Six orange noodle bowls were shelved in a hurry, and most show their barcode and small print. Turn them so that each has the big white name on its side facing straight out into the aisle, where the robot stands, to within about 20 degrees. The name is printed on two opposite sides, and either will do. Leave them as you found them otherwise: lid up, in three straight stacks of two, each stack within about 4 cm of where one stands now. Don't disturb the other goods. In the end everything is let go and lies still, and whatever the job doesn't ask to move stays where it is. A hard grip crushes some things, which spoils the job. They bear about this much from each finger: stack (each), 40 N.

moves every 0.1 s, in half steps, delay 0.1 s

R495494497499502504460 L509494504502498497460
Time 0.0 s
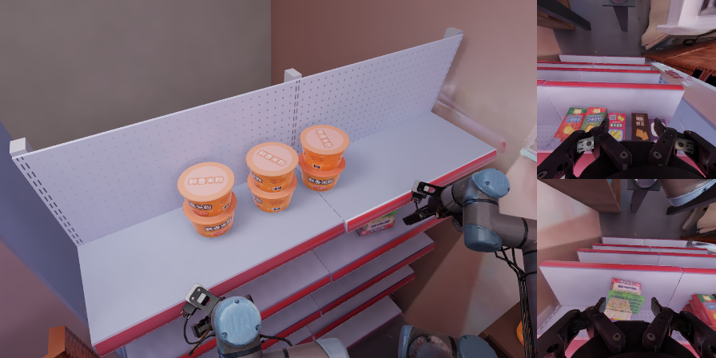C544 R618705419478588541414502450087 L468704337475587543414501449087

R493488493498506506460 L520488507506498495460
R488482489498508510460 L531484512509496491460
R488478486496510512490 L537478514511496491490
R486476485497510515460 L541476514512494489460
R484476484497512515460 L543476515512494489460
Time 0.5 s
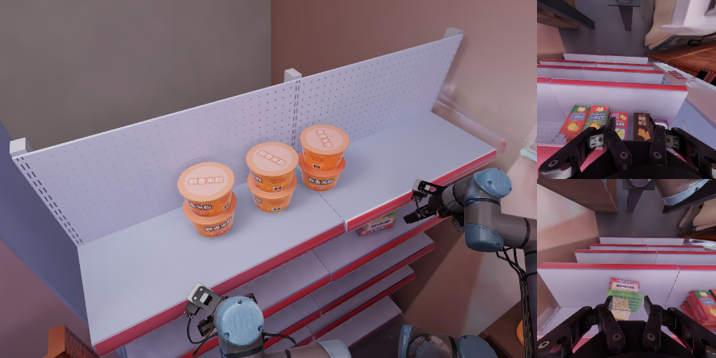C544 R616703418475588541412497452050 L471702339478586546415506448049

R484476484497512515460 L543474515512494489460
R486480488498508510460 L534480511510496490460
R486480488498508510460 L532480513510496490460
R486480488496508512470 L534480514510494490466
R486478488498510513483 L536478515511494488481
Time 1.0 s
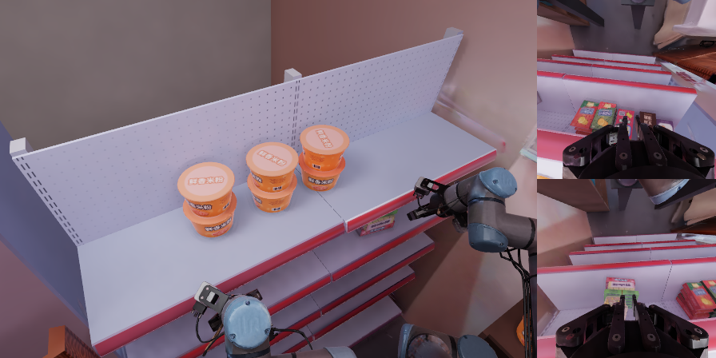C544 R614700416472587541410491457008 L477699341481585550417513446008

R485476487497512515491 L539476518511492488492
R485474487497512515495 L541474519512492486493
R482474487497512515500 L541474519512492486500
R482474487497512515500 L541472519512492486500
R485480490498508510500 L531478515510494490500
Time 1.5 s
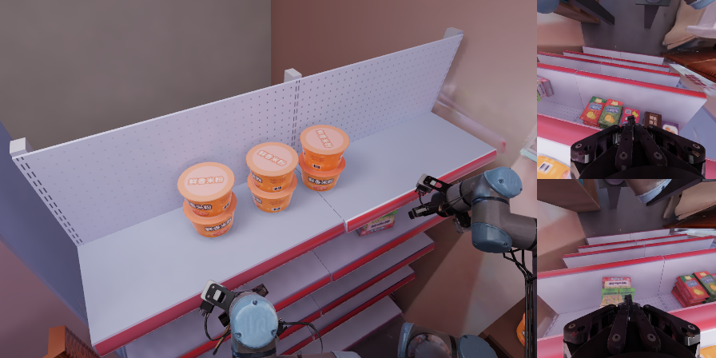C544 R612696414467585541409483462000 L482696343484583554420521443000

R487480491496508512500 L533478516510494490500
R487480491496510512500 L532478517510494490500
R484478491495510514500 L535478520509494487500
R482476490497512515500 L537476521509492487500
R481474489497512515500 L538474522510492485500
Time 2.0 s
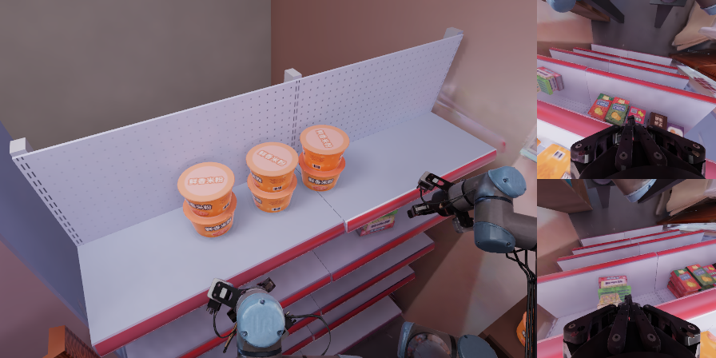C544 R609693413464584541408477467000 L487693346487581557424529442000

R481474489497514515500 L539474520512492486500
R482474490495512514500 L535476520511492488500
R481476492495512514500 L535476520511492488500
R483476493495512514500 L536476522509492487500
R480474493494512515500 L537474524510492485500
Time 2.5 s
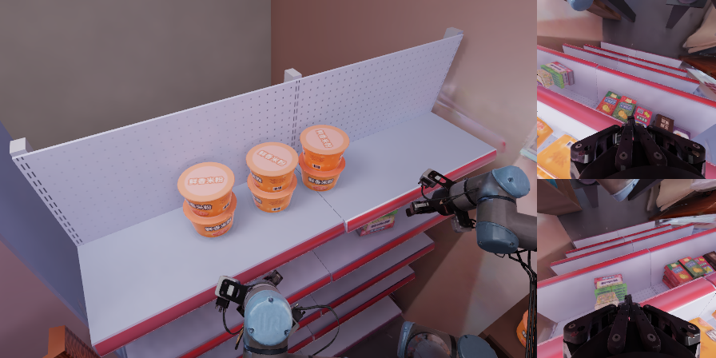C544 R607690411460582542409469474000 L493690349490579561428537441000

R480474493496514517500 L537474524510492485500
R479474495496514517500 L538474526510492485500
R479474495496514517500 L538474526510490485500
R483478496495512514500 L531478522509492487500
R482478497495510514500 L530480523509492487500
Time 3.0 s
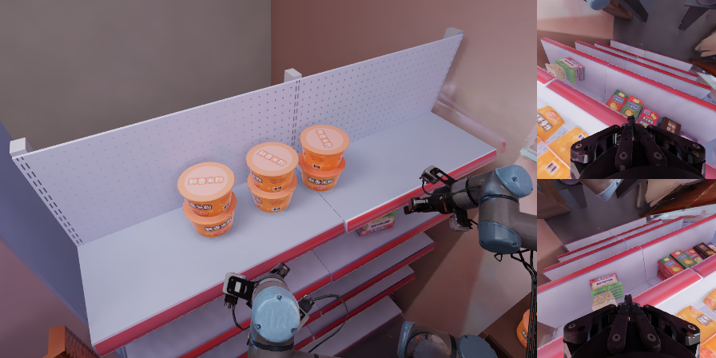C544 R604686410457579543410461481000 L498686353493576565434545440000

R481478499495510514500 L530480523511492488500
R478478499497510515500 L532480527511492488500
R477478501496512517500 L534478529511490488500
R476478500496512517500 L535478530512490486500
R474476502496512517500 L535480530512490486500
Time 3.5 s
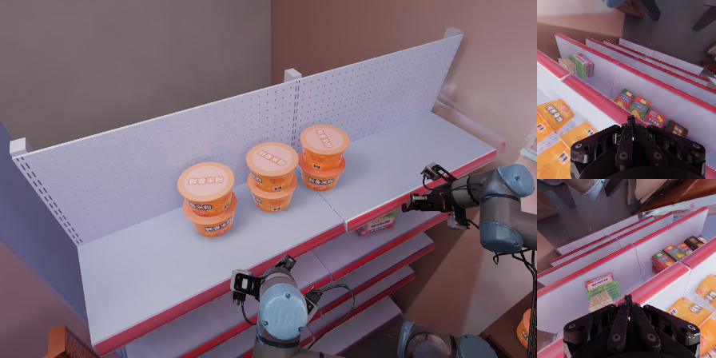C544 R601683410453577544412454487000 L503683356495573568440552440000

R479480502497510515500 L529484525509492487500
R478480504497510515500 L528486527508492489500
R478482507497508515500 L527486531510492490500
R477482508497510515500 L527486534511492488500
R476482510497510518500 L528486537511490488500
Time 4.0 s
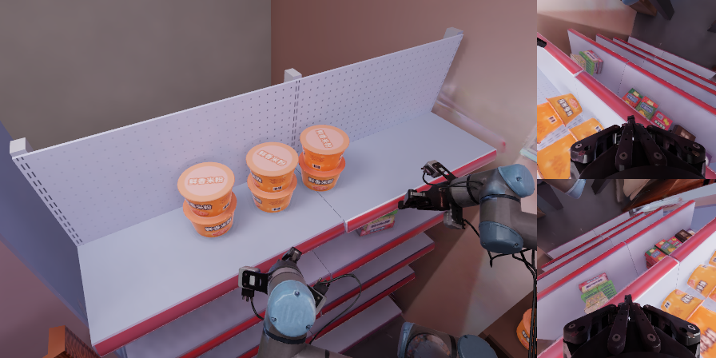C544 R597680411449574545416447493000 L507680361496569572446559440000

R473484510497510518500 L530486538512490486500
R472484512497510518500 L530486538512490486500
R476488510497508515500 L524488532510492490500
R478490511497508515500 L523490533510492490500
R476490513497506515500 L522490535510490490500
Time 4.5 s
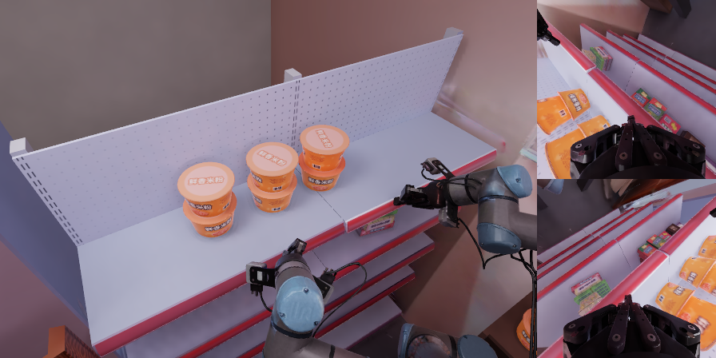C544 R594678412446570546420440497000 L511678366497565576453566441000

R475490514497506518500 L522490538511490491500
R474490516497506518500 L525490542512490489500
R474490516497508518500 L525490542512490489500
R474490516497508518500 L525490544511490488500
R475492514497508518500 L523492541510490490500
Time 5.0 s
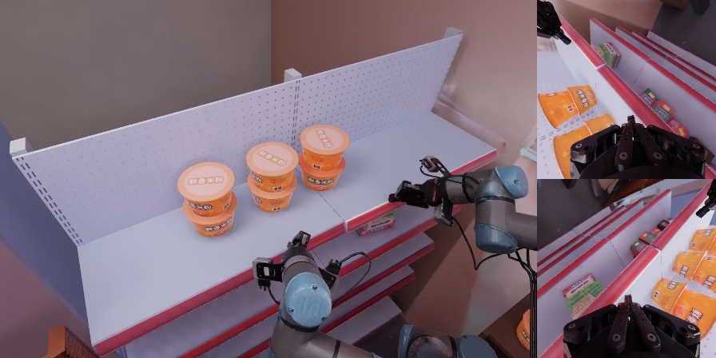C544 R590676414441565548426433501000 L515676372496560580460572444000

R474492516497506518500 L523492541510490490500
R474492516497506518500 L520492541510490490500
R475492519497504518500 L522492542510490490500
R475492519497504518500 L521492544512490489500
R475492519497504518500 L522492545512488489500
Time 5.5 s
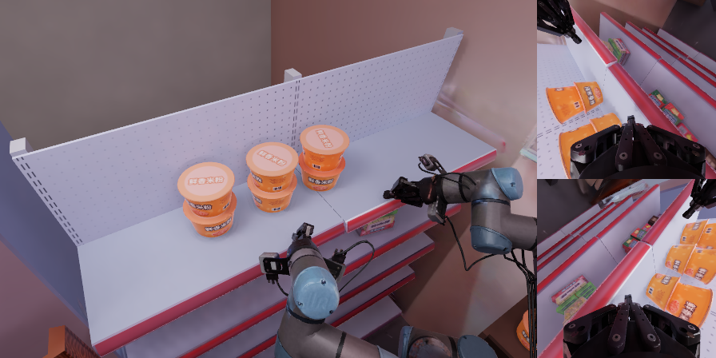C544 R586675416437560549432426504000 L518674378495556583467577446000

R472492519497506518500 L522492545512488489500
R472492519497506518500 L522494545511488488500
R478494514498504513500 L516496536509492491500
R480496515498504513500 L516496536509492491500
R480496515497504515500 L516496536509492491500
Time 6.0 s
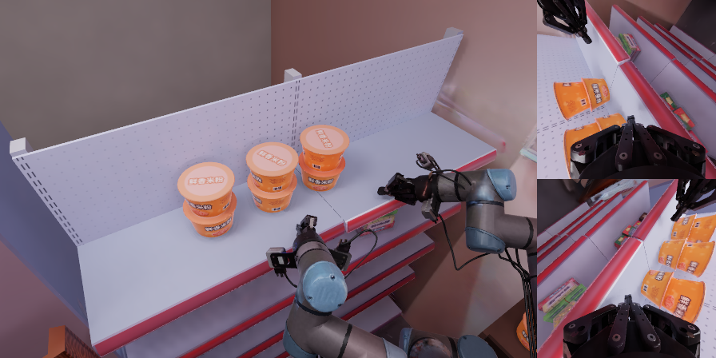C544 R582673419434556550439421507000 L520673384493552585474582449000

R477494518497504515500 L518494540509490491500
R475494519496504517500 L519494543510490490500
R475494519497504518500 L519494545510490490500
R475494519497502518500 L519492545512488489500
R475494519497502518500 L519490545512488489500
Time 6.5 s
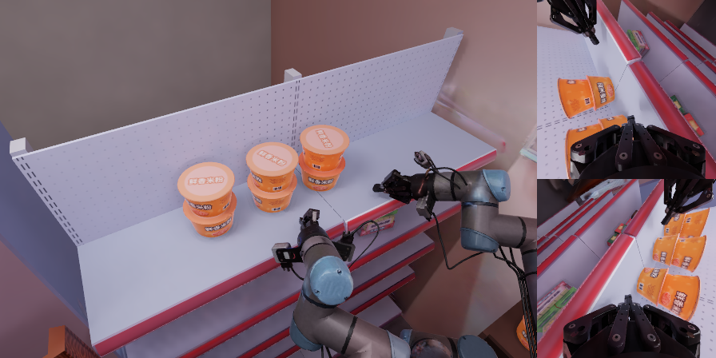C544 R579672422430551551446416509000 L523672390492548587481585451000

R480494515498502513500 L515492535510492492500
R480494515498502513500 L515492535509492491500
R479494517497502515500 L516492536509492491500
R477494518497502515500 L517492539510490490500
R475494519496502517500 L519490543512490489500
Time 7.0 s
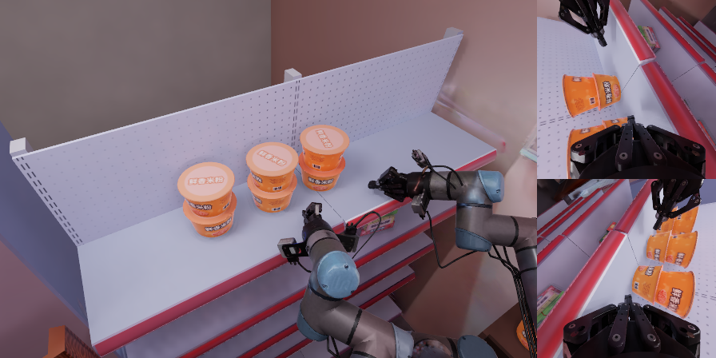C544 R576671424427546551453413511000 L525671396489544589487588455000

R475494519496502517500 L518490544512488489500
R475494519496502517500 L519490543512490489500
R476494517497502515500 L517492541511490491500
R480496515498502513500 L516492536509492491500
R481496513496502512500 L514494532509492491500
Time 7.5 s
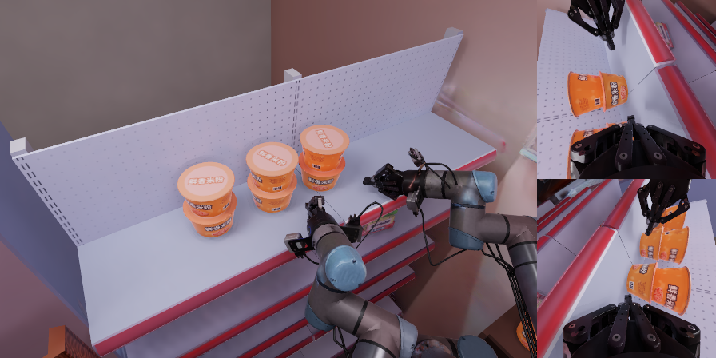C544 R573670427425541551460409513000 L528670402487539591493591460000

R484496513496502512500 L513494531507492493500
R485496511498500510500 L512494528507492493500
R485496511498500510500 L512494528507494493500
R486498510499500509500 L512494525506494495500
R488498511499500509500 L511494522506496495500
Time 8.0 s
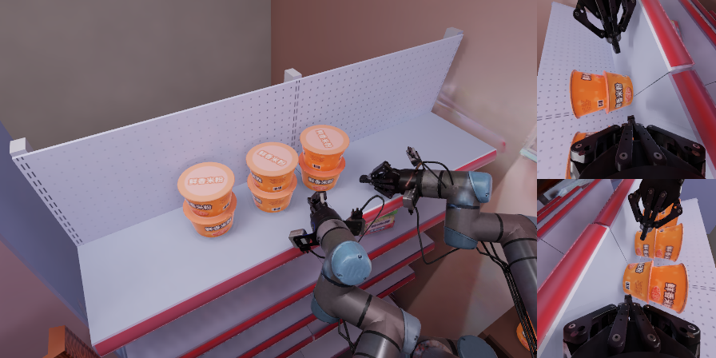C544 R570669429422537551465407514000 L530670407484536592499593463000

R489498509497500508500 L509494521506496495500
R490498508498500506500 L509496519505496496500
R490498508498500506500 L507496517505496496500
R491498506 L507496515505496496500
R491498506498500506500 L505496513503496495500
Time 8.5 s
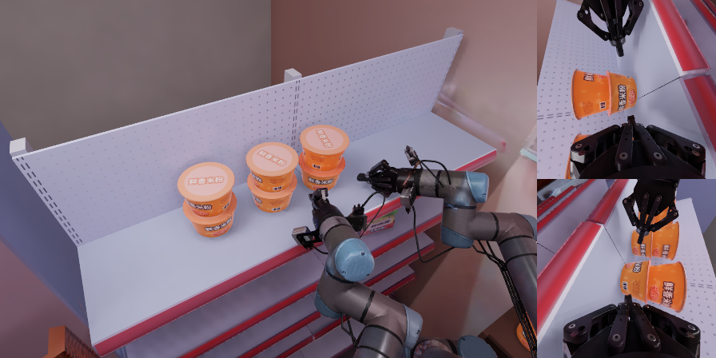C544 R568669430421534551469406515000 L531669410483534593501594466000

R492500504 L506496512
R494500505 L505496511
R494500505 L506496509502498497500
R495500504499500504500 L506498509
R495500504 L504498508
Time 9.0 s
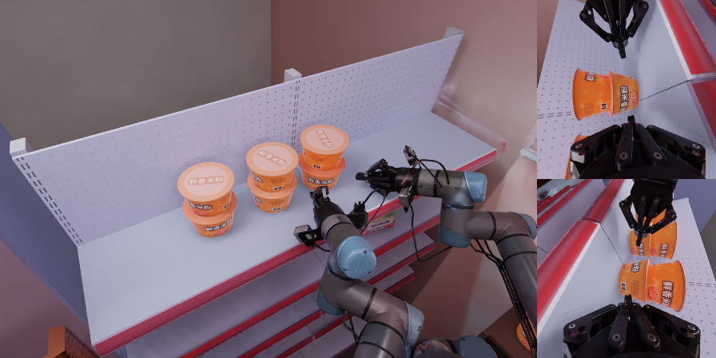C544 R568669431421533551471406516000 L531669411482533593503594467000

R495500504 L504498508504498498500
R495500504 L504498508
R495500504498500503500 L504496508
R495500504 L504498508
R495500504 L504498508501498498500
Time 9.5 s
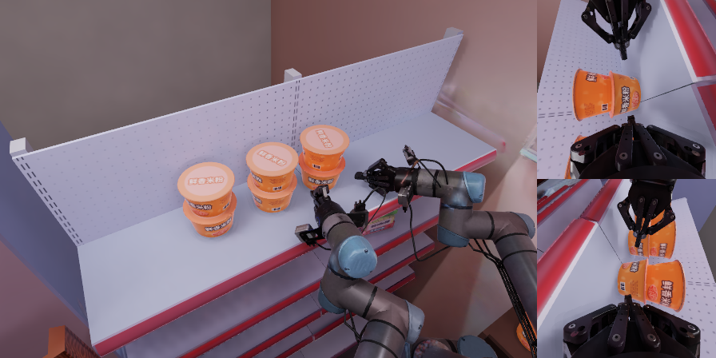C544 R567668431420532551472405516000 L532669412482532593504595468000

R495500504 L504496508
R495498504500500503500 L504496508502498497500
R496498502 L504498508
R496498502 L504498505
L502498504
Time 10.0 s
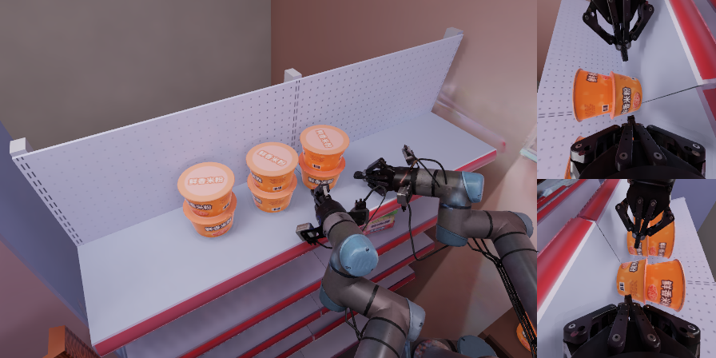C544 R566668432420531551473405516000 L532668413481531593506595469000

hold
hold
hold
hold
hold
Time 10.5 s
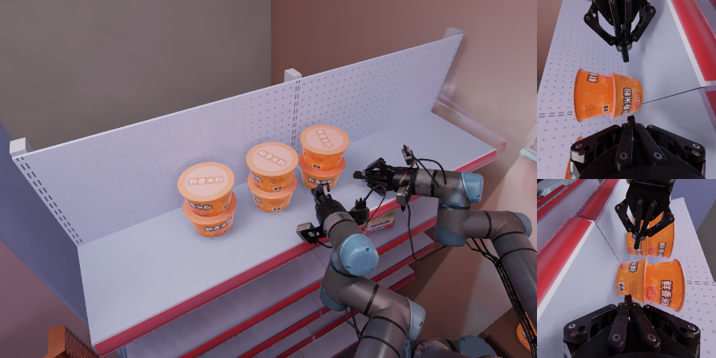C544 R566668432420531551474405516000 L532668414481531593506595470000

hold
R498498506 L493498510
R494498513 L486496520
R492496519 L480494528
R489492522 L476492534
R488492524 L474492538
R487492525 L472492539
R486492527 L472492539
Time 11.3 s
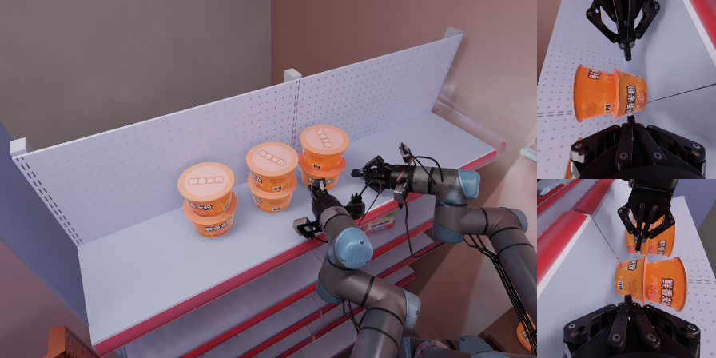C544 R565668434420531551474405516000 L530667418481531593506595470000

R486492527 L471492541
R488492521 L477494533
R488492521 L477496533
R488492521 L477496533
R488492524 L476498537
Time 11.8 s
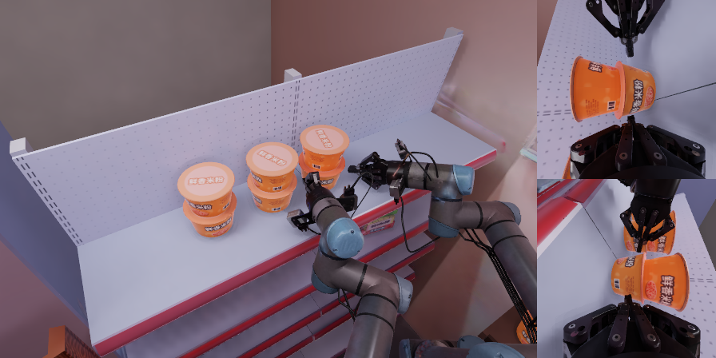C544 R562667438420531551474405516000 L526666424481531593506595470000

R488492524 L475498539
R487492525 L474498540
R487492525 L473500542
R486492527 L473500542
R491492520 L479500534
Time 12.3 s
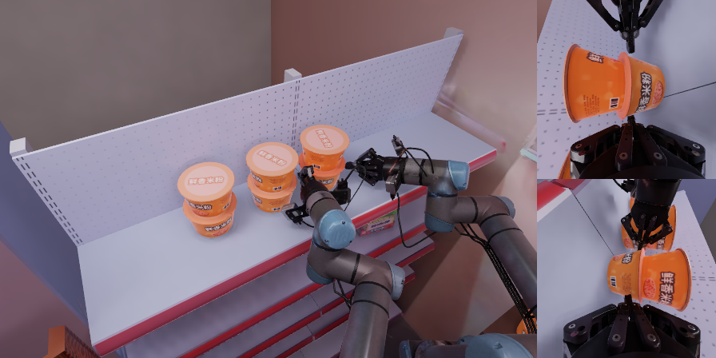C544 R561667441420531551474405516000 L523666429481531593506595470000

R485494514 L494500525
R481496506 L506500519
R481496513 L514500500
R484496523 L520500485
R487496525 L521502478
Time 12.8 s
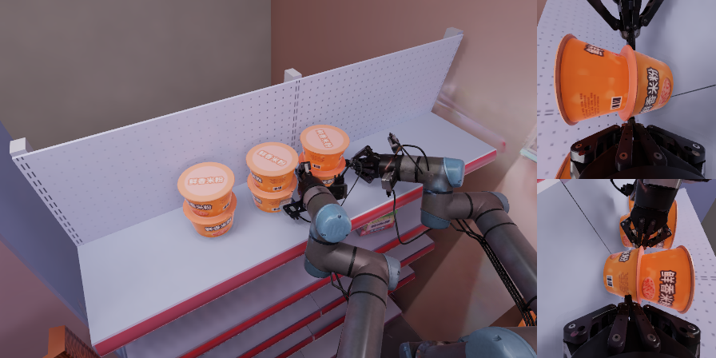C544 R558666444420531551474405516000 L522665433481531593506595470000

R487496530 L523502470
R484496533 L527502465
R484496530 L525502468
R481496531 L529502469
R477496530 L532502469
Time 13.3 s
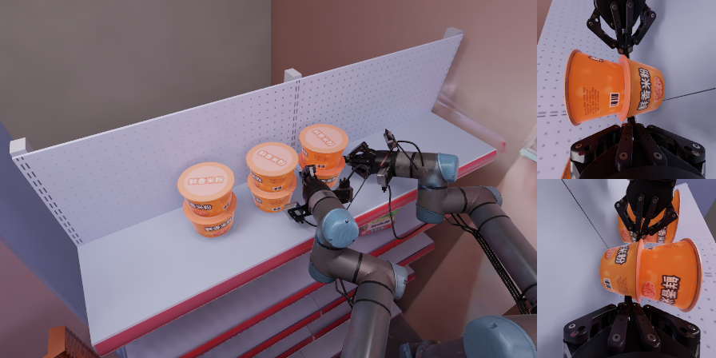C544 R556666449420531551474405517000 L525665428481531593506595470000

R477496526 L531504473
R488496528 L520504475
R501496530 L506504477
R511496512 L501498481502500501500
R520496497 L497492483503502502500
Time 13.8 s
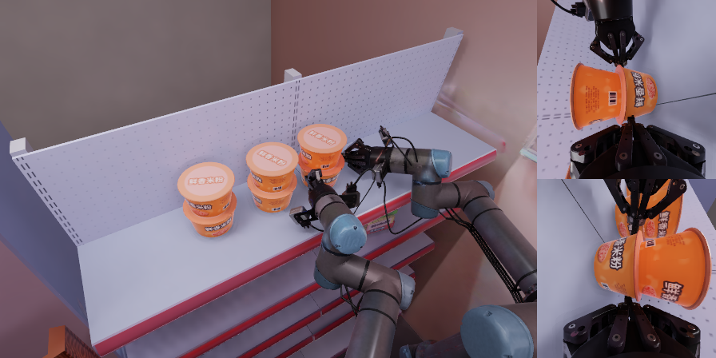C544 R554666453420531551474405516000 L528665425481531593506595470000

R524496480 L499488487506502502500
R525496468 L501484488506504502500
R525496461 L502482490506504502500
R526496460499500502500 L504482491506504502500
R527496458 L505482489506504502500
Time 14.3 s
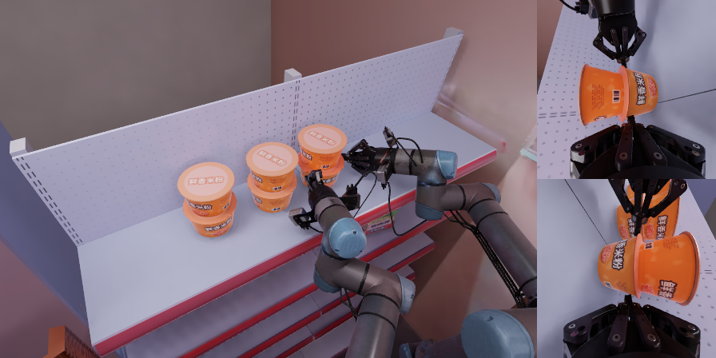C544 R558666450420531551474405516000 L528663423482528594505596473000

R525498461 L506484492506504502500
R522494464500502503500 L505484493504504501500
R519492467 L502484497504504501500
R515480472504502505500 L501484498506504502500
R512470476506500509500 L498480499506504502500
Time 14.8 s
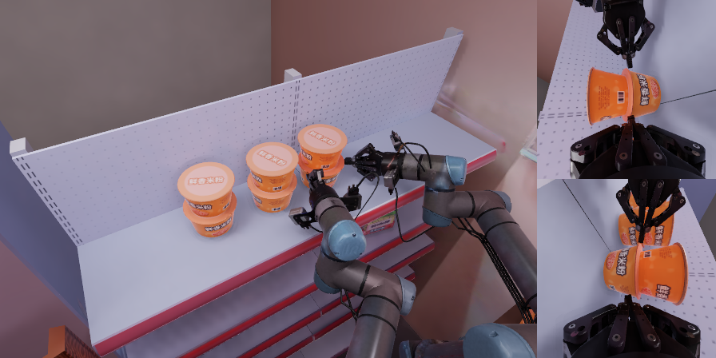C544 R561665444419530551475405516000 L529661422484525595504597475000

R508470481506500509500 L497482500506504502500
R503464492508500510500 L495482504506504502500
R497460500508500510500 L494482508506504502500
R494464505506500509500 L494486508
R489468516506500509500 L493486510504504501500
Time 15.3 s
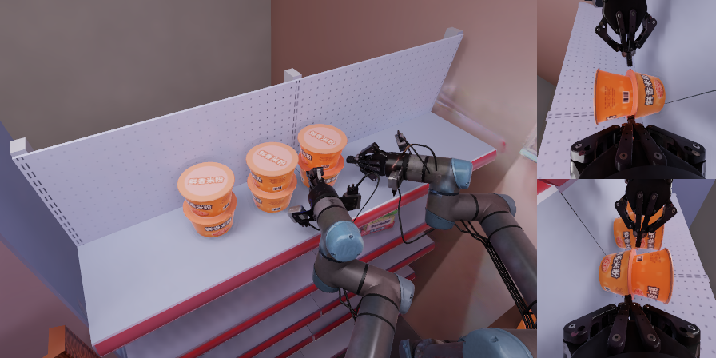C544 R561660442418524552480403513000 L529658423486522597503598478000

R486472524505500506500 L493486510
R482476529504500505500 L493486510504504501500
R481480531 L493486510
R481482531504500505500 L493488510
R482484529 L493488510504502501500
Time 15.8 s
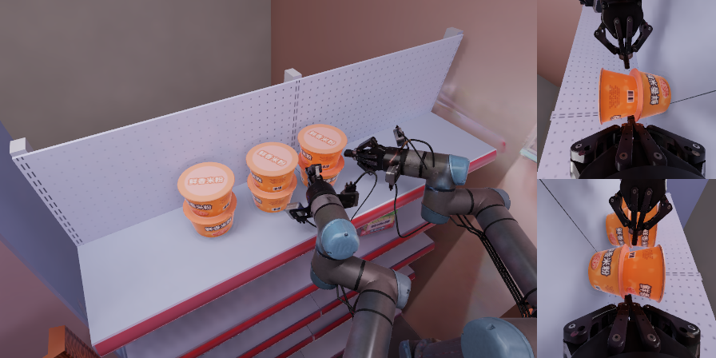C544 R559657446417521552483402512000 L528656424488520597503598480000

R484486526 L493490510
R486486524 L494490508
R487488522 L495492507504502501500
R489488519503500502500 L495492507
R490490518 L495494507
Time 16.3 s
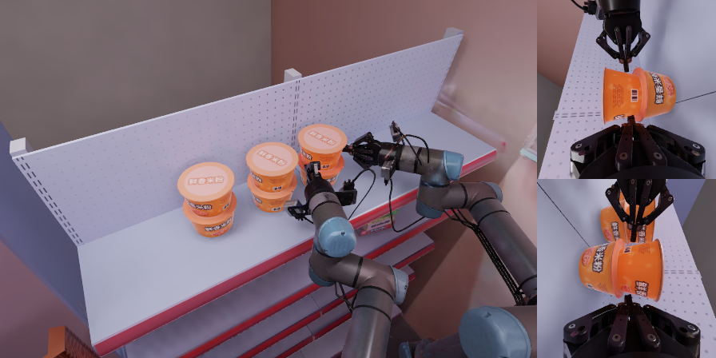C544 R557655450417519552484402510000 L527654425488518598503598482000

R491490516 L497494505
R492490514 L497494505
R492492514 L497496505502502501500
R494492513500500503500 L498496503
R495494511 L498496503
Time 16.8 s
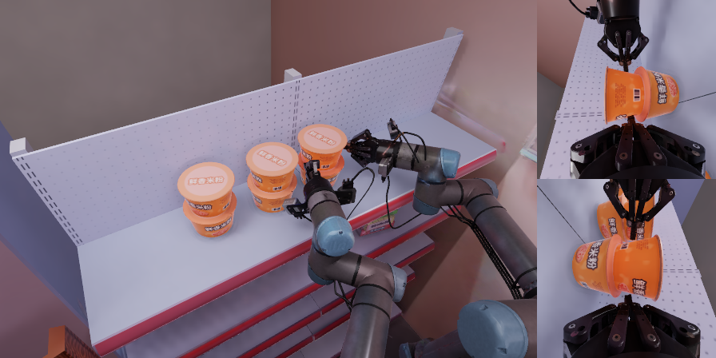C544 R555654452417518552485402509000 L527653426489517598502599483000

R496494509 L498496503
R494494508 L498498503
R495494507 L498498503
R495494507
R495494507 L496498502
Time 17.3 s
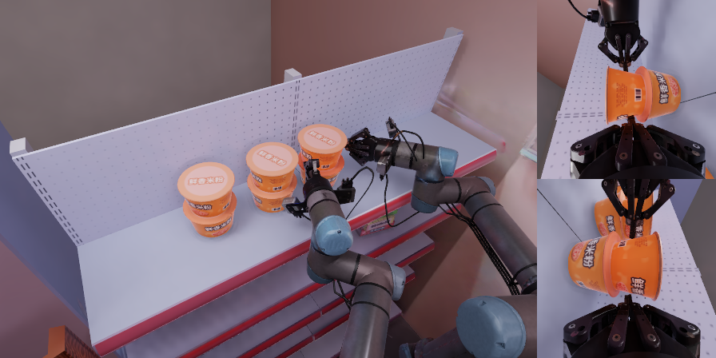C544 R555654453416517552486401510000 L527653427490517598502599483000

R497494508 L497498500502502501500
R497494508502502501500 L497498500
R497494508 L499498502
R497494508 L499498502
R495494507 L498500503
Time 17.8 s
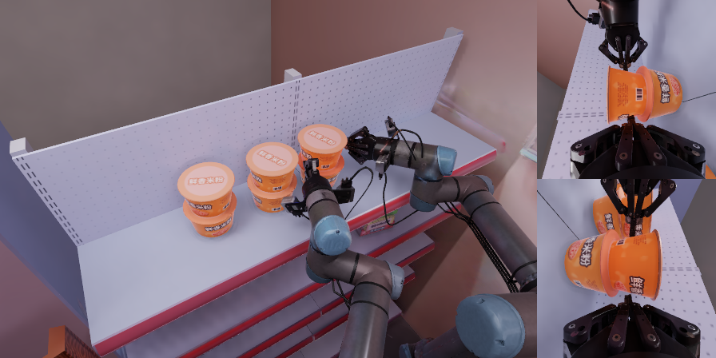C544 R554653454417516553486401509000 L526652427490516598502599484000

R495494507 L498498503
R495494507
R498496506
R499496504
R500496503
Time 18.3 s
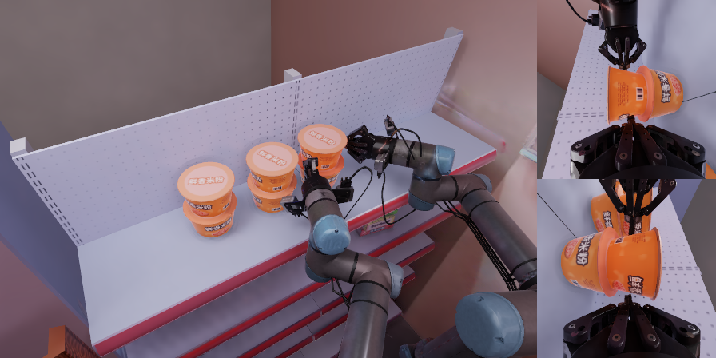C544 R553653455417516553487401509000 L526652427490516598501599484000

hold
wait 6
R497500505502500501500 L498500503502496501500
R495498511 L494500508502492501500
R486498502 L500500514500492500500
R480498491 L506498519
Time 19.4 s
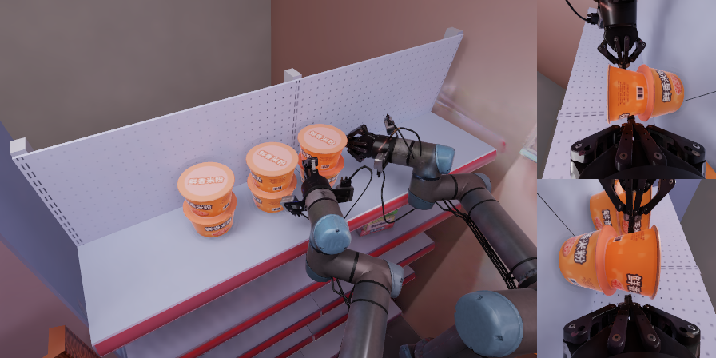C544 R553652456417516553487401509000 L526652428488516598501599484000

R488498479 L505498518
R499498470 L500500514
R511498464 L496500509
R517498458 L492500511
R522498454 L490500515
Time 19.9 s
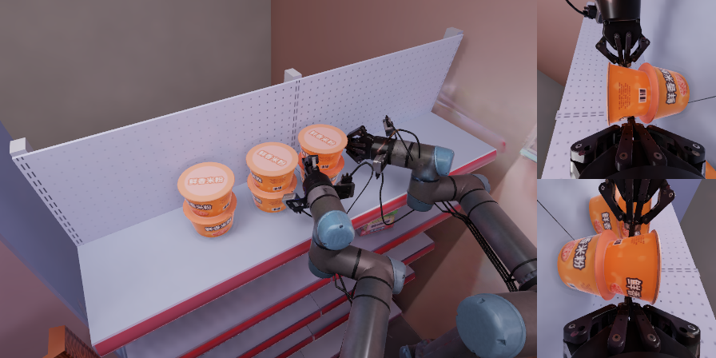C544 R553652453417515554487401508000 L525652430486516598502599484000

R519500459 L490502515
R517500458 L489502522
R515500457 L489502526
R522500472 L482500522
R529500486 L477500518
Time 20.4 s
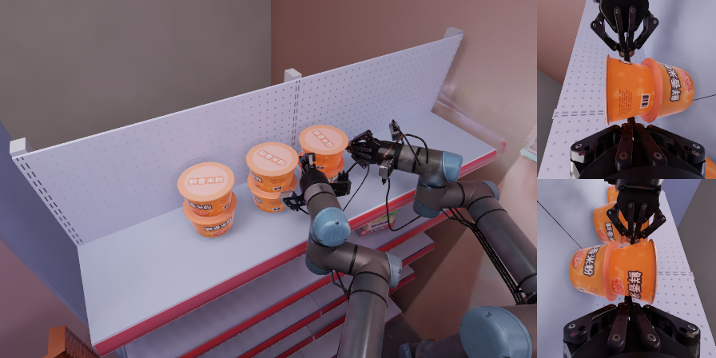C544 R556652447417515554487401508000 L523652433486516598502599484000

R525500496 L479500512
R512500511 L488500496
R498500520 L500500483
R485500528 L511500471
R476500534 L518500461
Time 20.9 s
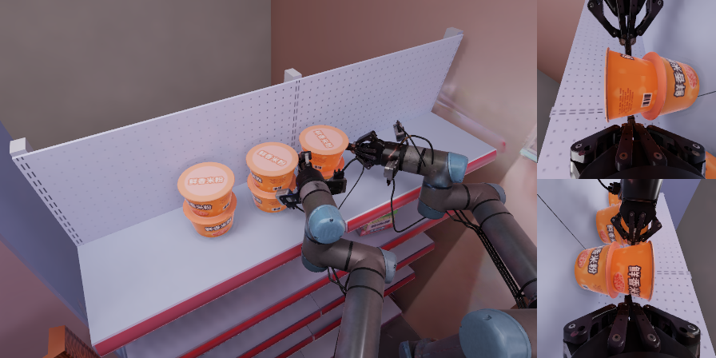C544 R558652448417515553487401508000 L522652433487516598502599484000

R472500536 L523500457
R469500537 L524500456
R474500533 L520500461
R475498519 L523502482
R478498504 L524502500
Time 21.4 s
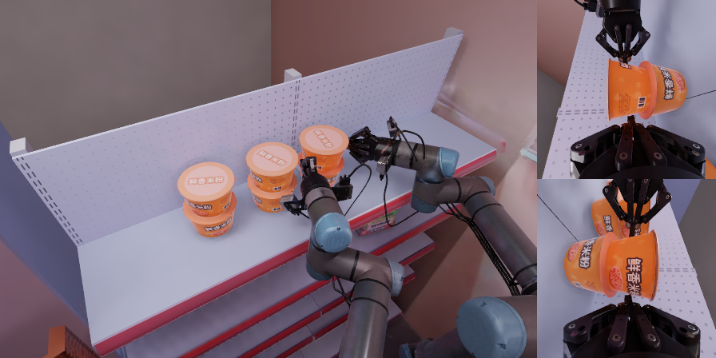C544 R554652454417515553487401508000 L525652427487516598502599484000

R482498497 L520502509
R495500487 L507502517
R506500477 L496500524
R515500469 L486500527
R520500461 L479500529
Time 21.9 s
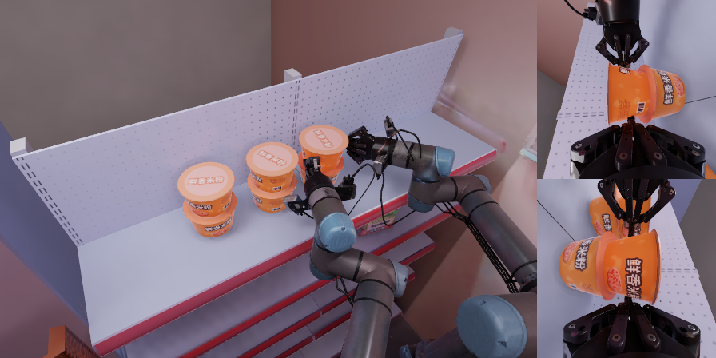C544 R553652453417515554487401508000 L526652429486516598502599484000

R519500455 L479500534
R519500452 L482500536
R524500466 L479500527
R530498482 L477500518
R526500491 L480500511
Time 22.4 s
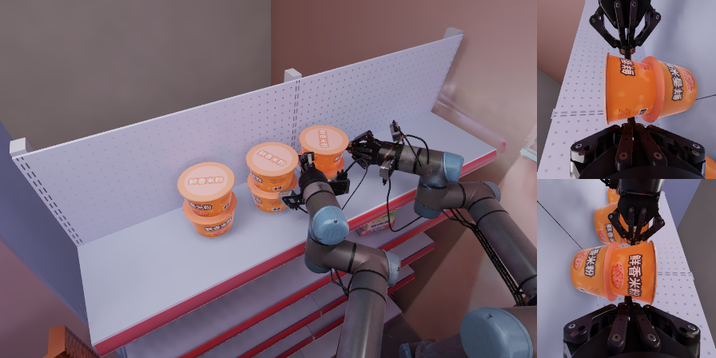C544 R556652447417515553487401508000 L523652434487516598502599484000

R514500508 L489500495
R499500519 L501500481
R486500527 L512500469
R478500536 L518500461
R472498536 L523500457
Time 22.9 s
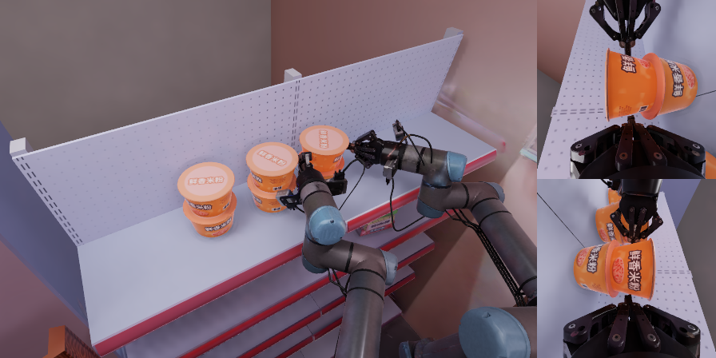C544 R557652449417515553487401508000 L522652432487516598502599484000

R471500538 L524500456
R473500532 L520500461
R475500519 L523502482
R478500504 L524502500
R482500497 L520502509
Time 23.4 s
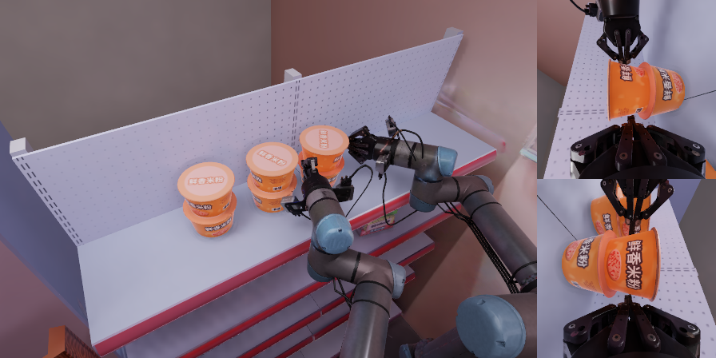C544 R553652454417515553487401508000 L525652427487516598502599484000

R495498487 L507502517
R506498477 L496500524
R515498469 L486500527
R520500461 L478500531
R521500456 L479500534
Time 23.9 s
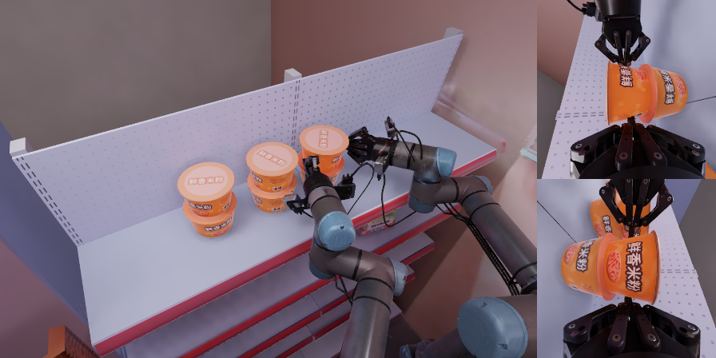C544 R553652451417515554487401508000 L525652430486516598502599484000

R518500454 L479500537
R519500467 L478500528
R521500481 L475500519
R517502480 L482500497
R514502476 L489502480
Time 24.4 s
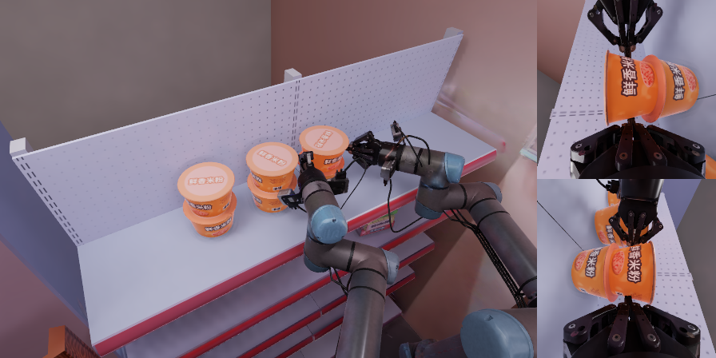C544 R556652447417515553487401508000 L522652434487516598502599484000

R510504468 L497502466
R509504462498502499500 L503504458
R507506459 L506504453
R506506463 L508504457
R502506462498504499500 L505506455
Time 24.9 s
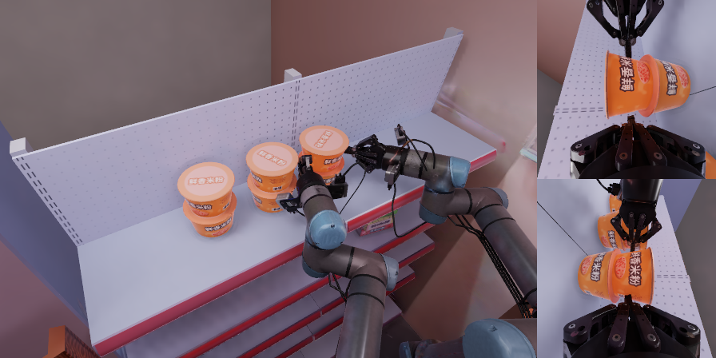C544 R558652442417516554487401509000 L522652430487516598502599484000

R498508462 L502508455498502499500
R493508461500504497500 L501508454
R490510459 L500508451
R490510459498504496500 L498508450496502499500
R491510464 L498508457
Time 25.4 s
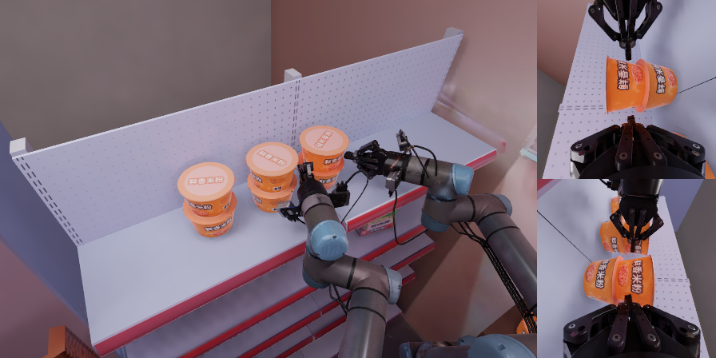C544 R557653436418517555486401510000 L522653422487517598502599483000

R488510465497504498500 L498508457
R487510466 L497510456
R484510464498506499500 L495510455
R483510461498506499500 L496510453497500500500
R483512461500506497500 L496510451
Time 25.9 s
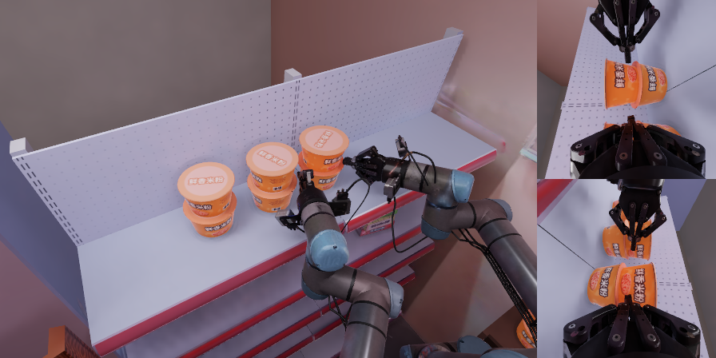C544 R556655432420518557485402511000 L522654416488518598502598482000

R483510461498506496500 L496510451
R483512461498506496500 L496510451496500499500
R482512460498506496500 L496510451
R486510468 L498508462
R483510471 L491510464
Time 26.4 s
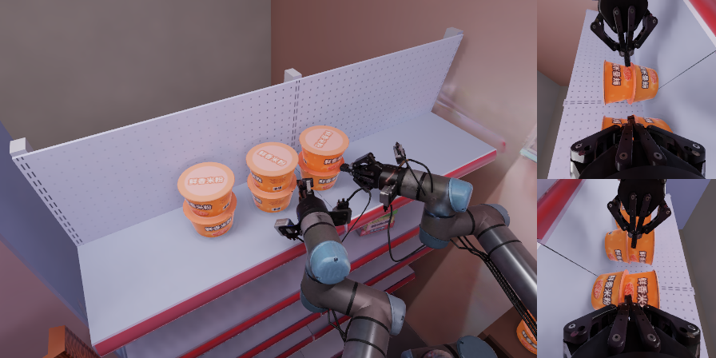C544 R553656426422521559484402513000 L521656408488520597502598480000

R480510473498504499500 L484512467496502499500
R475512473497504498500 L477514467
R473512472497506498500 L474514464
R472512470498506496500 L469514464496502499500
R470512469498506496500 L468514463
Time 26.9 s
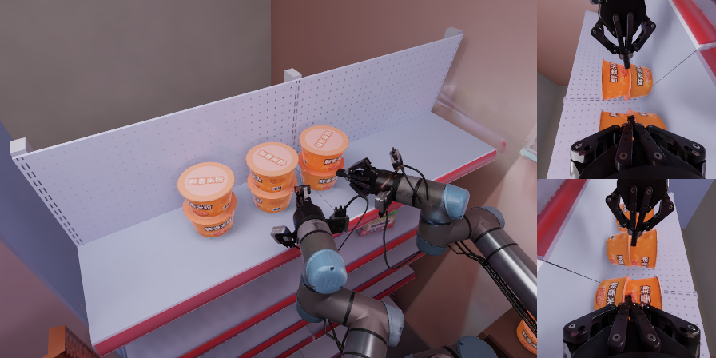C544 R550658423424522561483402514000 L519657404488521597502598479000

R470512469498506496500 L468516463496500499500
R474512474497506498500 L473514466
R473512476497506498500 L470514469496500499500
R472512478498506499500 L467514474
R469512478500506497500 L463516476496502499500
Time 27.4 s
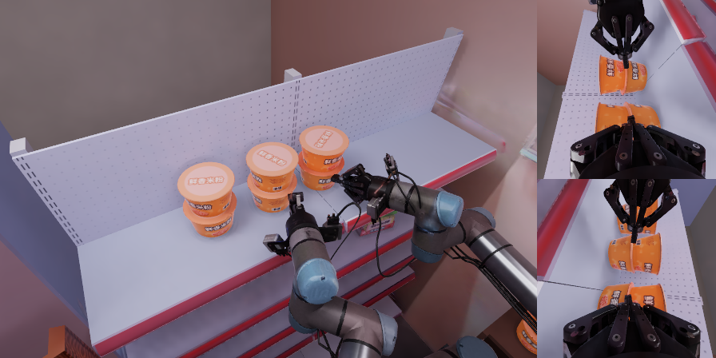C544 R546660419426524563482403516000 L514659399489523597502597477000

R467512477500506497500 L460516477
R466512479498506496500 L458516476496502499500
R464510478498506496500 L458516476494502498500
R466510479498506496500 L460516477494502498500
R469510478497506498500 L462514478
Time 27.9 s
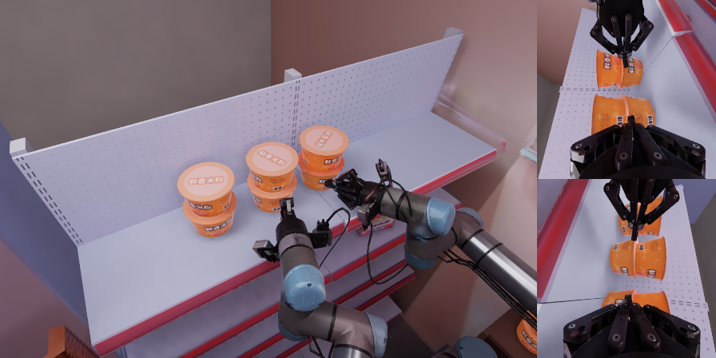C544 R541662415429527565481404518000 L507661395490526596503597475000

R474510482 L468514483
R475508483 L470512484497500500500
R479506485498504499500 L473512486
R479506485 L473510486497500500500
R480506486 L476510486
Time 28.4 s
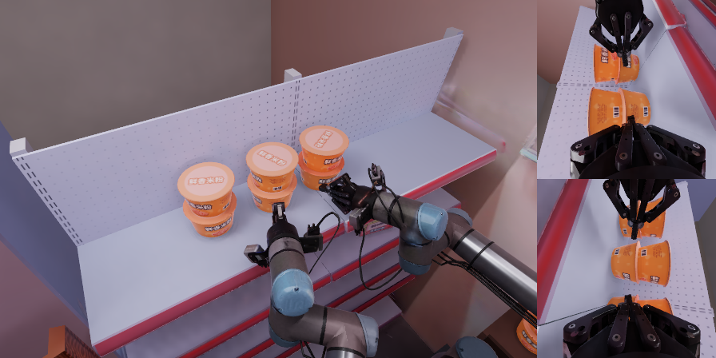C544 R537663413431528566480404520000 L503663393490527596503596473000

R482506487500504497500 L478510487496500499500
R484504489 L479510488
R485504490 L482508490
R487504491 L484508491
R487504491 L484506491
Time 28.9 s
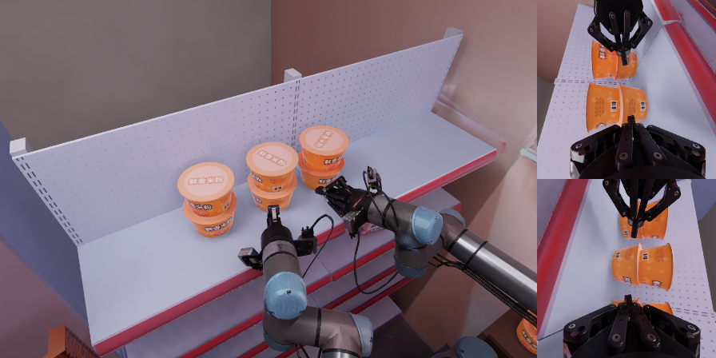C544 R534664411432529568480404521000 L500664391490529595503596471000

R489504492498502499500 L487506491497502500500
R490502493 L489506492
R490502493 L489506492
R492502494 L490504493
R492502494 L492504494
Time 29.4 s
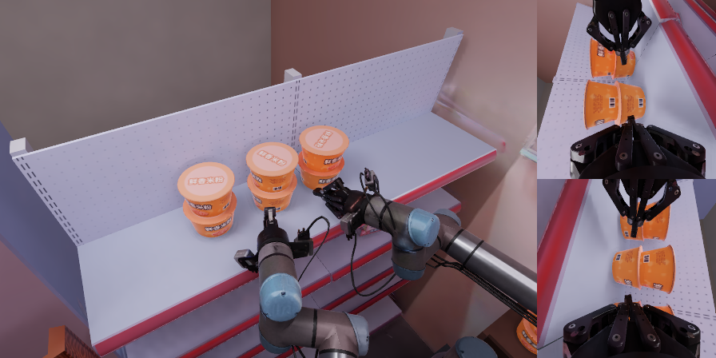C544 R533664410433530568479405521000 L498664390490530595503595470000

R493502495 L492504494
R493502495 L492504494
R493502495500502500500 L492504494
R493502495 L493504495
R493502495 L493504495
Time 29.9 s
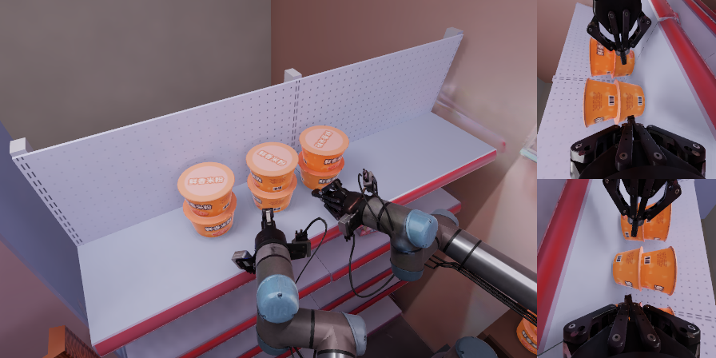C544 R532665410433530568479405522000 L497665390491530595503595470000

R493502495 L493504495
R493500495 L493504495
R493500495 L492504494
R493500495500502500500 L492504494
R495500497 L493502495
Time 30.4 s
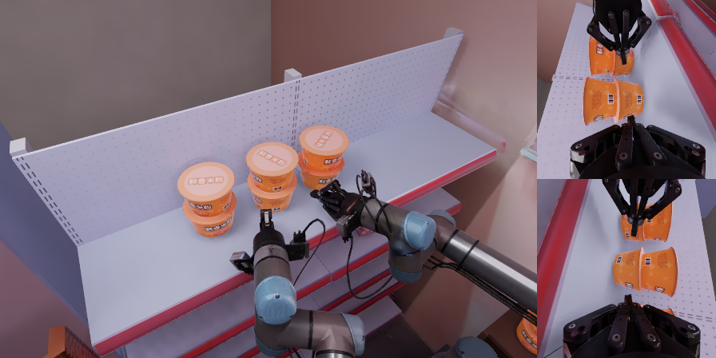C544 R531665409434530569479405522000 L496665389491530595503595470000

R495500497 L495502497
hold
hold
hold
hold
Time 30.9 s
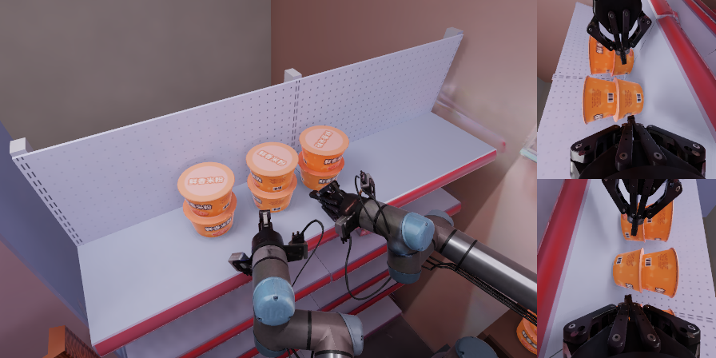C544 R531666409434530569479405522000 L495665389491530595503595470000

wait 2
R495500511 L496500509497500500500
R488500521 L491500516
R484500530 L487500525
R479500537 L484498530498498499500
R478500541 L483498532
R477500543 L481498533
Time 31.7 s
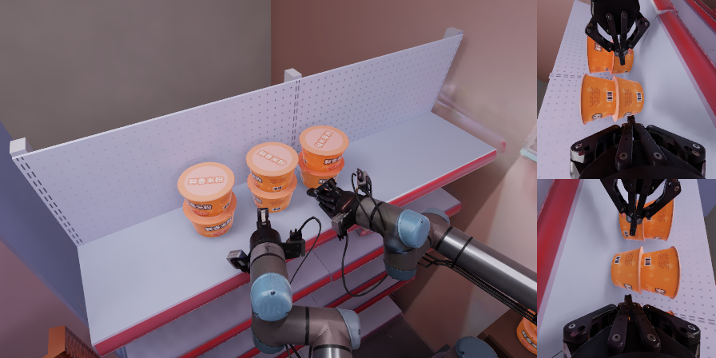C544 R528665412434530569480405522000 L494666391490531595503595469000

R476500544 L480498535
R476500544 L480498535500498500500
R480500535 L483498527
R480500535 L483498527
R480500535 L483498527
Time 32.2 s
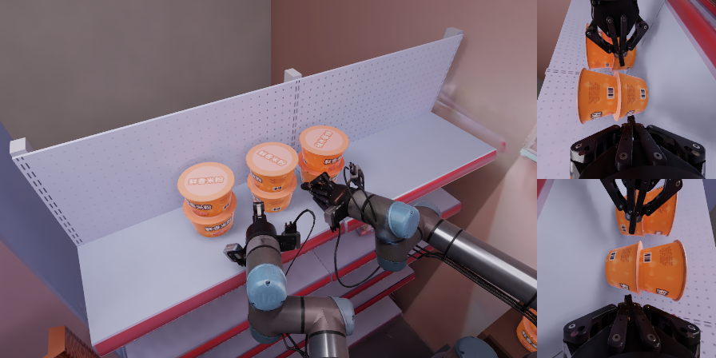C544 R525665418434530569480405522000 L490666396490531594503595469000

R478500538 L482498529500498500500
R477500543 L483498532
R476502544 L481498533
R476502544 L480498535500496500500
R476502544 L480498535
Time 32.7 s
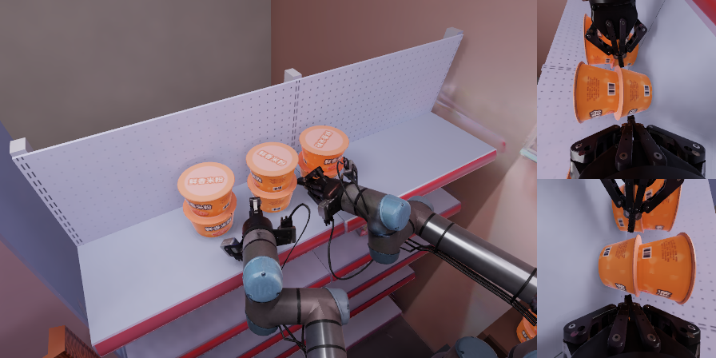C544 R521665424434530569480405522000 L488666400489531594504595469000

R477500543 L481498533
R476500527 L491498530
R476500513 L500498527
R487500494 L503498524
R499502477 L499498522
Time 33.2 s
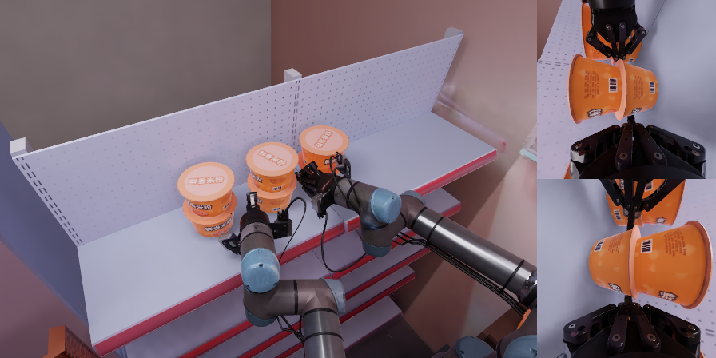C544 R518665428434530569480405522000 L486666404488531594504595469000

R510502468 L496498519
R516502460 L493498517
R517500455 L491498523
R516500453 L488498531
R513502453 L487498535
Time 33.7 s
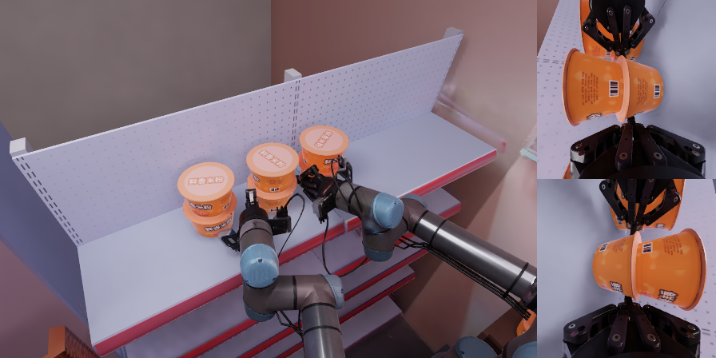C544 R519665423435530569480405522000 L485666407487531594504595469000

R520502468 L484498530
R527502482 L479498522
R518502503 L488498504
R508502520 L495498487
R497502532 L504498473
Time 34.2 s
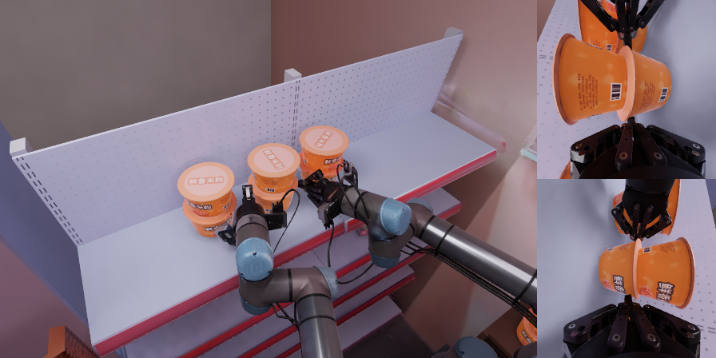C544 R521665420434530569480405522000 L483666410488531594504595469000

R488502538 L511498464
R482502543 L517500458
R481500545 L520500458
R482500543 L519500459
R480500528 L522500479
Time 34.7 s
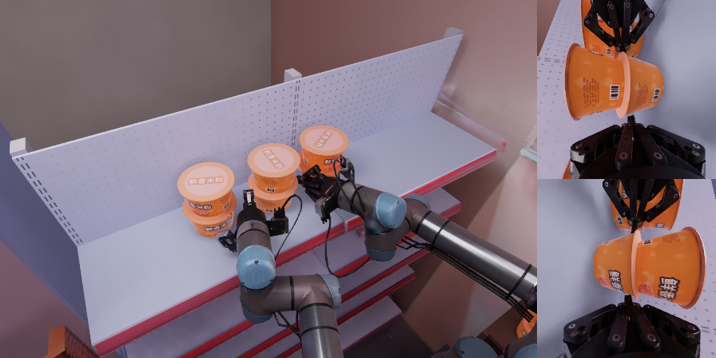C544 R519665426434530569480405522000 L484666404488531594504595469000

R479500512 L526500498
R483502503 L524500507
R494502488 L510500517
R506502477 L496500524
R508502479 L492500521
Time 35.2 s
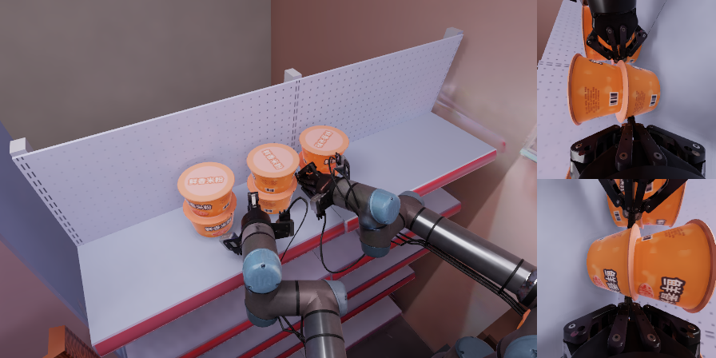C544 R517665427435530569480405522000 L487666404487531594504595469000

R512500469 L488500528
R515500464 L487498530
R514500459 L485498536
R512502455 L487498540
R509502462 L490498532
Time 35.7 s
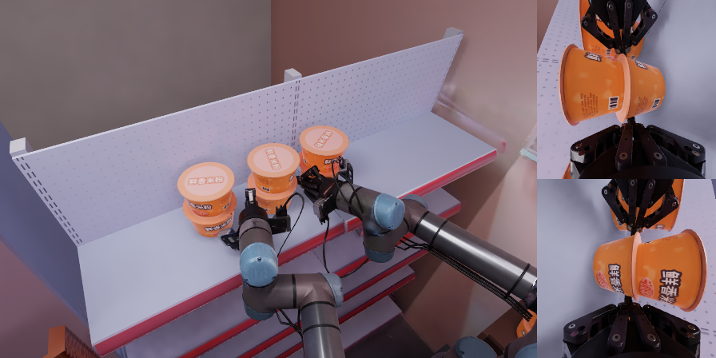C544 R519665422435530569480405522000 L484666408487531594504595469000

R516502474 L488498524
R522502486 L485498514
R525502496 L484498508
R517502507 L490498498
R508502516 L496498488
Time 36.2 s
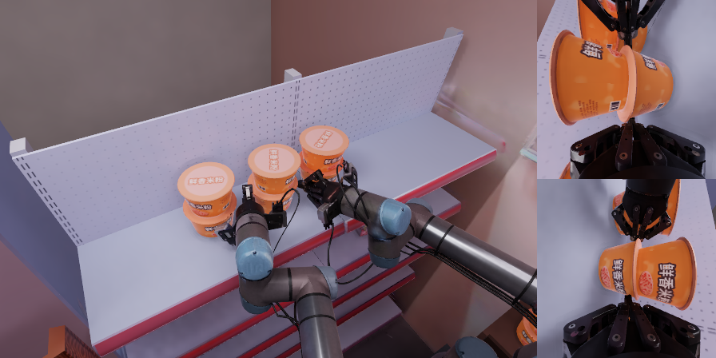C544 R522665420434530569480405522000 L482666411488531594504595469000

R501502520 L503498482
R494502523 L508498479
R491502523 L509500480
R491502523 L511500481
R492502521 L510500482
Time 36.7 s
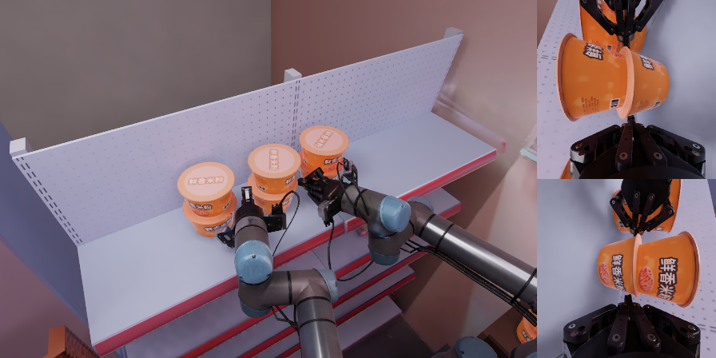C544 R521665422434530569480405522000 L483666408488531594504595469000

R493500520 L510500482
R493500517 L509500484
R494500515 L508500486
R495500514 L506500487
R495500514 L505500489
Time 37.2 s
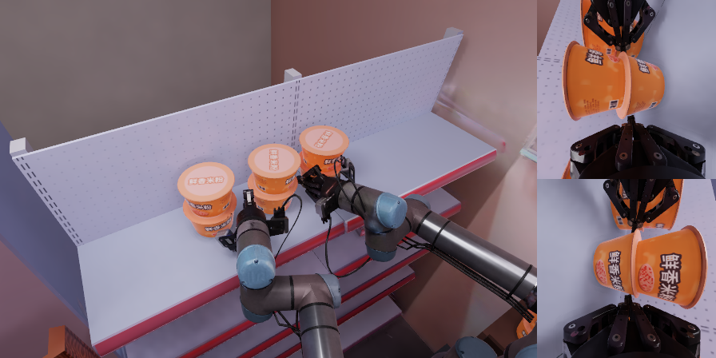C544 R520665425434530569480405522000 L484666405488531594504595469000

R496502512 L505500489
R496502512 L506500492
R498502510 L506500492
R498500510 L505500493
R496500509 L505500493
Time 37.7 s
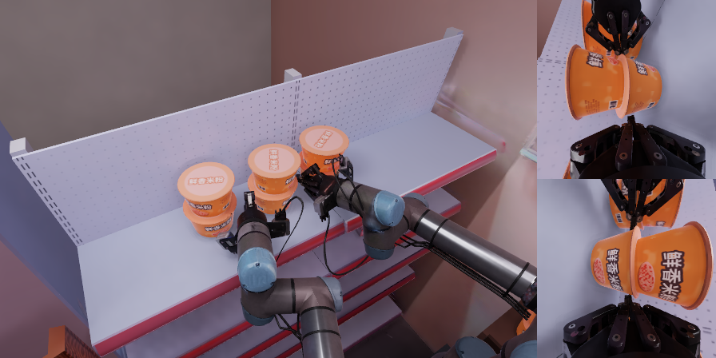C544 R519665426434530569480405522000 L484666404488531594504595469000

R496500509 L505502493
R496500509 L505502493
R499500509 L505502493
R499500509 L505500493
R499502509 L505500493
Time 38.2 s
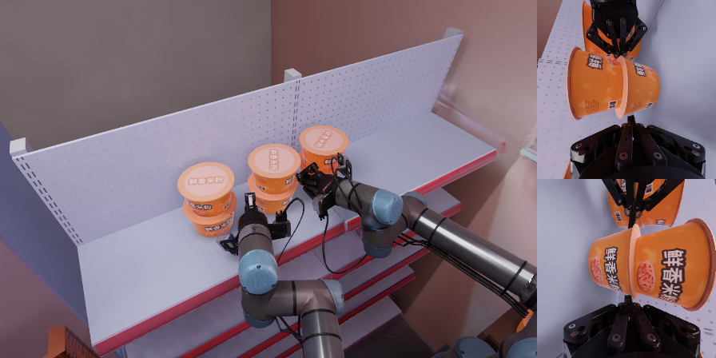C544 R519665427434530569480405522000 L485666403488531594504595469000

R498502510 L505500493
R499502509 L503500495
R498500506 L503500495
R499500504
hold
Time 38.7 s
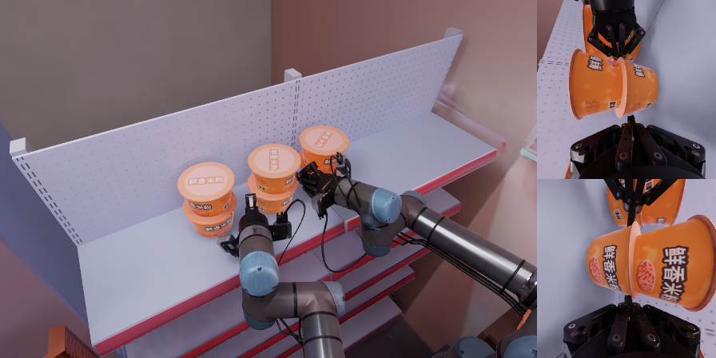C544 R518665428434530569480405522000 L485666402488531594504595469000

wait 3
R502502501500496497500 L507500500
R499502502500492497500 L514500498
R493502495498492499500 L518500503
R486498488500494500500 L520500509
R493496478 L507500517
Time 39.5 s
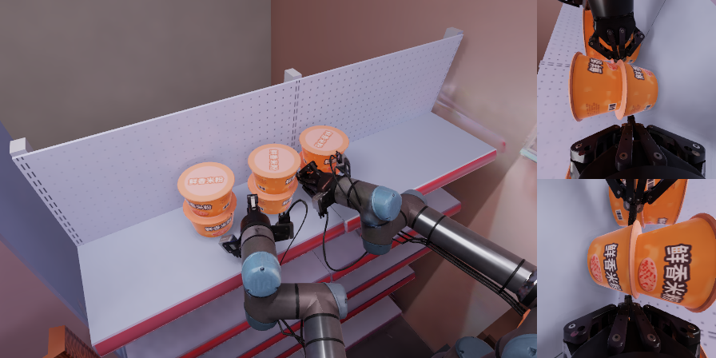C544 R518666429433531567478405522000 L487666402488531594504595469000

R502496470 L496500524
R506498470 L488500524
R511498464 L483498527
R513498460 L481498531
R511498464 L485498528
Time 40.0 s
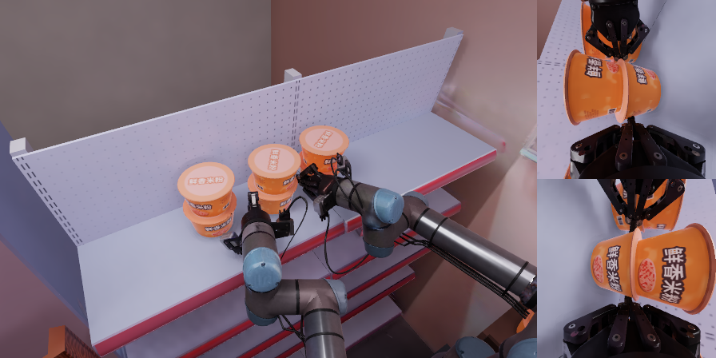C544 R519665425432531567478405522000 L486666405487532594504595469000

R510500461 L485498531
R508500457 L486498534
R505500462 L489498529
R511500471 L482498522
R514500483 L474498513
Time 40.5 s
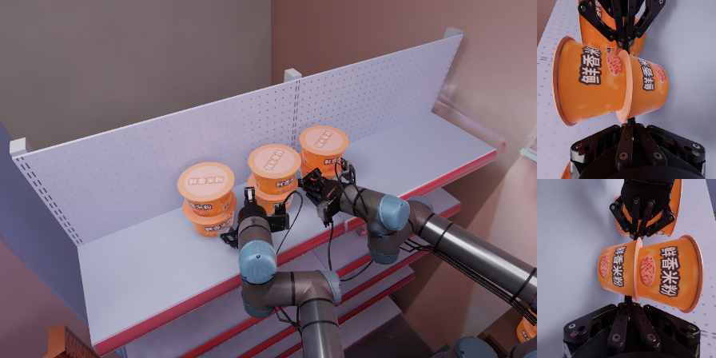C544 R520665420432531567478405521000 L484666409487532594504595469000

R512500479 L479498495
R511500474 L483496479
R506500467 L491498467
R503500461 L498498457
R501500457 L501500454
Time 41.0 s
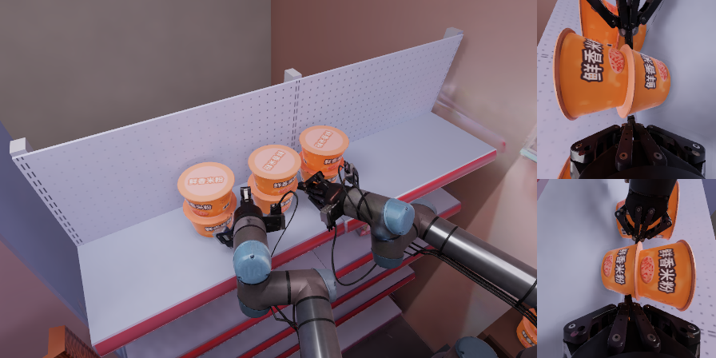C544 R521665416432531567478405521000 L482666407488531594504595469000

R499500456 L503500453
R495500455 L502500452
R491500457 L502500452
R487500456 L500500451
R483500459 L497500452
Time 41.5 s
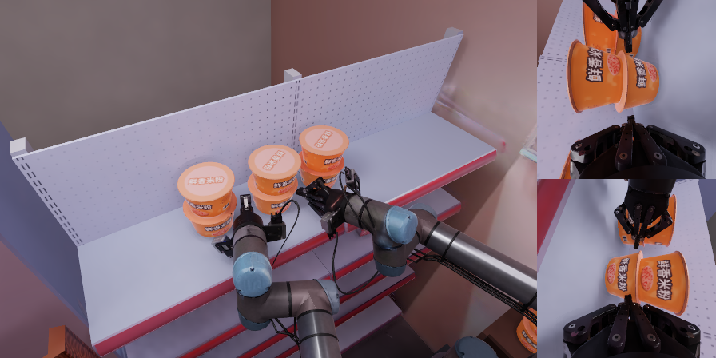C544 R521665410432531567478405521000 L482666400488531594504595469000

R481500457 L497500452
R481500457 L496500451
R484500467 L498500462
R482500470 L495500462
R479500471 L490500461
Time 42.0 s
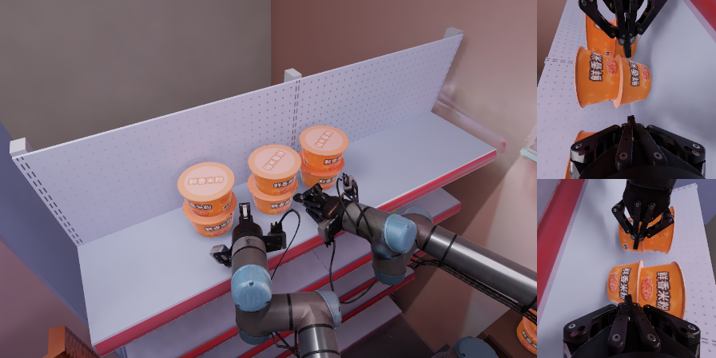C544 R518665405432531567478405521000 L482666394488531594504595469000

R475500470 L487500459
R471500468 L485500455
R471500465 L483500454
R471500465 L483500454
R471498465 L482500453
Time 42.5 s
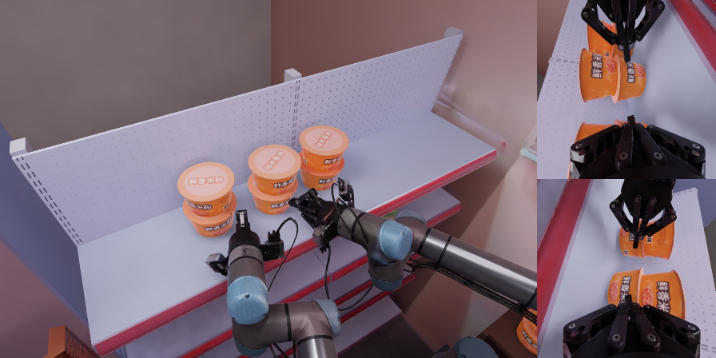C544 R515666401432531567478405522000 L480666388488531594504595469000

R471498468 L484500457
R472492470 L480498459
R470488474503500502500 L475496463502500501500
R468484475 L470494462
R467480477504500505500 L466492464
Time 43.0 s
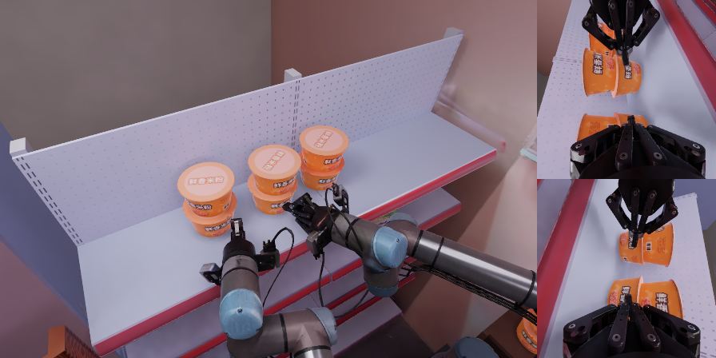C544 R510665396432530567478405521000 L477665381488531594504595469000

R467478477504500505500 L466492464503502500500
R472480480504500505500 L470494469
R471478482504502505500 L471486475504502501500
R472476485505502506500 L469480478506504502500
R470474487505502506500 L468474483509504501500
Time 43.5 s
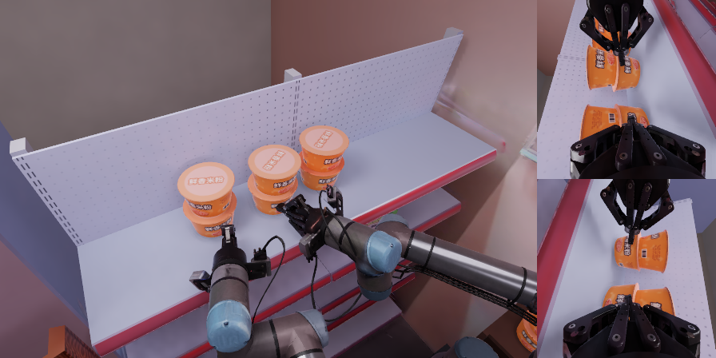C544 R505662393432528568480404519000 L473664376488530595504595471000

R469472485505502506500 L465468483509504501500
R468472487505502506500 L465466483510504502500
R468470487505502506500 L465466483510504502500
R468470487507502507500 L465466483510504502500
R468470487507502507500 L464464485510504502500
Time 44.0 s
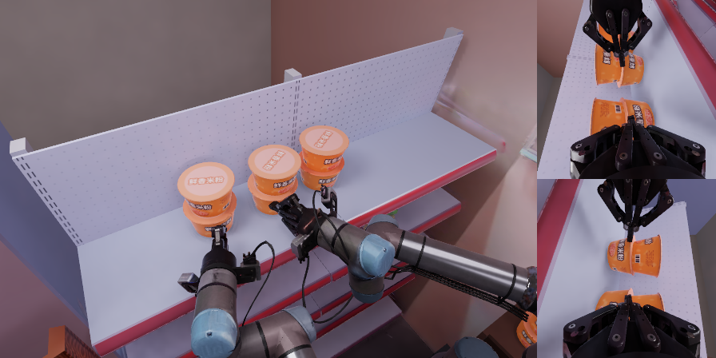C544 R501658392432524569483403517000 L468661374490526596503597475000

R475476490505500506500 L472472488507504500500
R475476490505500506500 L472472488507504500500
R474476489504500505500 L471472489507504500500
R472474488505500506500 L468470487509504501500
R470472487505502506500 L465468487509504501500
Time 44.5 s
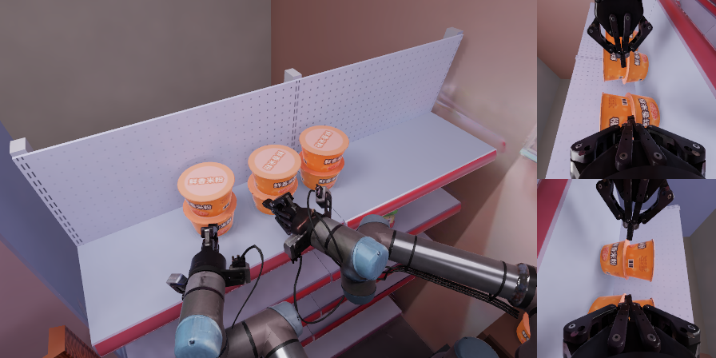C544 R497654391431520570486402514000 L463656371492521597503598479000

R468472487505502506500 L463466486510504502500
R468472487505502506500 L463466486510506502500
R468472487505502506500 L463464486510506502500
R468470487505502506500 L463464486510506502500
R474476489505500506500 L472472488509504501500
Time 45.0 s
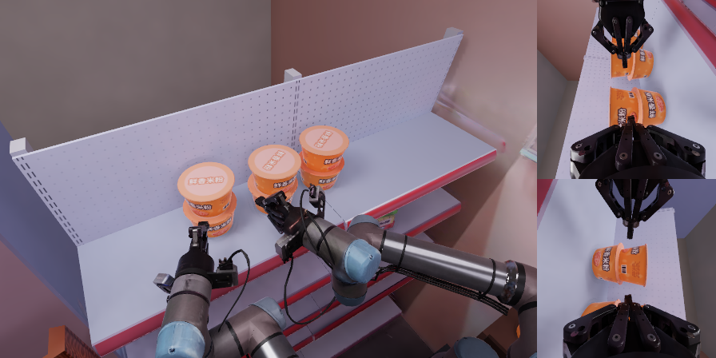C544 R492650389431516571489401511000 L458651369495516599501599484000

R474476489505500506500 L472472488507504500500
R474476489505500506500 L472472488507504500500
R472474488505502506500 L468470487509504501500
R476478488504502505500 L471474489507504500500
R482484490 L477480491506502502500
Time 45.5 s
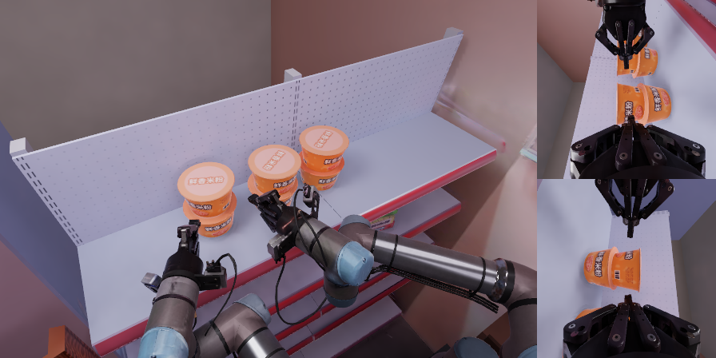C544 R488647388431512572492401509000 L454647368497513599501599487000

R489490492 L485486494
R493494495 L491492496
R498496496 L494494498
L497496500
hold
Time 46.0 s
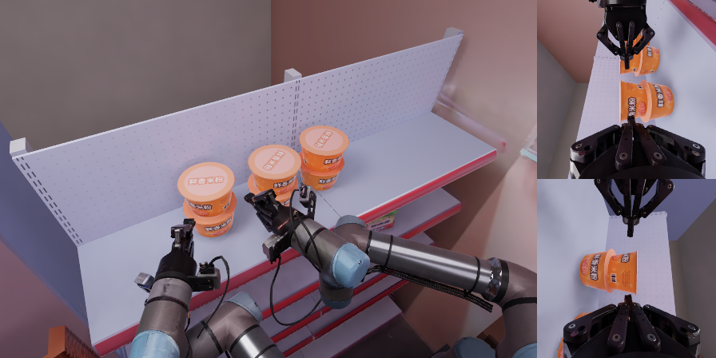C544 R486645387432511572493401508000 L452646367497511599500599489000

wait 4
R497502508 L495502511
R494502513 L488502521
R490500518 L484502530
R487500522 L479500537
R486500524 L477500540
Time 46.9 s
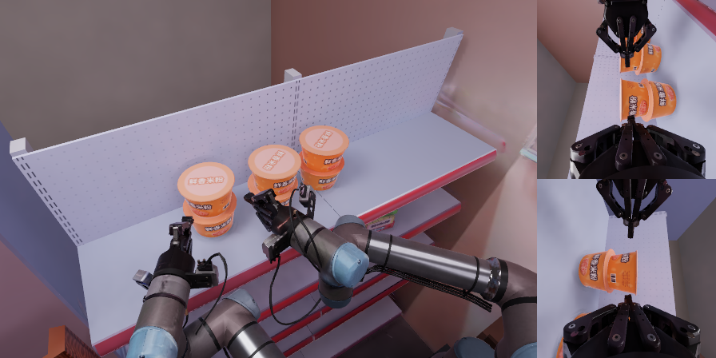C544 R486645388431511572493401508000 L450645369497510599500599490000

R484500526 L476500542
R484500526 L476500542
R484500526 L475500543
R487500522 L481500533
R487500522 L480500535
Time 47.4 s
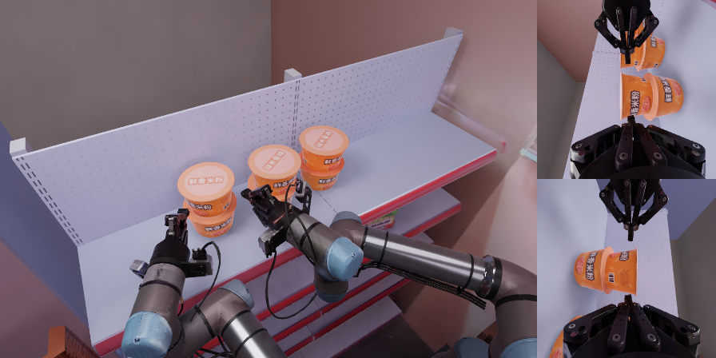C544 R484645391431510572493401508000 L447645375497510599500599490000

R487500522 L482500536
R486500524 L480500539
R486500524 L478500541
R484502526 L477500543
R484502526 L477500543
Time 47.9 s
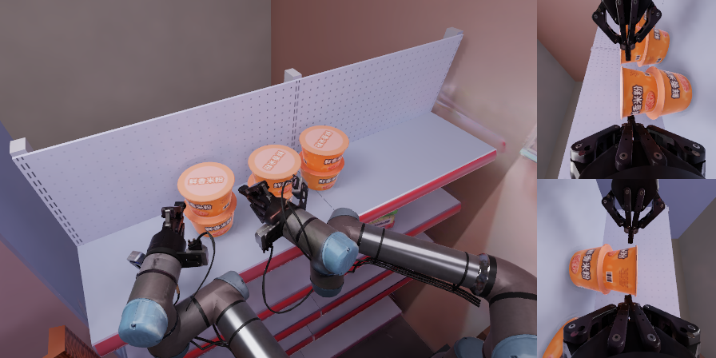C544 R482645395431510572493401508000 L444645381497510599500599490000

R484502526 L477500543
R484502526 L477500543
R488500521 L481502533
R487500522 L481502533
R487500522 L480502535
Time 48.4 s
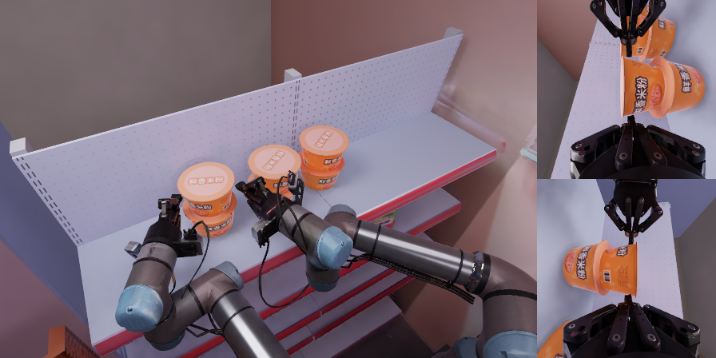C544 R480645398431510572493401508000 L440645387497510599500599490000

R486500524 L478500538
R488502521 L483500532
R485502514 L499500526
R480502508 L513500519
R481502509 L522500501
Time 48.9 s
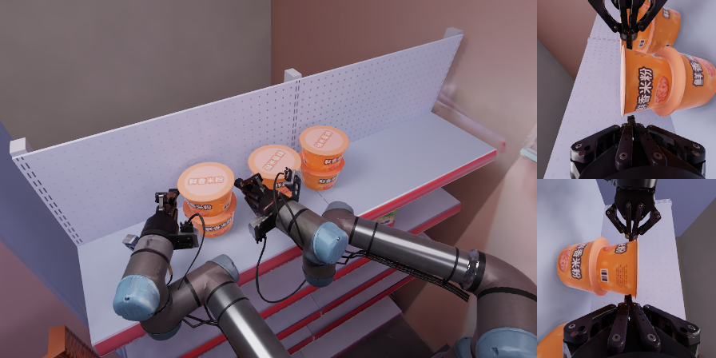C544 R478645400431510572493401508000 L438645392497510599500599490000

R483502510 L521500483
R485502511 L520500468
R488502514 L519500459
R490502510 L516500467
R487502518 L520500465
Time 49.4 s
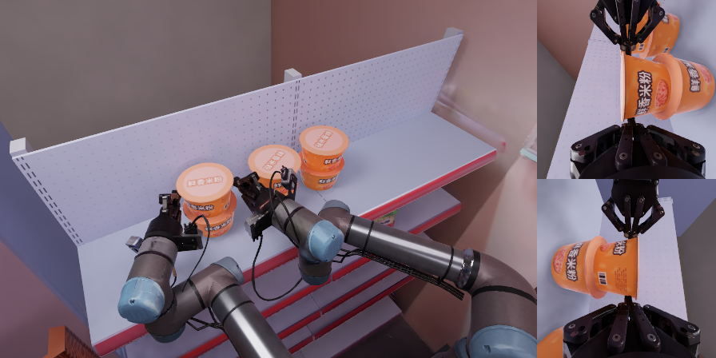C544 R476645402432510572493401508000 L441645389497510599500599490000

R484502523 L524502466
R480502528 L527502465
R488502531 L513502468
R495502531 L496500471
R505502513 L488500489
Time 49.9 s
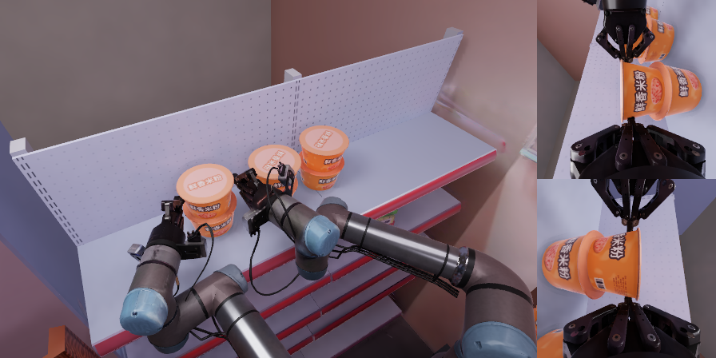C544 R475645405432510572493401508000 L443645384497510599500599490000

R514502498 L481500506
R518502481 L478500524
R523498467 L480502535
R525498461 L480502542
R524498458 L481502545
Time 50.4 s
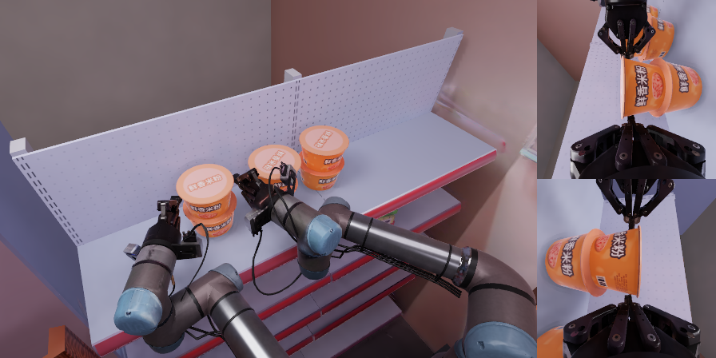C544 R477645404431511572493401508000 L440645386497510599500599490000

R520498465 L485500538
R504498473 L498500528
R487498481 L509500519
R480498498 L516500501
R478498514 L520500485
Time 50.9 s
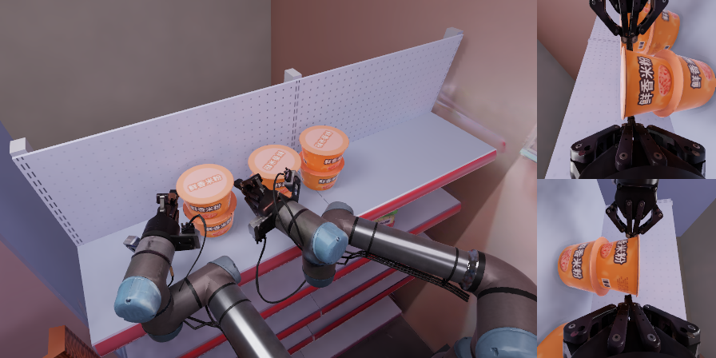C544 R478645400431510572493401508000 L439645390497510599500599490000

R479502527 L520500472
R481502533 L524500463
R481502538 L526500460
R479502537 L528502461
R487502535 L517502465
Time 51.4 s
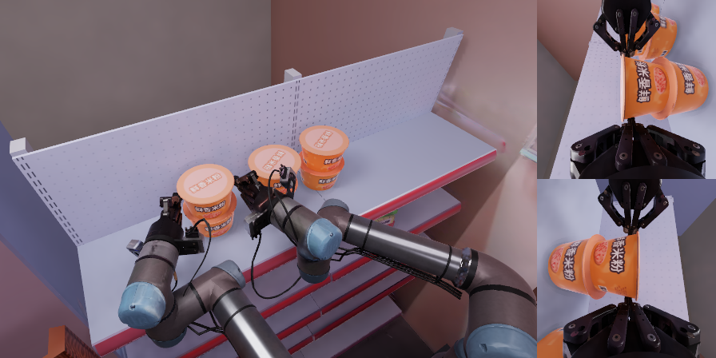C544 R475645404432510572493401508000 L442645386497510599500599490000

R499502533 L505502472
R510502514 L504502473
R517502497 L506502470
R521500481 L511502466
R525496468 L515502464
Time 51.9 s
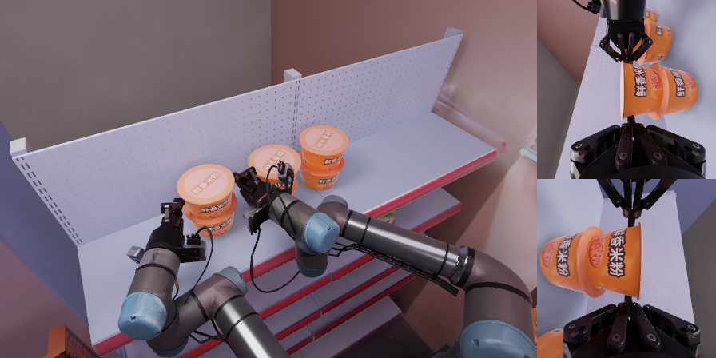C544 R476645406431511572493401508000 L443645382497510599500599490000

R525498461 L519500462
R525498457 L519500462
R525498457 L521502463
R525498457 L521502463
R520498465 L516502470
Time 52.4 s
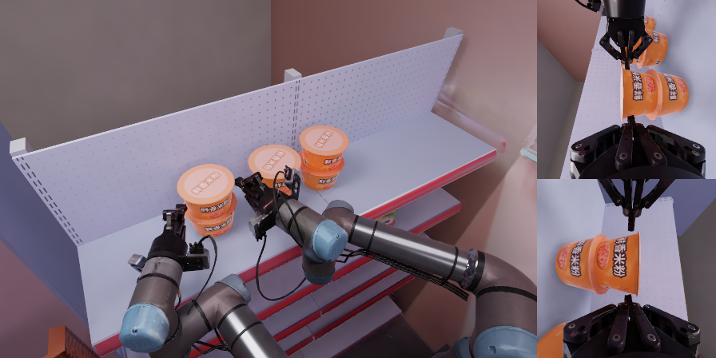C544 R479645401431511572493401508000 L446645377497510599500599490000

R520498465 L516500470
R521498463 L516498470
R522498462 L517496468
R524498458 L519496467
R525498457 L520496465
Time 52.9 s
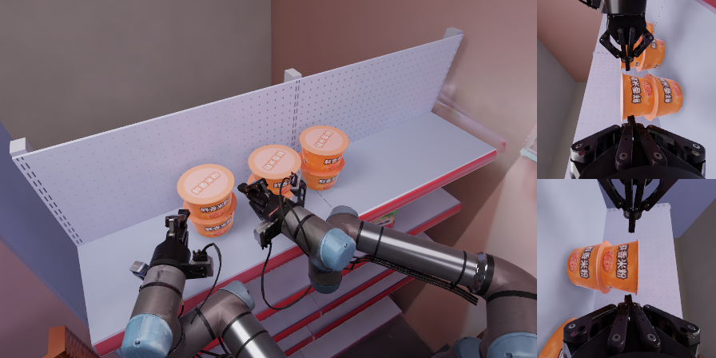C544 R482645395431511572493401508000 L448645372497510599500599490000

R525498457 L520496465
R519498467 L517498473
R519490469502500501540 L516492474500500500540
R518482471502500501540 L516486474500500500540
R519476469500500500540 L516480474500500500540
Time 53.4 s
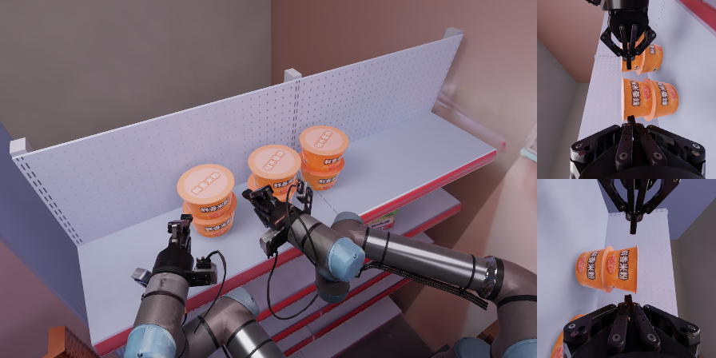C544 R485645390431510572493401508000 L451644368497510599500599490000

R519472467501500498540 L515476472498500499540
R519470467501500498540 L515474472498500499540
R519466467500500500540 L516472470500500500540
R520464465500500500540 L516470470500500500540
R520464465500500500540 L518470471500500500540
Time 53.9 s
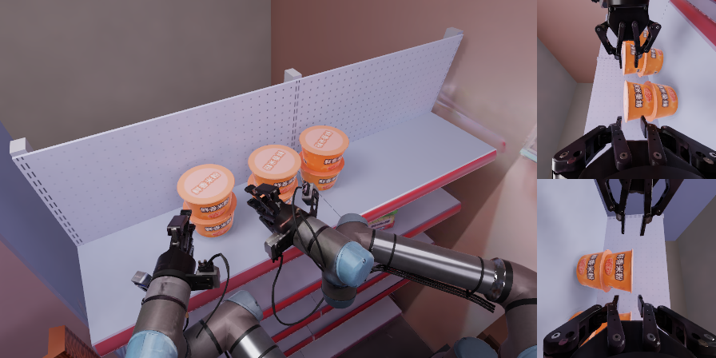C544 R488641385431510572493401507045 L453640364497511599500599489043

R517472473500500500540 L514476476500500500540
R516470474500500500530 L514476476500500500534
R516470474500500500517 L514476476500500500519
R512474479500500500508 L511480481500500500508
R510480485 L508486486500500500506
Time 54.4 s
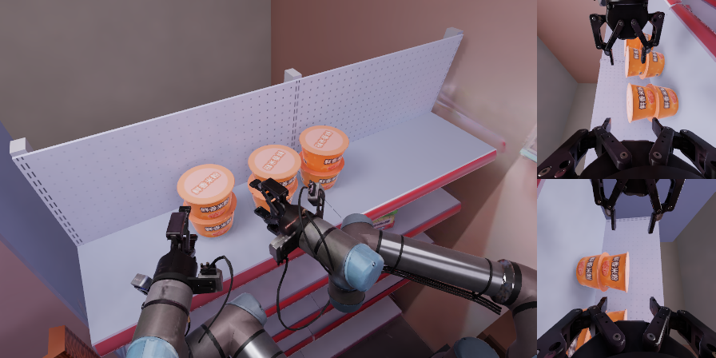C544 R490637381431511572493401508086 L455636360497511599500599489085

R507488490 L504492491
R503492495 L503496495
R502494497 L502498497
R501496498 L502498497
R501496498
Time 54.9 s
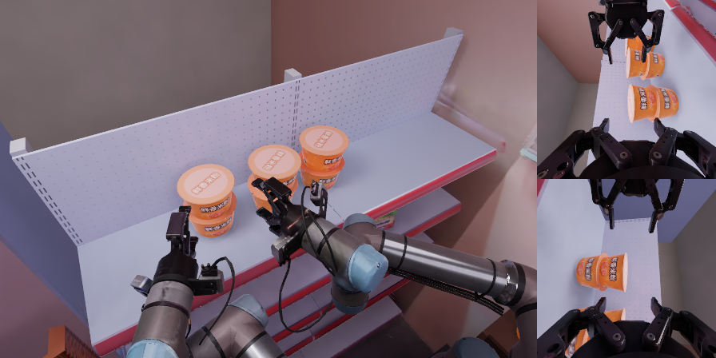C544 R491635380431511572493401508087 L456635359497511599500599489087

hold
hold
hold
hold
hold
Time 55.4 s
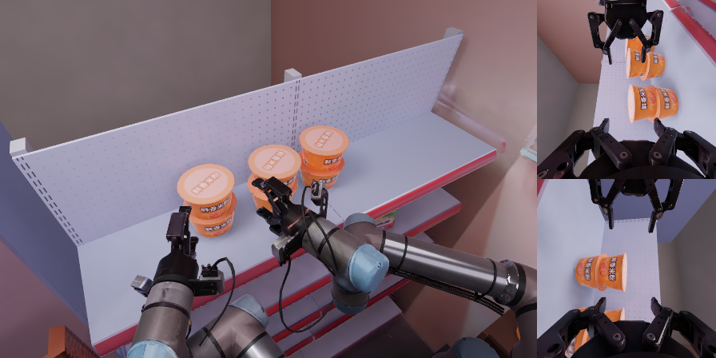C544 R491635379431510572493401508087 L456635359497511599500599489087

hold
hold
hold
hold
hold
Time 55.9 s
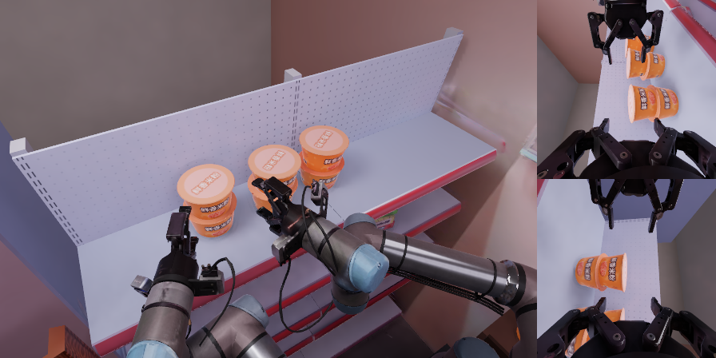C544 R491635379431510572493401508087 L456635359497511599500599489087

hold
hold
hold
hold
hold
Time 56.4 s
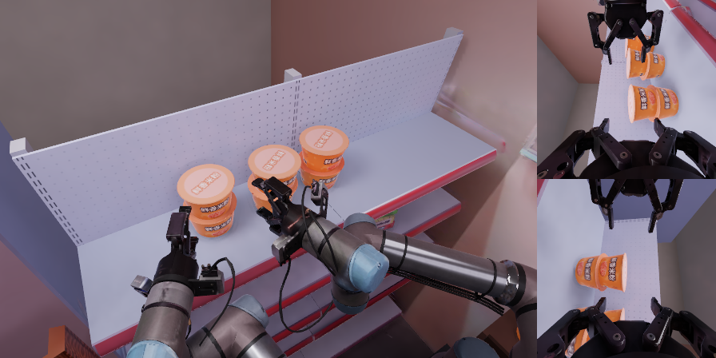C544 R491635379431510572493401508087 L456635359497511599500599489087

done
